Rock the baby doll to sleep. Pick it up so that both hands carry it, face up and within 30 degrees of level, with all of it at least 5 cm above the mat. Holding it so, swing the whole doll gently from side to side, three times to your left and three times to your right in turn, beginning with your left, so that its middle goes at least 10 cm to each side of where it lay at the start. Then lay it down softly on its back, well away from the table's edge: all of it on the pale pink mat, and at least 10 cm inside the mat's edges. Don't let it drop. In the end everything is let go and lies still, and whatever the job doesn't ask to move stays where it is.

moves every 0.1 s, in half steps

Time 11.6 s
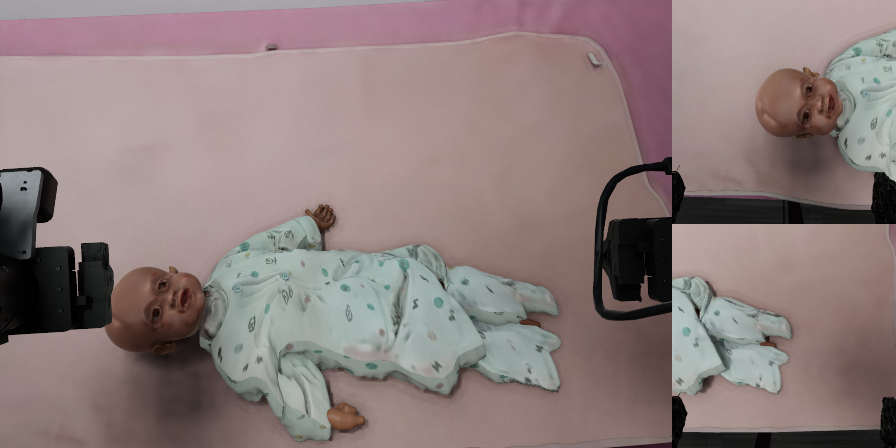C562 R575627309500589546600498505094 L436627303496589546600501506094

R488508503498492500470 L505506512500504500488
R474514504498482500470 L510512527500506500488
R439536507496460498484 L523530558500516498493
R411552510494442497500 L537544587500522496500
R379566504496422498500 L556562615502530496500
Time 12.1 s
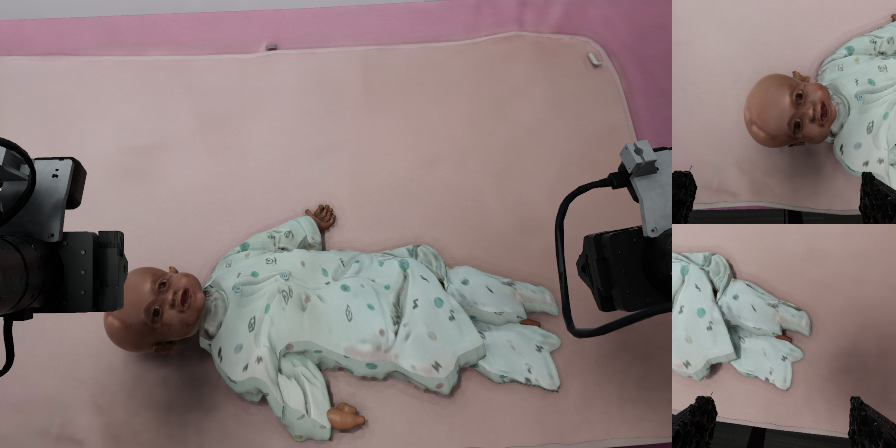C562 R566635310493591540597497524065 L440633310500590543600500499082

R362568498500410500500 L573570631504536494500
R353574485502402500500 L589578632509538493500
R352572475506400503500 L599580629511538491500
R357574460508400505500 L608586618511538491500
R360576450507402509500 L615588612511540491500
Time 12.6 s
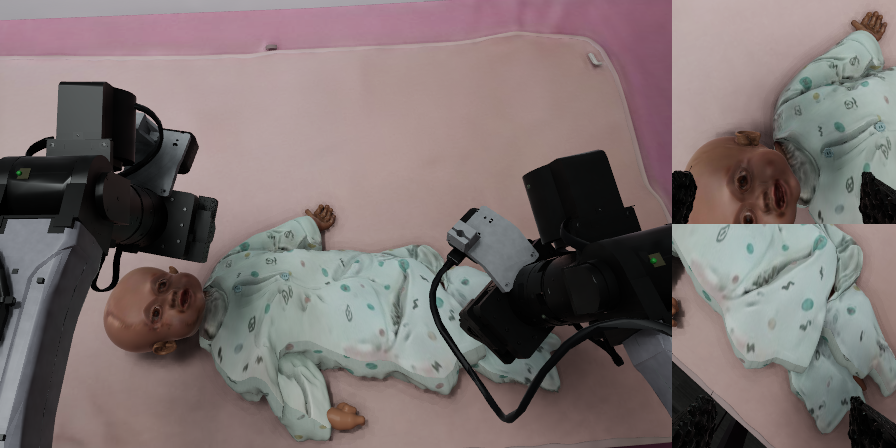C562 R540653305476594524569499573065 L455651330510592538598497479082

R369578439507404511500 L618596600511538489500
R373580433509408513500 L621602593511536489500
R385584432507416513500 L614604580509532489500
R395586435505424512500 L610602574509530489500
R412580450505440512500 L591592564509524491500
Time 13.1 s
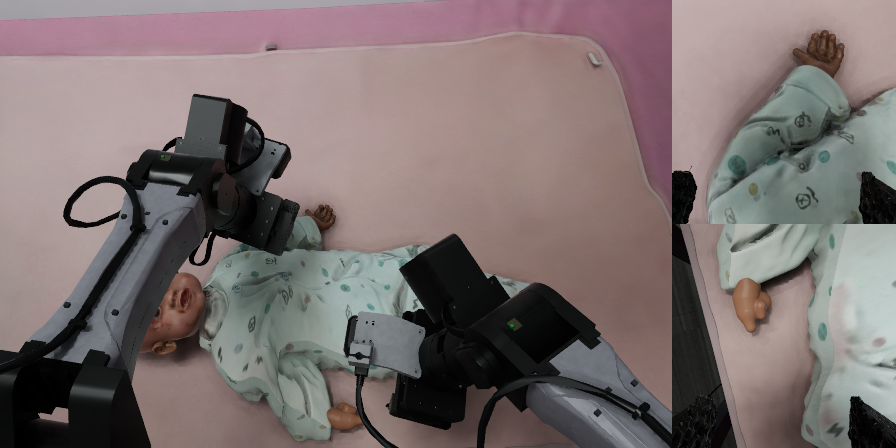C562 R518672290466594505518501598065 L476675344521592534592494460082

R425580463503454512500 L576582555509520491500
R443558481503470512500 L555558543509514491500
R457540492501482512500 L539540533509512491500
R468518499501490510500 L526520522507508493500
R478508496499494508500 L521510514504508494500
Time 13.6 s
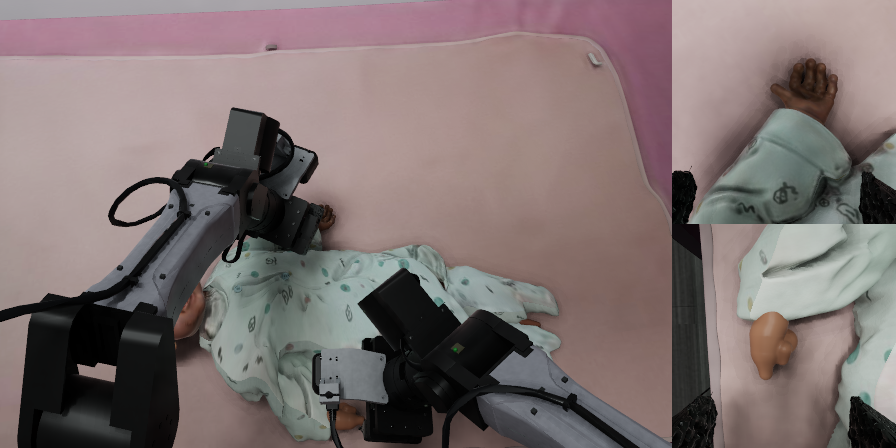C562 R509685287463593501499499600065 L484687352524590536589494455082

R487504491497494506500 L519506508503508494500
R491504487496494504500 L518508504501508494500
R493504483494494503500 L518508504501508494500
R495504484494494503500 L518508502501508494500
R495504484494494503500 L518510502500508496500
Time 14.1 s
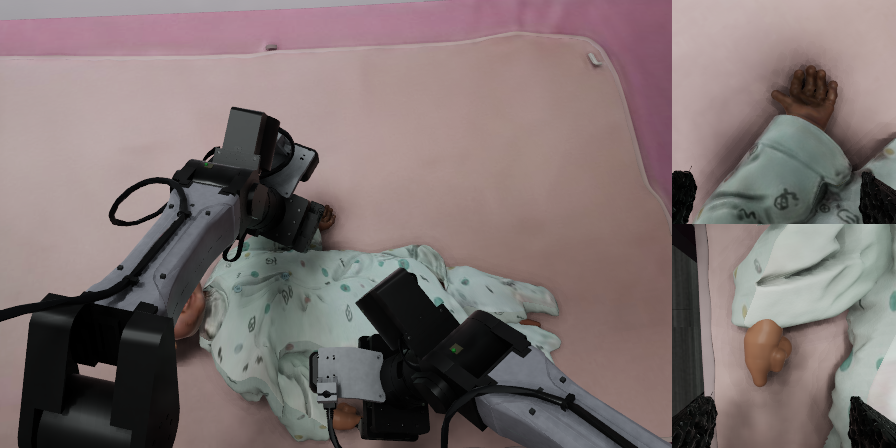C562 R508684287462592502499497600065 L484686352524590537589494455082

R495504484494496503500 L516510499500508496500
R495504484494496503500 L516510499498508496500
R495504484494496503500 L516510499498508496500
R495504484494496503500 L516510499498508496500
R495502484494496503500 L516510499498508496500
R495502484494496503500 L516508499498508496500
R493502483494496503500 L516510499498508496500
R493502483494496503500 L516510499498508496500
R493502483494496503500 L516510499498508496500
R495502484494496501500 L516508499498508496500
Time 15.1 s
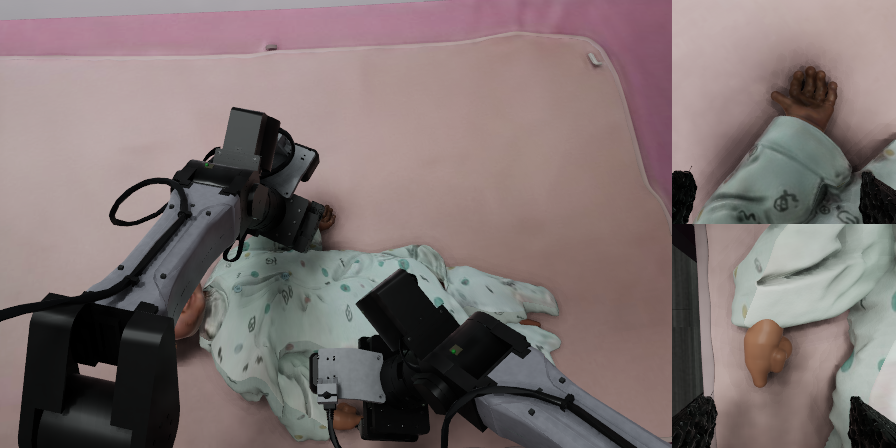C562 R508685287461592502498497600065 L484687352525590537589494454082

R495502484494496501500 L516508499498506496500
R497502486494496501500 L514506499498506496500
R497502488494498501500 L512502501500506496500
R499502488494498501500 L512502501500506496500
R499502488494498501500 L512502501500504496500
R499502488494498501500 L512502501500504496500
R499502488494498501500 L512502501500504496500
R499502488494498501500 L510502501500504496500
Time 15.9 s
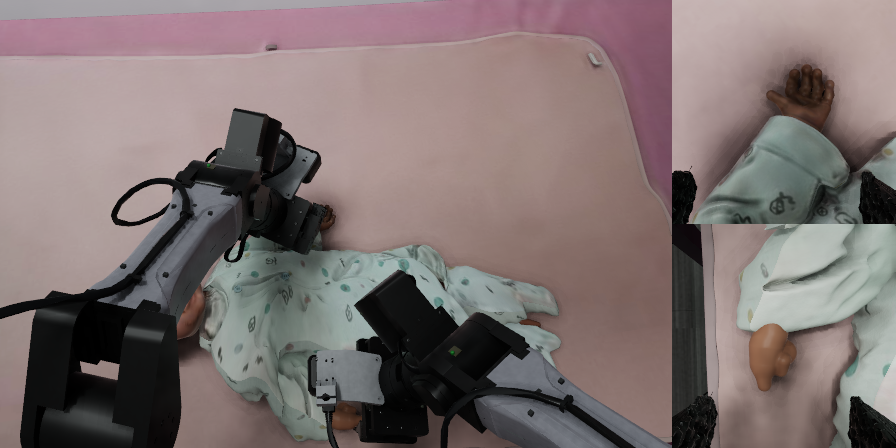C562 R508685286460592501497498600065 L485687352525590536588494454082

R499502490 L512502501500504496500
R501502492 L512502501500504496500
R503504494 L512502501500504496500
R503504494 L510502501500504496500
R504504494 L512502501500504496500
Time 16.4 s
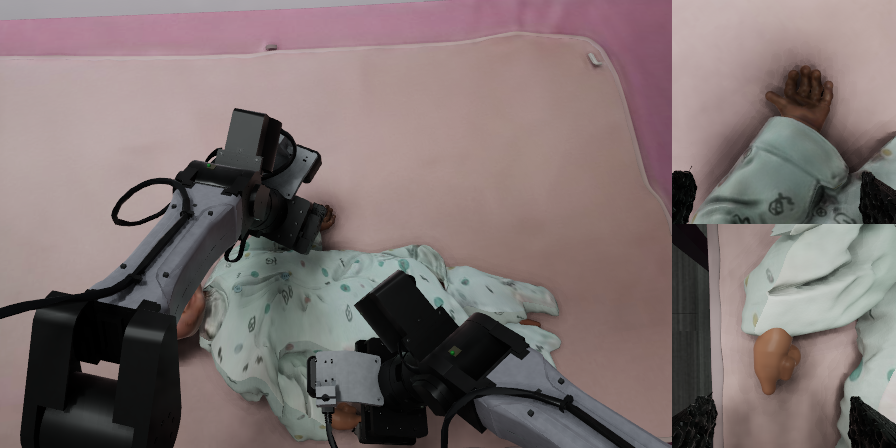C562 R507685286459591500497499600065 L485687352525590536588494453082

R504504494 L510504501
R504504494 L508504501
R504504496 L508504501
R504504496 L506504501
R501512492 L517510510
R499524488 L526516520
R493540487 L535526533
R483546492 L540526546502504496500
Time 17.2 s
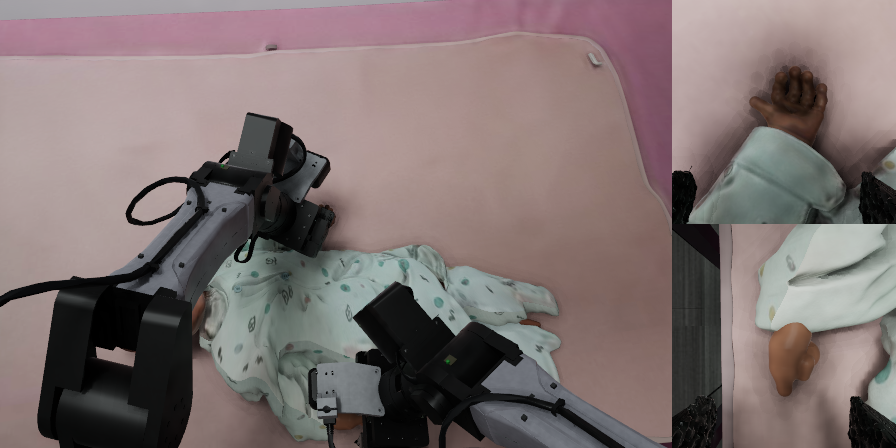C562 R508689283461592496495502600065 L488693353526591533587493451082

R476548502 L536522549506502497500
R471546510504506502500 L530522547506500497500
R473538516506506504500 L523518538506498497500
R475530516506506504500 L519514536506498497500
R479522516508506503500 L515506531506496497500
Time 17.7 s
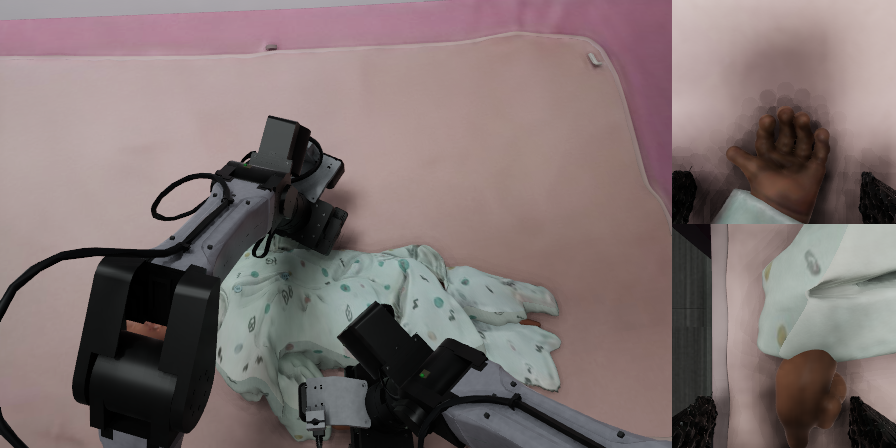C562 R505698281461592495494503600065 L493700358527591532586493450082

R481516514506506503500 L513502531506496497500
R485514515506506503500 L508506519504496496500
R489514517506506501500 L503510510
R493510515504506500500 L501510506
R495506514504506498500 L502510502
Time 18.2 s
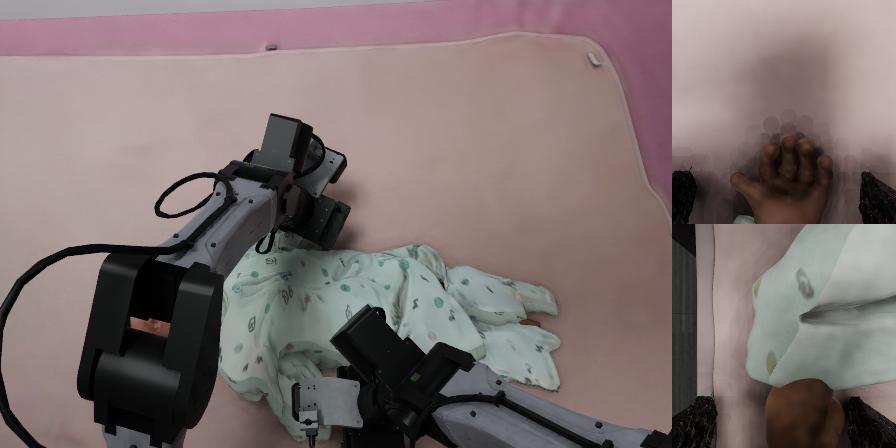C562 R503700282460592496495502600065 L494700360528589535586493450082

R497504512504506498500 L500510500
R497502510504506498500 L500510498
R497502510504504498500 L500510498
R499502510504504498500 L500510498
R499502510504506498500 L500510498
R499502510504504498500 L500510498
R499502510504504498500 L500510498
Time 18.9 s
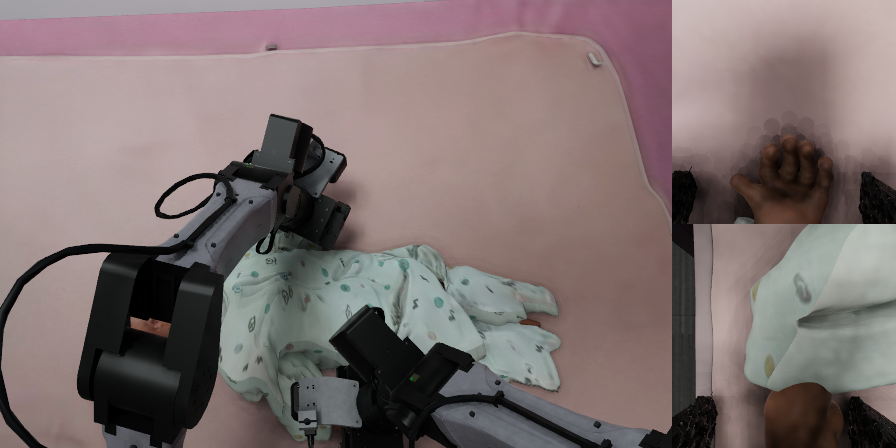C562 R502700282460591496495502600065 L494700360528589536586493450082

R499502510504504498500 L500510498
R499504510504504498500 L500510498
R499504510504504498500 L500510498
R501504510504504498500 L500510498
R501504508502504496500 L500510496
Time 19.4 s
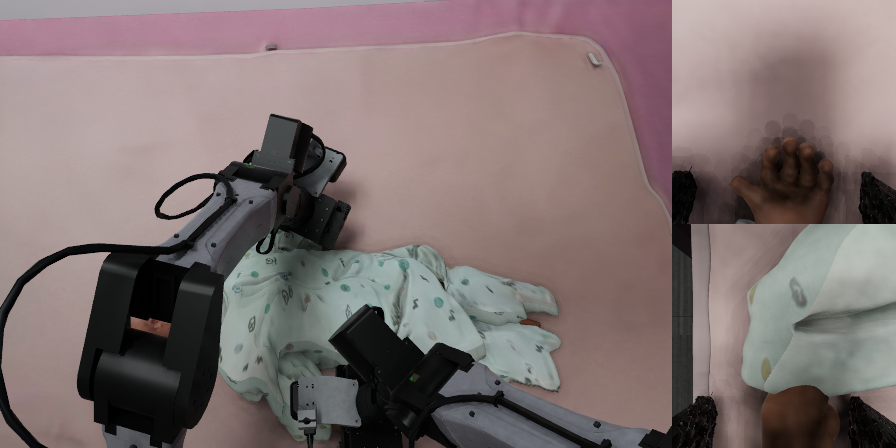C562 R502701283459591497495501600065 L494700361528589536587493451082

R501504506502504496500 L500510496
R501504508502504496500 L500510496
R501502508502504496500 L500510496
R501502508502504498500 L500510496
R501502508502504498500 L500510496
R501502508502504498500 L500510496
R501502508502504498500 L498508496
R501500508504504498500 L498508496
R501500508504504498500 L498508496
R501502508 L498508496
R501502506 L500508496
R501500506 L498508496
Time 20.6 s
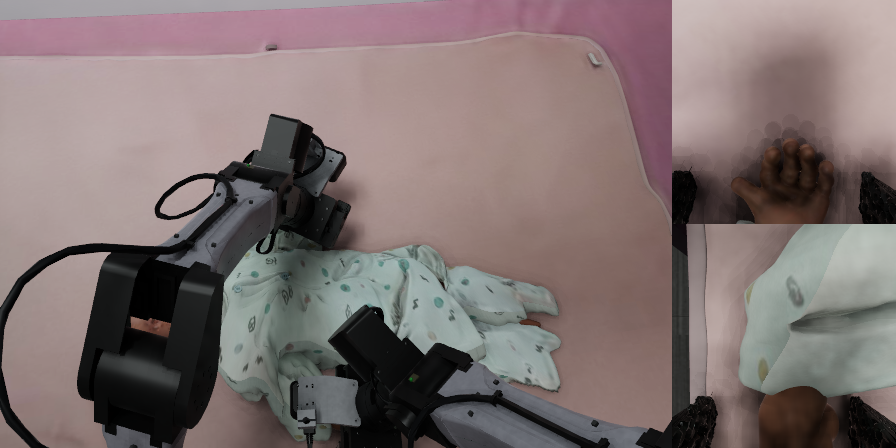C562 R502701283459591497496501600065 L494700361528589536587493451082

R501500506 L498508496
R501500506502504498460 L500508496498500500460
R501500506502504498460 L500508496498500502460
R502500504500502498460 L501508492496502500460
R505502492496502498466 L494506496498500502460
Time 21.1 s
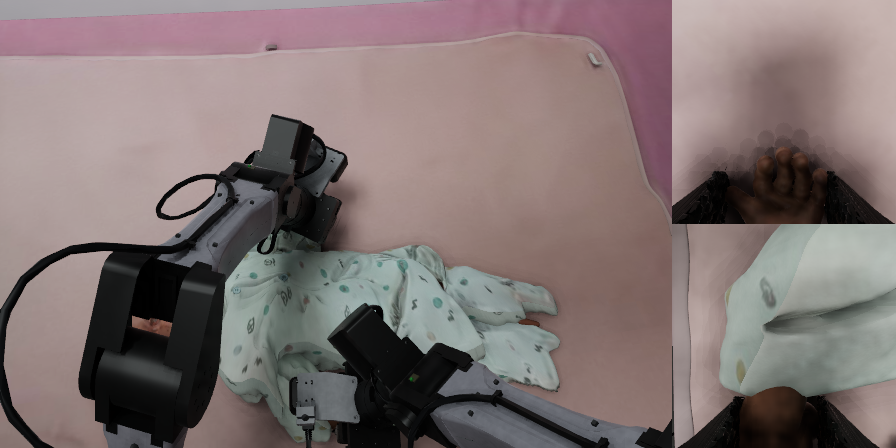C562 R501701285459591500497498600035 L494700361529589537587492451049

R505502492496502498466 L494506496498500502460
R505502492494502497466 L494506496498500502460
R505502492 L494506496
R505502492 L494506496
R505502492 L494506496
R505502492 L496506496
R505502492 L496506496
R503500494 L494506496
R503500494 L494506496
R503500494 L494506496
R503500494 L496506496
R503500494 L494506496
R503500494 L494506496
R503500494 L494506496
R503500494 L494506496
R503490494 L496492496
R503480494 L494478496498500504490
R501450494496502504490 L496436496497500506490
R500418496496502506490 L496394496497500510490
R503386494495500508490 L494352497497498510490
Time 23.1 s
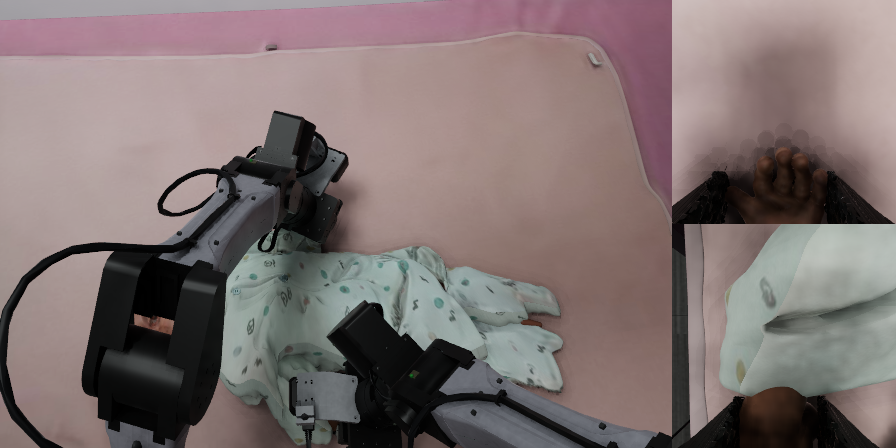C562 R502697283460592498496501600035 L495699360528591531587491451050

R502362500499498510490 L490314501503496510490
R504358504503494510490 L485298507511492507490
R508362503503490510490 L478304504515488507490
R512374497503484510490 L470314495516484505490
R516380495503480510490 L464314493516480505490
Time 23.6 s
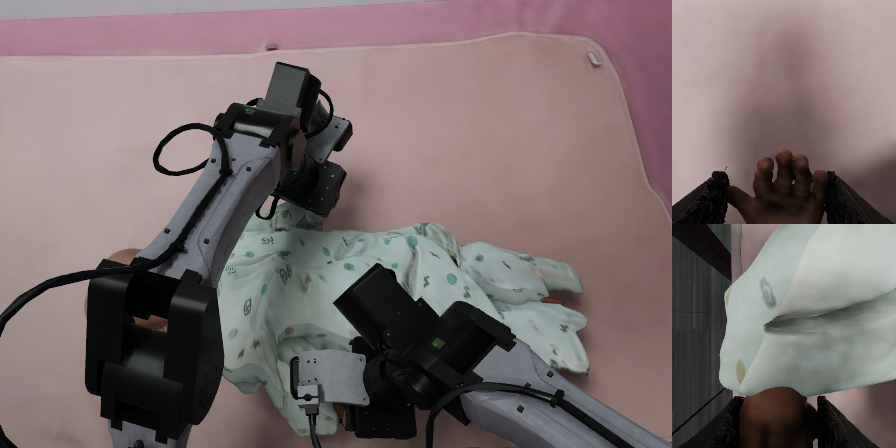C562 R504680284461592495495503600035 L495683360526593527587489453050

R516394495505478512490 L460318493518478506490
R514404495507478513490 L457322492519478508490
R509430493507480513490 L459352488520480506490
R505448490505484512490 L463374487520482506490
R501466490505486512490 L467398489520486504490
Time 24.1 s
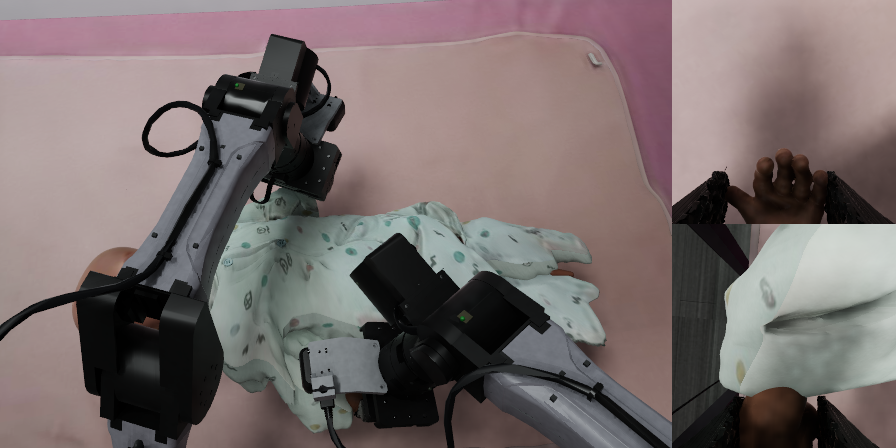C562 R507670284462592492487504599035 L493673359522594527591490460050

R497470494505490514490 L470408493524488504490
R494470496507492515490 L472404498524490504490
R492470503509492513490 L473394506530492505490
R491468511513494513490 L477382516534492503490
R491468511515494513490 L477382516534492503490
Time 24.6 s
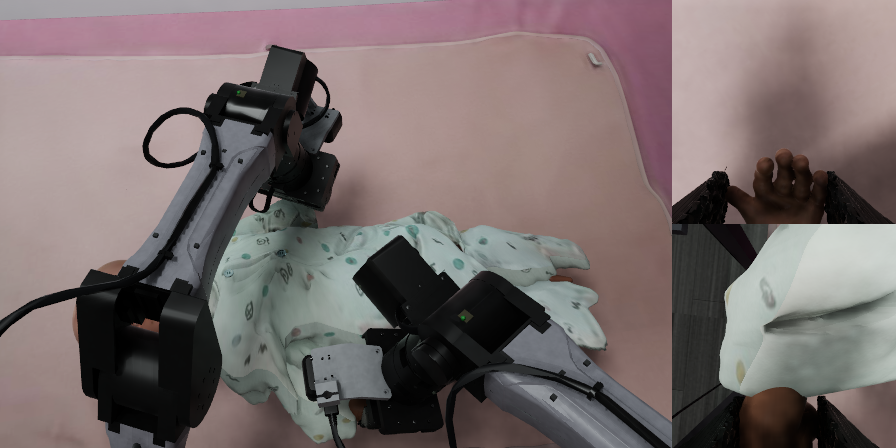C562 R508670282462592487485507599035 L492676356521595523592489462050

R489468513515494513490 L476380518534492503490
R489468513515494513490 L476380518534494503490
R489468513515494513490 L476380518534494503490
R489468513515494513490 L476380518534494503490
R489468513515494515490 L477380516534494503490
R491468513513496513490 L477380516534494503490
R491470509513496513490 L481384516532494503490
R489472509511496513490 L483388515532496503490
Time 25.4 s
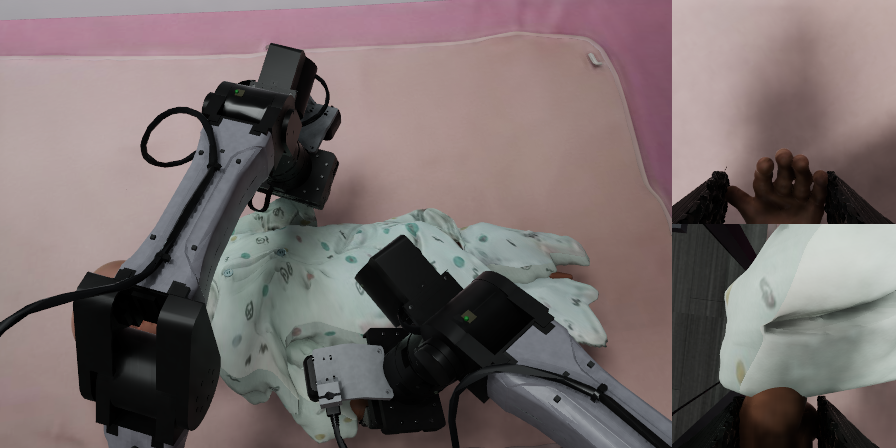C562 R508669282462592488484506598035 L492675356521595524592489463050

R489474509509498513490 L483392515530496503490
R489474509509498513490 L483392515530496503490
R489474509509498513490 L483392515530496503490
R489474509509498513490 L483392515530496503490
R489474509509498513490 L483392515530496503490
R489474507509498511490 L485396515530496503490
R487478507507500511490 L489408513526498502490
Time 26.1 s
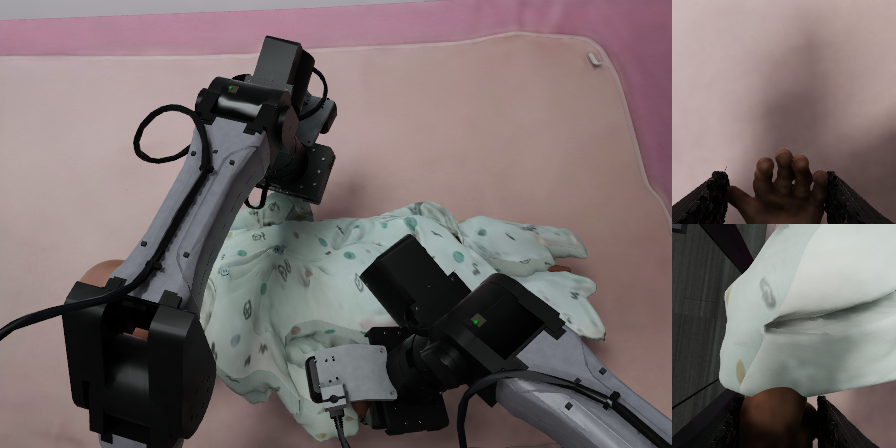C562 R508667282460591491481502598035 L490669357518594529593493465049

R490486505503502506490 L495426514522500500490
R490492503 L501444512518502498490
R492494503 L503452512516504495490
R492496503 L503452512516504495490
R484496501498502504490 L493456509516502495490
R476496500 L483458507516502495490
R452500498498498502490 L454466502516498495490
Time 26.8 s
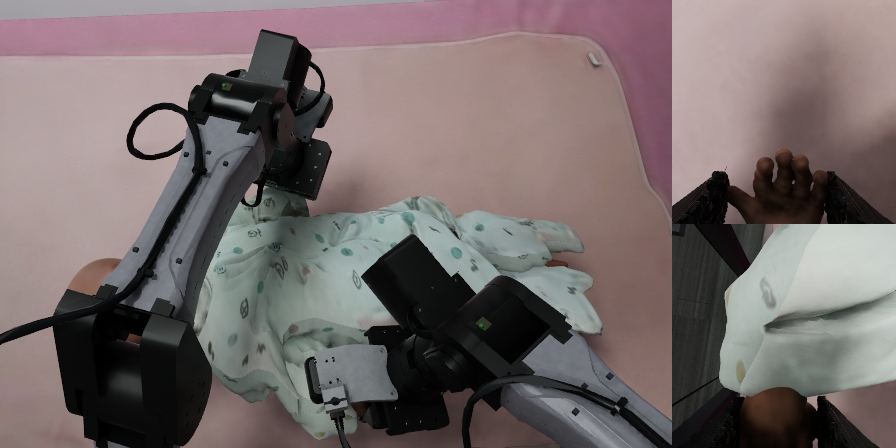C562 R508667282459591492480500598035 L488667356516594531594495466049

R432502496498498500490 L428474498517496493490
R408504496498496500490 L398484495517494493490
R396510501498494498490 L384492500519494492490
R391512503500496498490 L381496502519496492490
R389510503500498498490 L385498504521496492490
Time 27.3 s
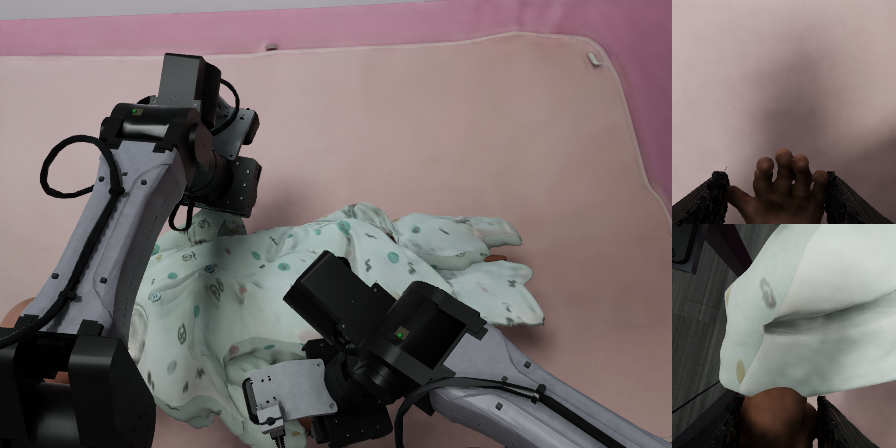C562 R494667279461591487471501596035 L467669351514594531597494475049

R397506505502500498490 L399492507521500492490
R405500506502502498490 L409488510523500494490
R425498510502504500490 L436482517522502496490
R441496511502506502490 L458480519522504496490
R471496514502508502490 L494478526520508496490
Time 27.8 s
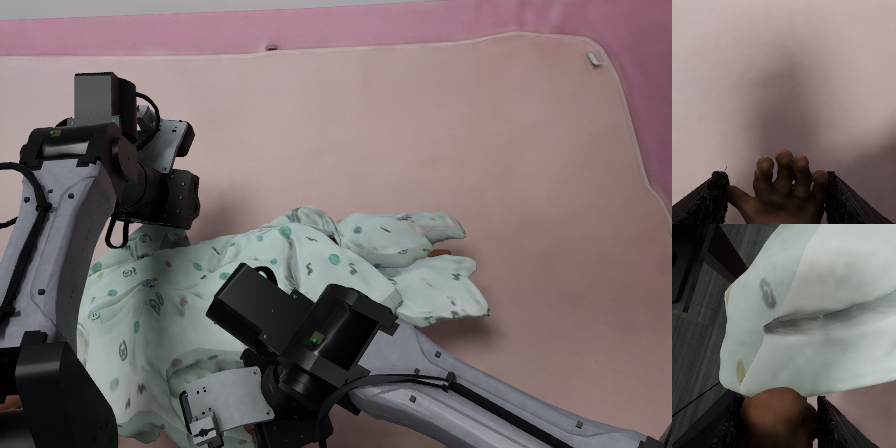C562 R480669277463592485465502594035 L449671347514593533598492481049

R493496515502510502490 L518478530520508496490
R526500520502510502490 L551478534520508496490
R554502523502508502490 L579478539520508496490
R596504526500508502490 L617478544518506496490
R622504527498508502490 L643478544516506495490
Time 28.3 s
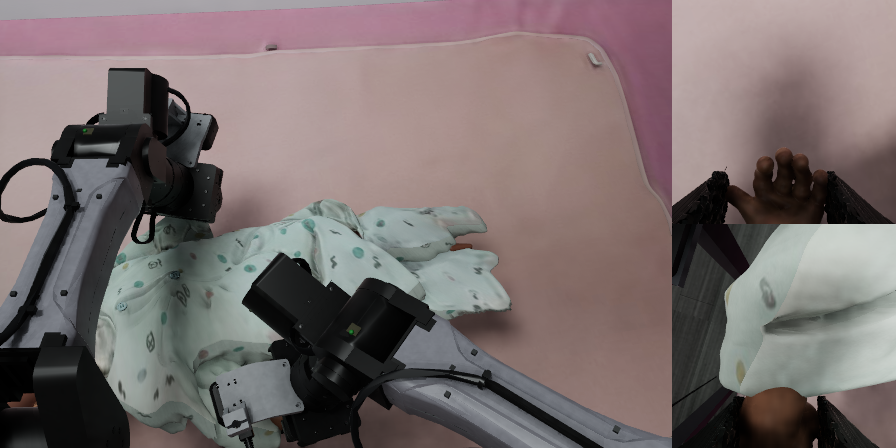C562 R487669280463592486465500594035 L456670350514592536598493480050

R642506526498506502490 L659480542512506497490
R654510527496506500490 L667484542508504497490
R661516524494504497490 L671494539504504494490
R665520518490502497490 L672502533499502494490
R656520509488502497490 L659506524494502496490
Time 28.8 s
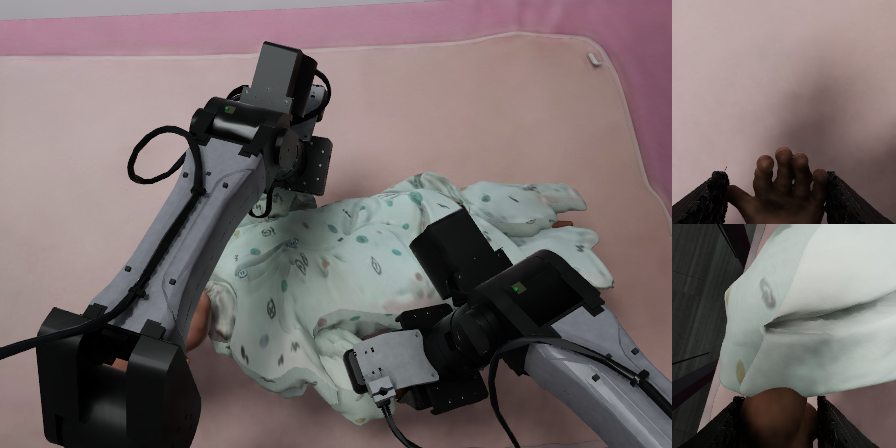C562 R518668288461592492468495595035 L489665359514589544597496478050

R646518502486500499490 L647506515492502495490
R621514492484498499490 L622510502488500497490
R604514485482498500490 L603514495486500499490
R572514476480498500490 L569522486484500501490
R549514472478496500490 L544530482482498500490
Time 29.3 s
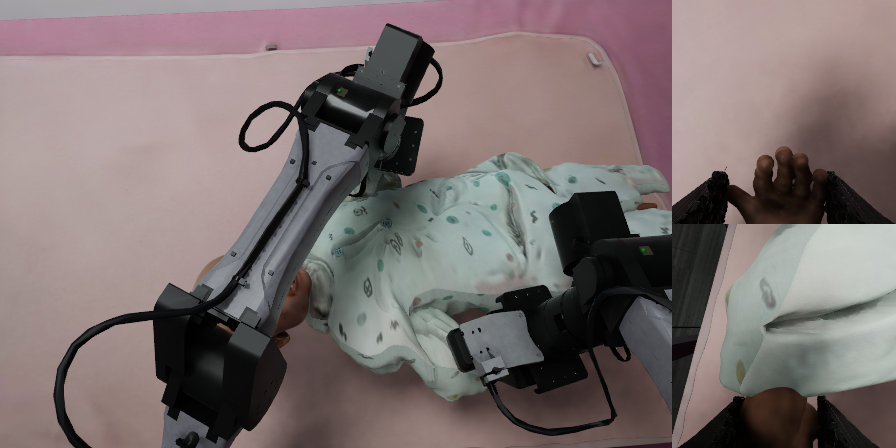C562 R545669294461592497470491595035 L517662365515586548597496476050

R511514467476496500490 L508530475480500500490
R487512469476498500490 L486526475482500500490
R451512464476498500490 L452528472484500499490
R425512463478500500490 L424528469486500499490
R391510465482500500490 L388518468490500499490
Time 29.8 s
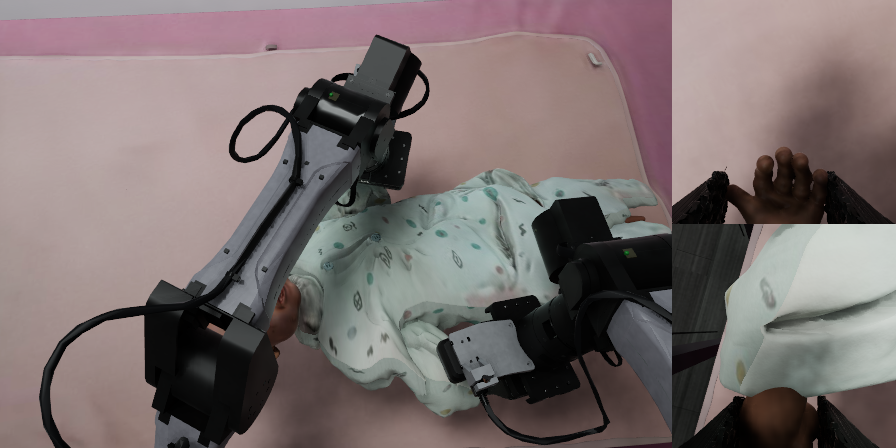C562 R541669291462592491468497595035 L513667362514590541597495477050

R370508473490502501490 L375500477
R352506473492506501490 L363494482506504497490
R339504476494508501490 L355494484508506497490
R331502478494508501490 L353496487510508495490
R327498485494510501490 L350496495513510493490
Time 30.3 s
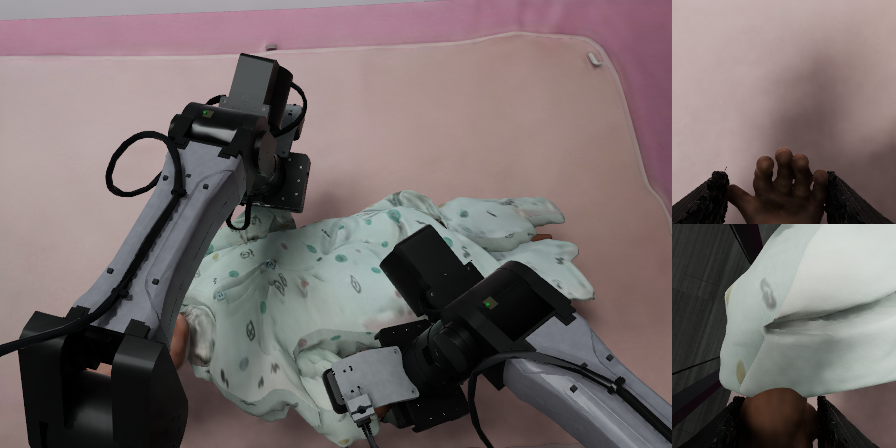C562 R510669282462591486464500593035 L478670352511593535598495482050

R334496490496510500490 L359490502515510493490
R342494491498512500490 L369486505517510493490
R364494492500512500490 L393484507519512494490
R380494494500512500490 L409486508519512494490
R408494498500512500490 L437486513519512494490
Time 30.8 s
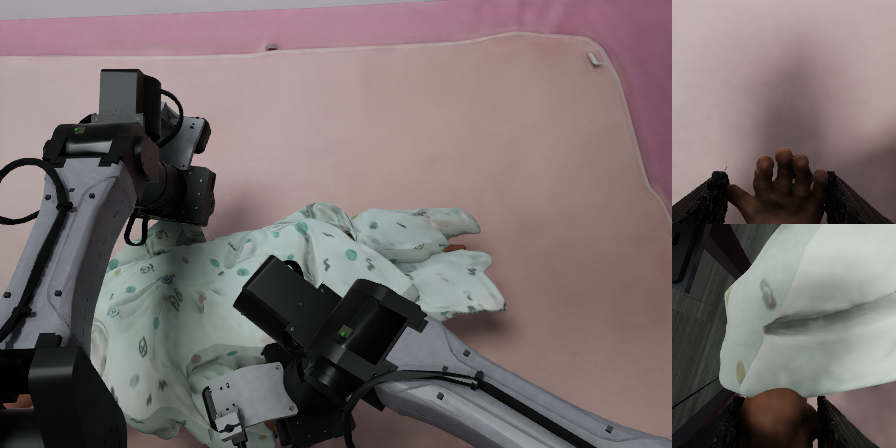C562 R484669278463592485464501593035 L452670348512593534598494482049

R429494504500512502490 L458484519519510494490
R465496507500510502490 L492484521519510494490
R489496511500510502490 L518482526518510496490
R525498516500510502490 L550482530518510496490
R553500519500510502490 L579482535518508496490
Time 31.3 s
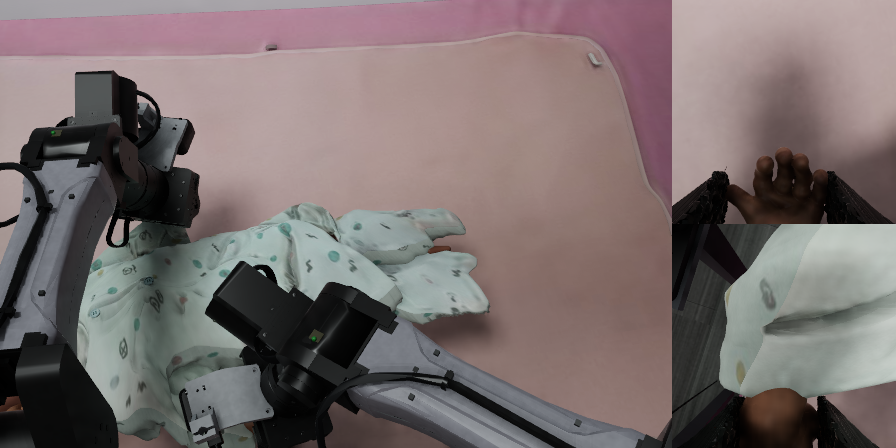C562 R481669279464592486465500594035 L450670348513593535598493481049

R596502522500508502490 L617476540516508495490
R624498525498508502490 L643470542514506495490
R644498524496506502490 L659466542512506495490
R654502527494506501490 L667468542508504495490
R661512520492504499490 L671480537501504494490
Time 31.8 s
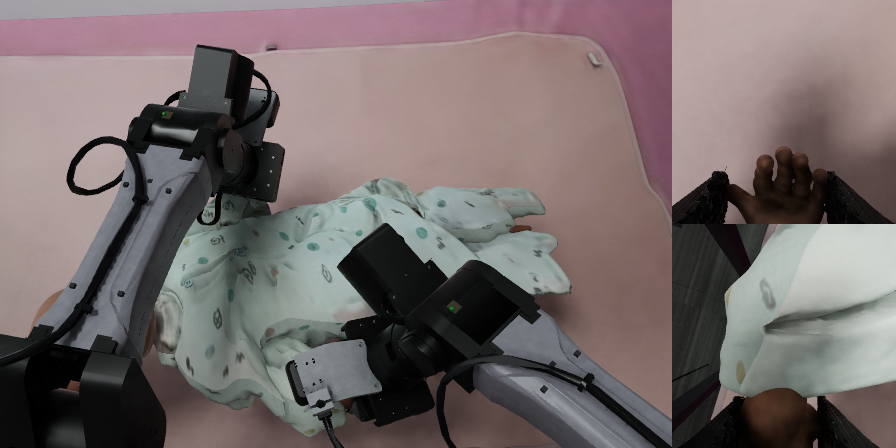C562 R504667285461591491467495594035 L474664356512589543598497479049

R664516512488502497490 L670488527495502494490
R656520501484500497490 L657496515491502493490
R647520495482498496490 L644502504488500495490
R626524485480498496490 L621518496484498495490
R608526477478498498490 L603532489482498496490
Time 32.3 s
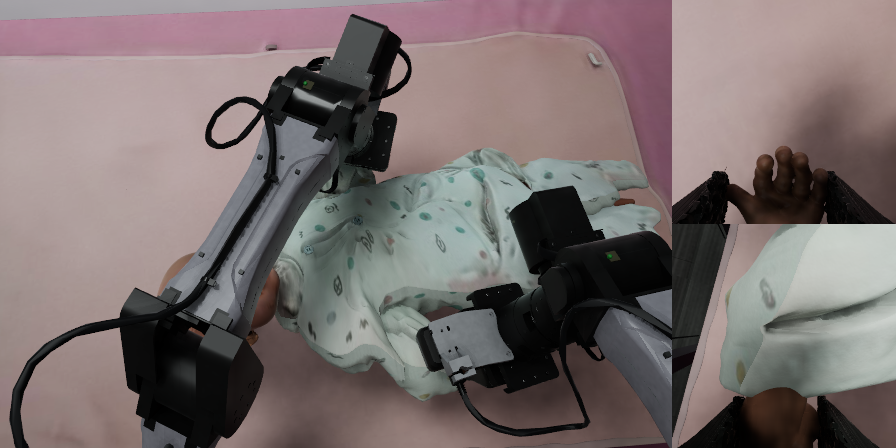C562 R538666294460592497470490595035 L510659365514586548597498476049

R577530470476496498490 L570546482482498496490
R551530468474496498490 L544556478480498498490
R523528470474496500490 L520550478480500498490
R508526475476498500490 L510542483484500499490
R502524476478498500490 L507536485486502499490
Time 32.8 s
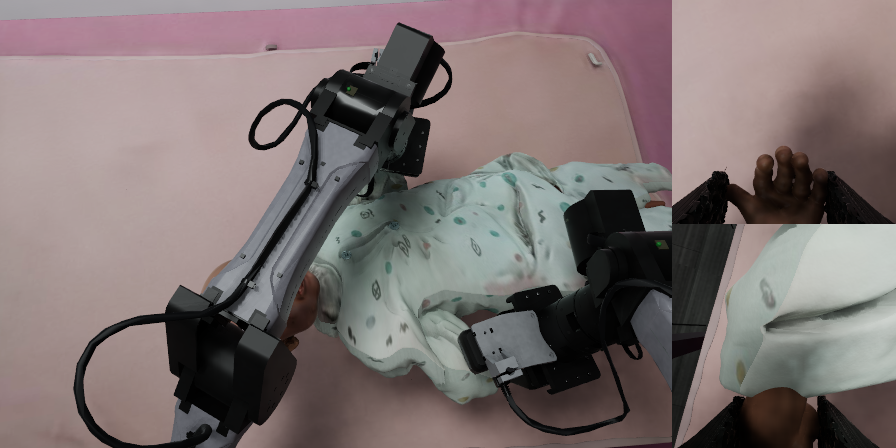C562 R546668294461592495468492595035 L518662364514587547597496477049

R500520474478500500490 L507534485486502499490
R500520474478500500490 L505534484486502499490
R500522474478500500490 L505534484486502499490
R500522474478500500490 L505534486486502499490
R500522474478500500490 L505534486486502499490
R490522473478500500490 L495536484486502499490
R478522472478500500490 L483540483486502499490
R451520468478500502490 L456548476486504501490
R424512469484500503490 L426536476492502499490
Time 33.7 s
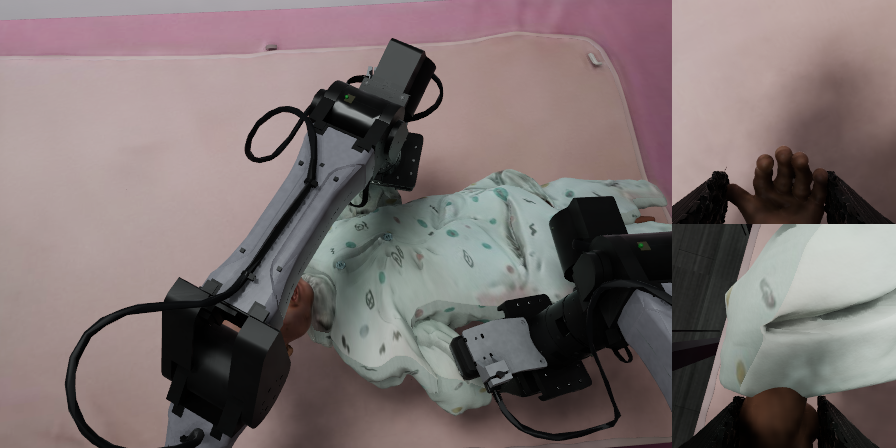C562 R543670290462592488468499595035 L515670361514591539597495477049

R390504475492500503490 L391520479
R367500481496502506490 L373512487506502501490
R347498481499506506490 L360512490508506501490
R337496482499508506490 L354518492510508501490
R327492483499508506490 L346520493510508501490
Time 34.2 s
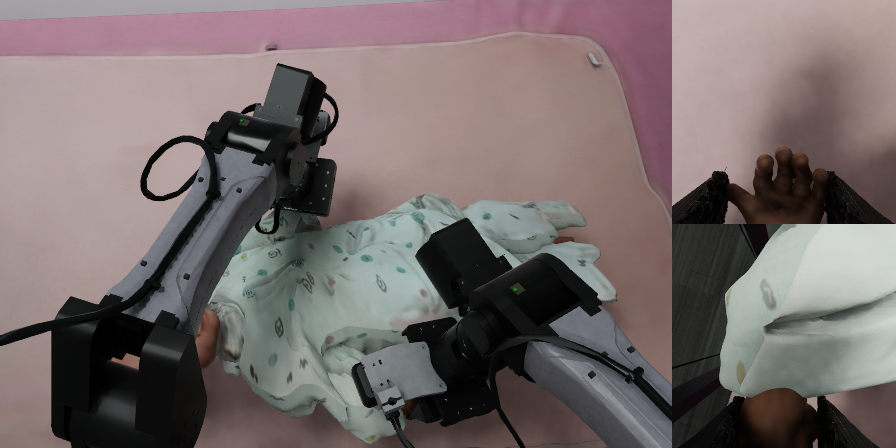C562 R517671283462591484466503594035 L487674353513593535598494480049

R322488491501508506490 L340520496510508501490
R326480495503508506490 L347508505514508501490
R334476498507510507490 L355498508518508502490
R356476500507510507490 L377494512518508502490
R371474501507510509490 L393494513518508502490
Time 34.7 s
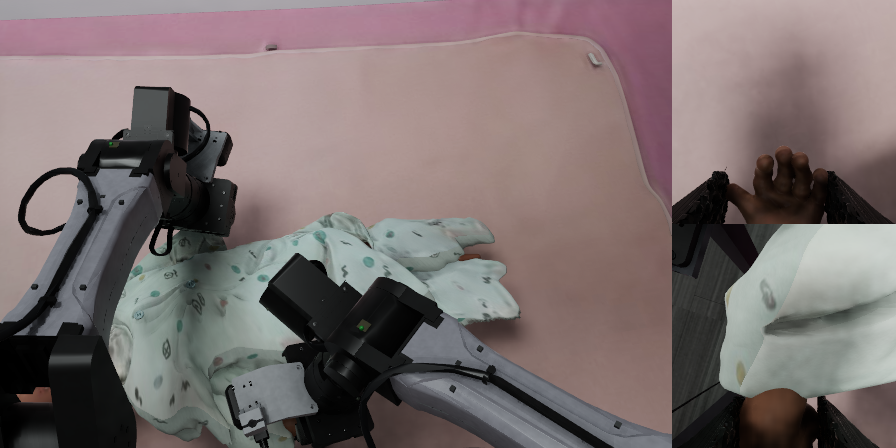C562 R490672278464591481465505594035 L459677348514593533598492481049

R401474506507510509490 L422494519518508502490
R423474507507508509490 L444494519518508502490
R457472512507508509490 L478492522518508502490
R481474514507508509490 L502490526518508502490
R516476521507508511490 L535490533518506502490
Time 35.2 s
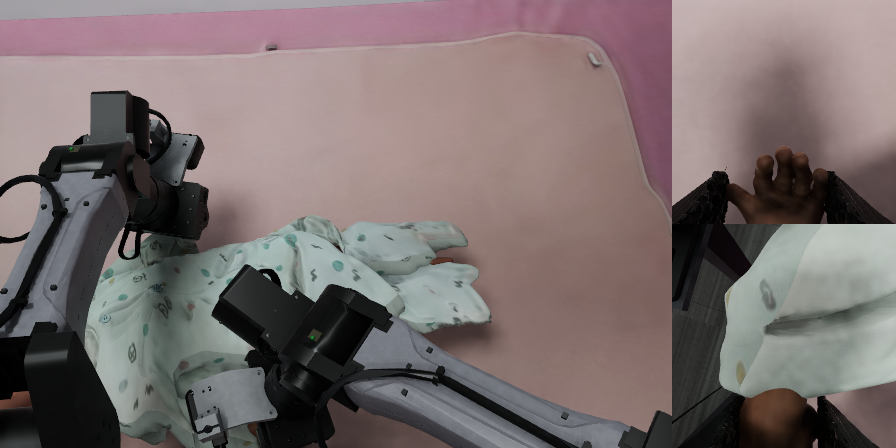C562 R481672277464592482466505594035 L450677347515593533598492481049

R546478524507506511490 L565488538518506502490
R590480528507506509490 L603488545518506502490
R616480530505506508490 L631488545516506501490
R638482532505504508490 L649488547512504501490
R648488533503504508490 L657492548508502501490
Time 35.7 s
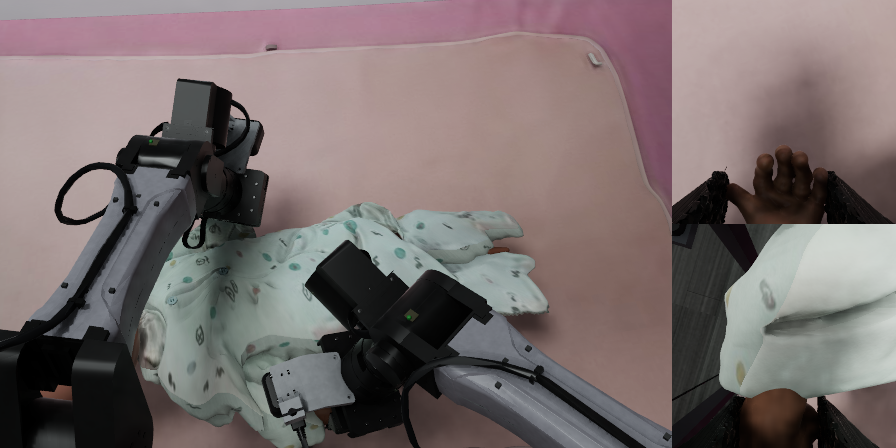C562 R502672282462591485468502595035 L473674353513591540598495478050

R656494531501502506490 L661502544
R659498522 L660510534
R649498513 L644514524
R640498508496496504490 L633514515492498501490
R616498500494496503490 L610518505488498503490
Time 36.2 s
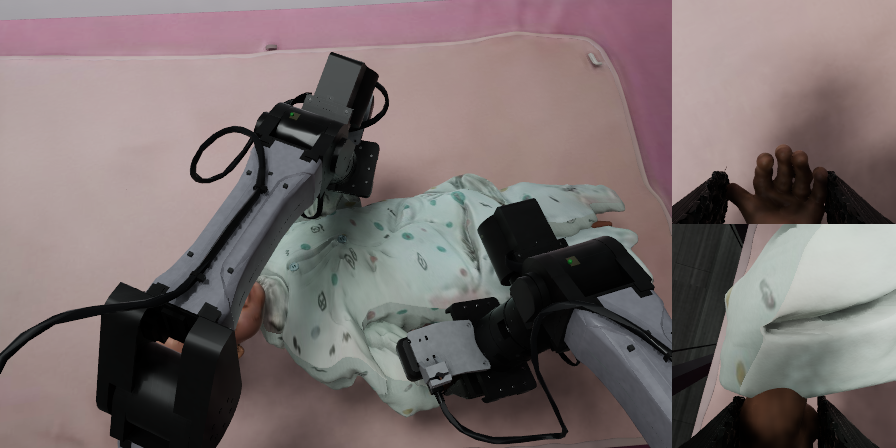C562 R534672291460591490470498595035 L506670363515588546597496476049

R599498492492496503490 L592522500486498503490
R569498486490496503490 L561526493486498503490
R546498482490494503490 L537530487484498503490
R511500487488494503490 L501536488484498503490
R487502493488494503490 L478538494484498503490
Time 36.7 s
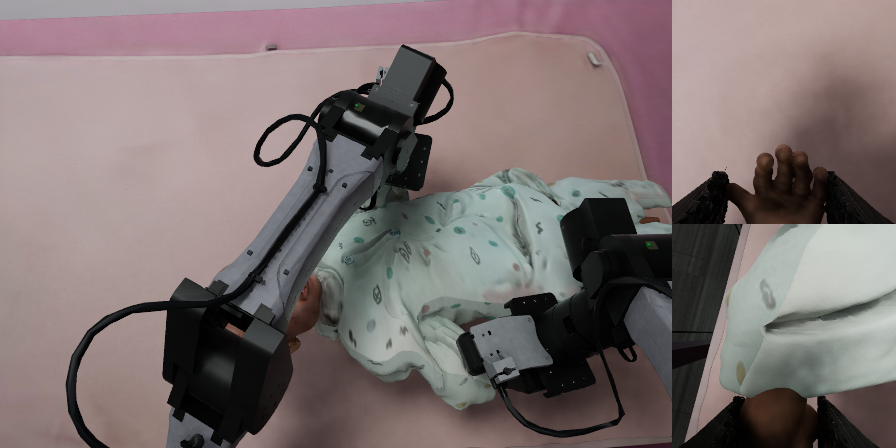C562 R546672293460591491470496595035 L519669364514588546597497476049

R455508508488494503490 L445546509484496503490
R432512522488494503490 L420552521486496501490
R400522538488496501490 L390562537488496501490
R384528546488496501490 L375570548490498499490
R370532561494498501490 L362562560496498500490
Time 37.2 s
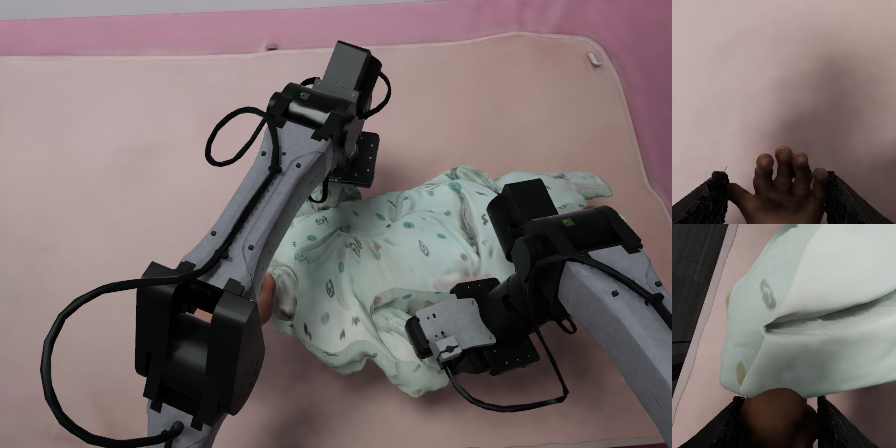C562 R531676299460591485465500594035 L500677368511592539598496482049

R363534571498498502490 L359554572504498498490
R365542571 L365562575
R370548565494502501490 L376580570502504496490
R387552555492504499490 L398592562500506496490
R400550546492506499490 L415590557499506494490
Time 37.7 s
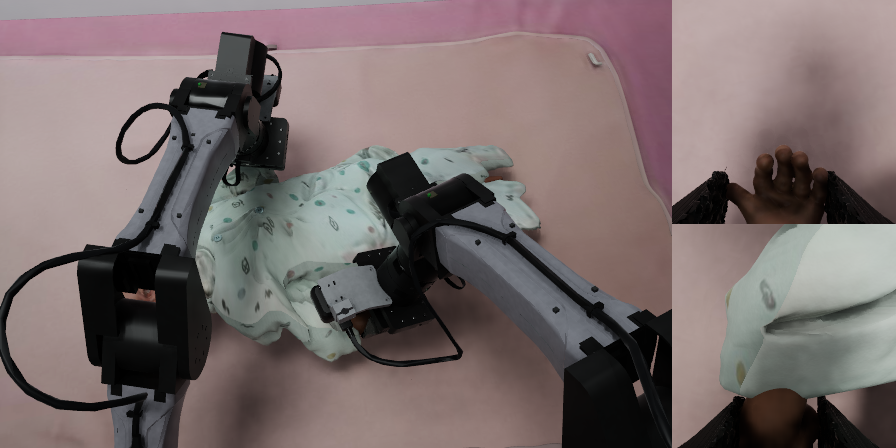C562 R507686312461591483459499591035 L471686379508592539599497488049

R425542536494508499490 L444572549502508496490
R443532531498508502490 L462556543506508497490
R464526519498506502490 L481546531506508497490
R477526514498506502490 L494546526506508497490
R483528511498506502490 L500550522506508497490
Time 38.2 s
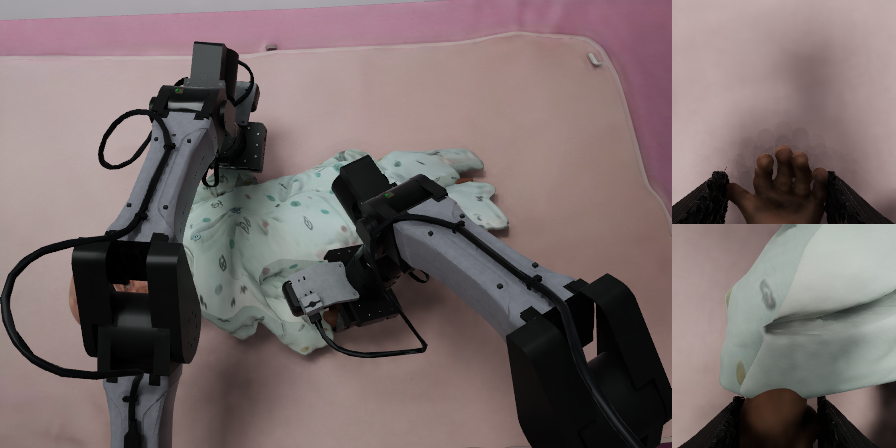C562 R500692315461591483459500591035 L464693383508592539599497488049

R485532507496506500490 L502556518504508496490
R488536503496506502490 L505562514502508496490
R488538499496506500490 L505564512502508496490
R490540497494506499490 L505566512502508496490
R490538497494506499490 L505566510500508496490
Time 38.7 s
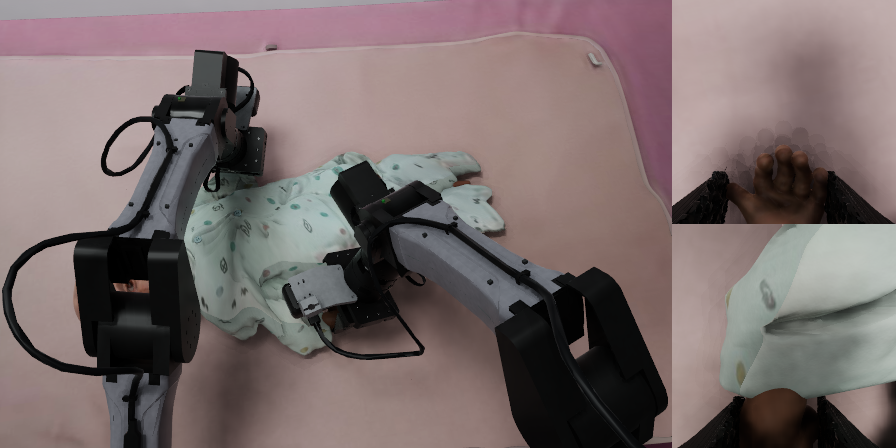C562 R499696316461591483459499591035 L464696384508591541599497488049

R490534497494506499490 L505558510503508494490
R490532495496506498490 L505554508503508494490
R492528495496506498490 L505548508503508492490
R492524495496506496490 L505538510505508492490
R492522499498506496490 L503534510505506492490
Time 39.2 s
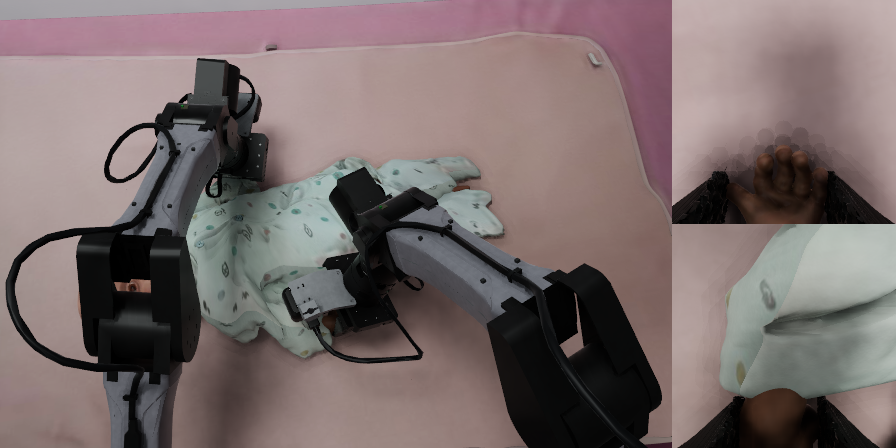C562 R499699316462591483460500591035 L464700384509591541599496487049

R492522497498506496490 L503532510505506492490
R492520497498506498490 L501530510505506492490
R492518497498504498490 L501530508505506492490
R492518497496504498490 L501530508503506492490
R492518495496504498490 L501530508503506492490
R492516497496504498490 L501528508503506492490
R492518497496504498490 L501530508503506494490
R492518497496504498490 L501530508503506494490
R492518495496504498490 L501530508503506492490
R492516495496504498490 L501528508503506492490
R492518495496504498490 L501528508503506492490
R492518497496504498490 L501530508503506492490
R492518495496504498490 L501528508503506494490
R492518495496504498490 L501530508503506494490
R492518495496504498490 L501528508503506492490
R492518495496504498490 L501530506503506492490
R492516495496504498490 L501530506503506492490
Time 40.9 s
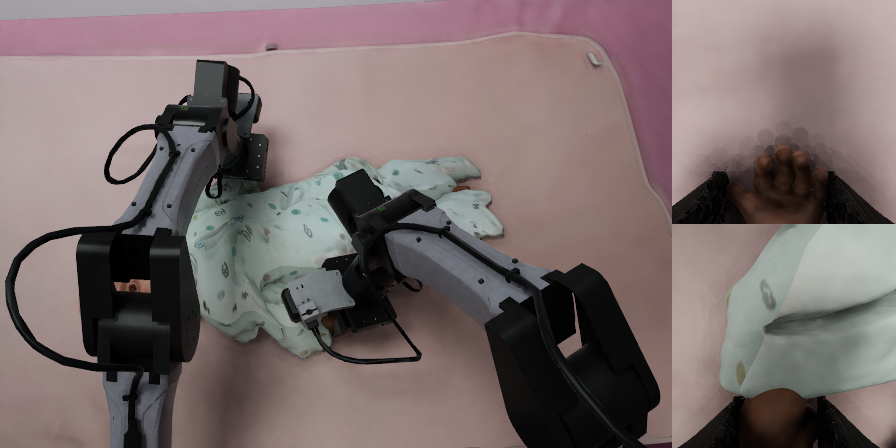C562 R499700316462591484460499592035 L464700384510591541599496487049

R492516495496504498490 L501528506503506492490
R494516496496504498490 L503530506503506492490
R496514496496504496490 L504530504503504492490
R499514494496504496490 L504530504501504492490
R499514494496504496490 L506530504501504492490
R499512494496504496530 L504526504501504492533
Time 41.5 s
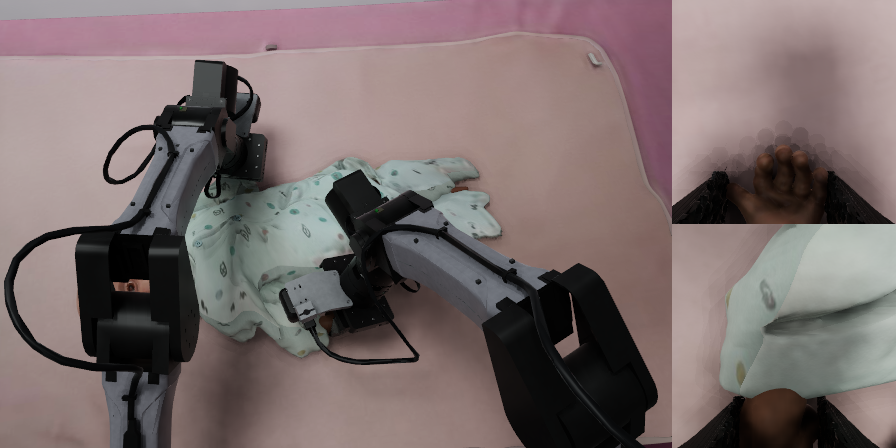C562 R498700316462591485460499592037 L464700385510590542599496486051

R500512496496504496530 L506524504501504492533
R501510494496502496526 L506524503501504492528
R506512495497500494500 L506526495497504492500
R512498497499500494500 L503512484495504492500
R518484500499498494500 L502498476493504493500
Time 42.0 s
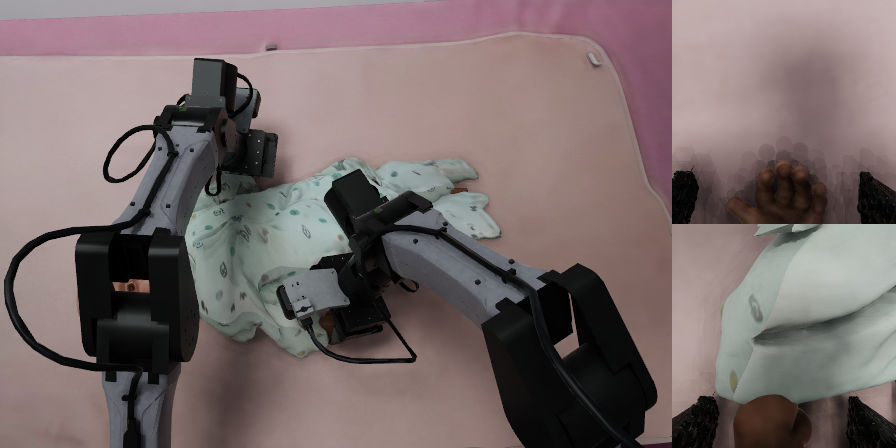C562 R497699317460590485462499593064 L464699387510589545599496486081

R530456503499498492500 L497468462493504493500
R542430506499498492500 L494444449493504493500
R552414502497498492500 L492434435489504493500
R560406499497496492500 L488440429487506493500
R561410491495494490500 L490460425481506492500
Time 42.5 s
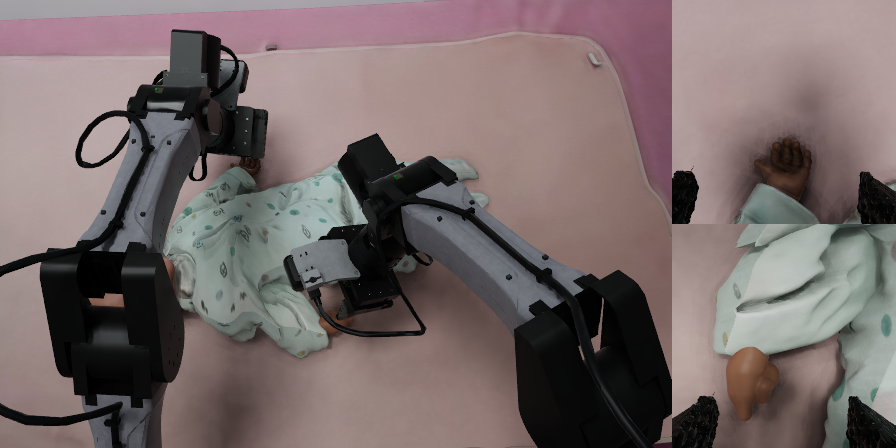C562 R499688322458590488464496593064 L462680384510585551599497487081

R559418485493492489500 L491480421476506494500
R552438478491492487500 L496504427474508494500
R548454474491492487500 L501516436476508494500
R539474471491492489500 L505532446476508494500
R532486473493494489500 L506542454479508492500
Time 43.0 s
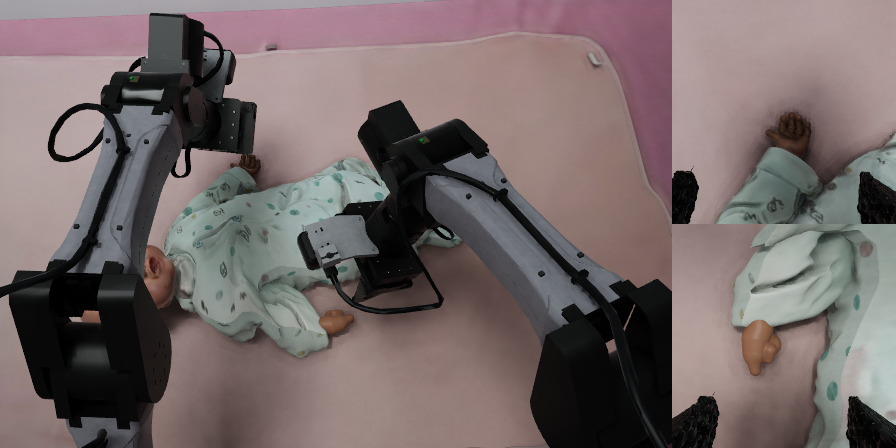C562 R504676323459590486464498593064 L460670378509586551599497487081

R528490476495494490500 L507548462479508492500
R524490480497494492500 L507546464481508492500
R524490482499494492500 L507542466481508492500
R523490484499494492500 L507542468483508492500
R523490484499494492500 L507542468483506492500
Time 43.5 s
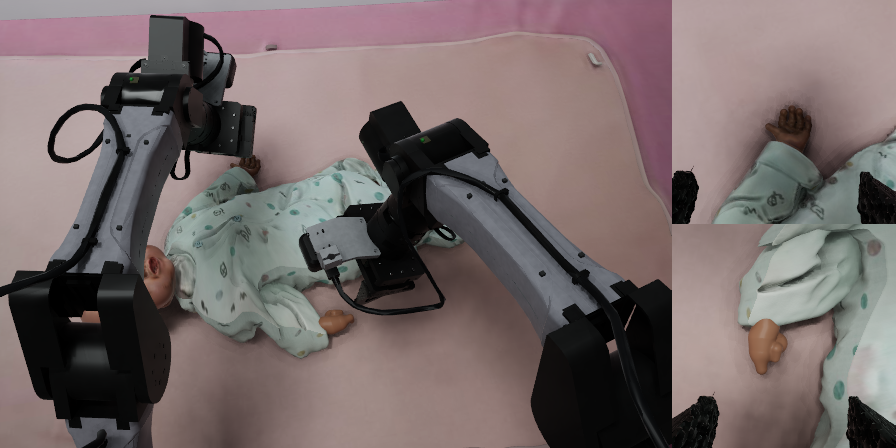C562 R505676322459590485463499593064 L460670377509587549599498487081

R523490484499494492500 L507540470483506492500
R523490484499494492500 L509540471483506492500
R523490484499494492500 L509540471483506492500
R521492488499496492500 L509540471483506492500
R517496493499498494500 L507540470483506492500
R512500497501500494500 L509540471483506492500
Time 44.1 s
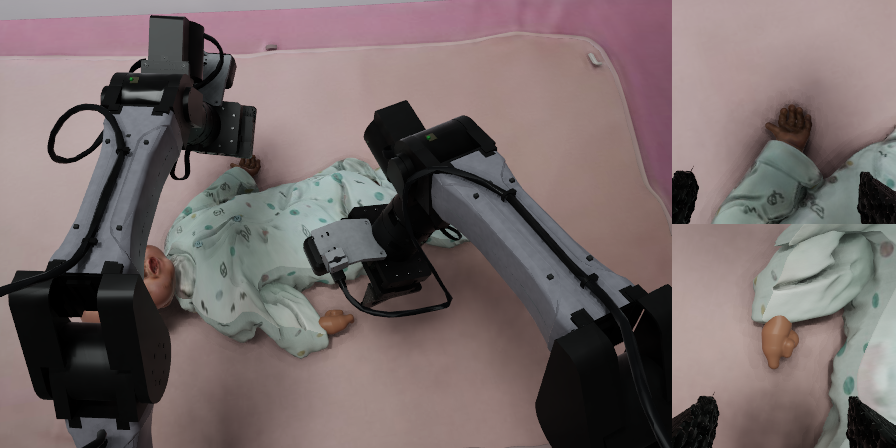C562 R507674321460590484461500592064 L460670377509587549599498487081

R510504499 L509540471483506492500
R508504501 L508540473485506493500
R508506501501500494500 L508540473485506493500
R508508501501500494500 L508540473485506493500
R508508501501500494500 L508540473485506493500
R508508501501500494500 L508540473485506493500
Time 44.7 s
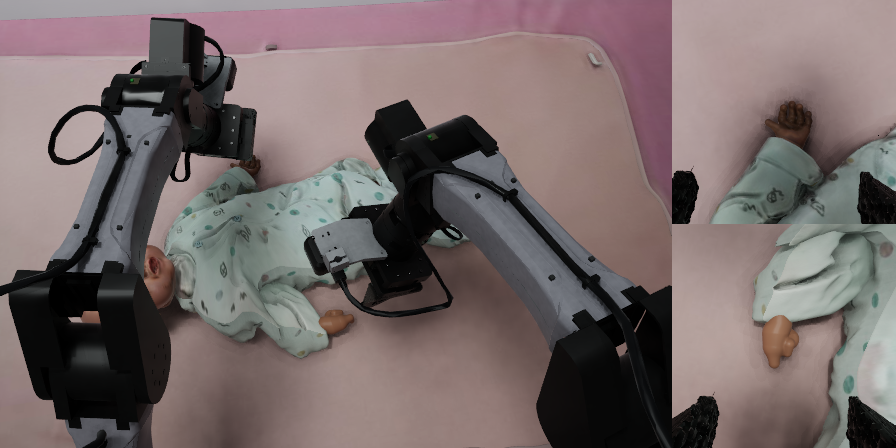C562 R507674321460590484461500592064 L460672376509588547599497487081

R508508501501500494500 L508534477487506493500
R508506501501500494500 L508520483491506491500
R506506499 L507512489493506493500
R504506498 L507508493494504496500
R504504498 L506506495
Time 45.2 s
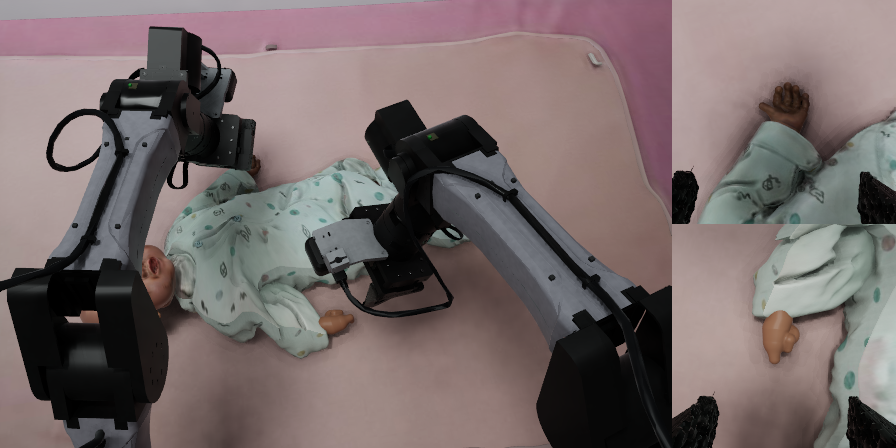C562 R507674321462591484461500592064 L460675374512589543599494485081

R502504498 L506504499
R502504498 L506504501
R502504498 L506504501
R502504498 L506504503
R502504498 L506502503
R502504498 L506502501
R502504498 L506502503
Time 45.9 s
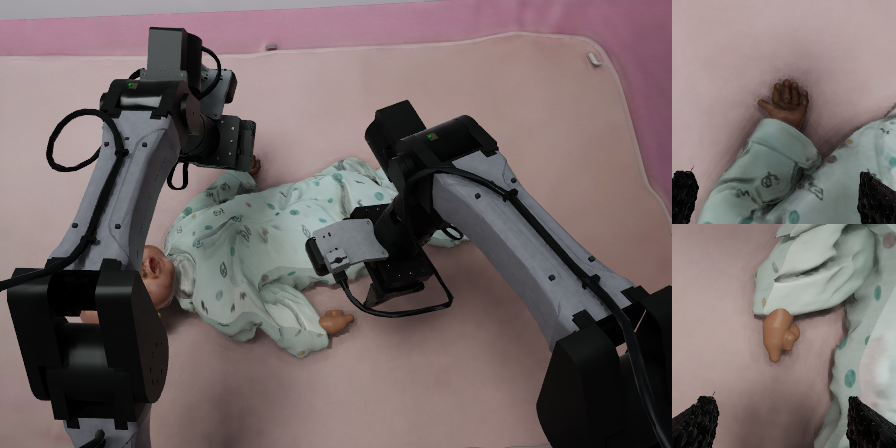C562 R508674321462591484461500592064 L460675373512590543599494485081

R500504498 L506504503
L506502503
L506502503
L506502503
L506502503
L506502503
L506502503
L504502504
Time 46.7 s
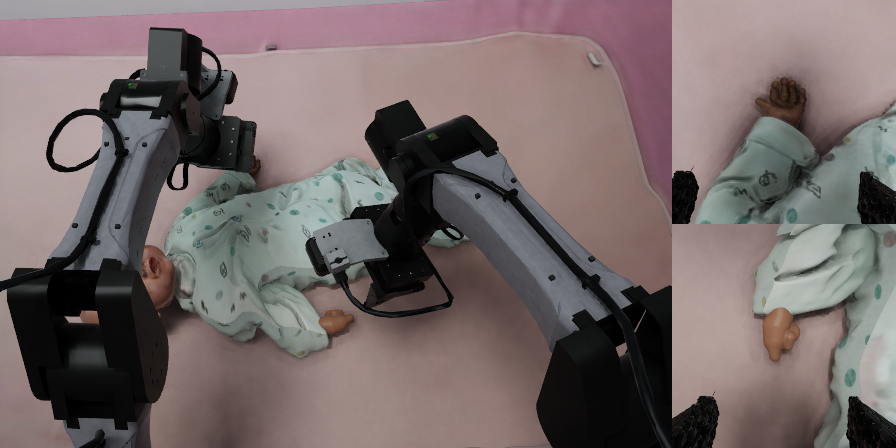C562 R508675321462591484461500592064 L460675373512590542599493485081

done
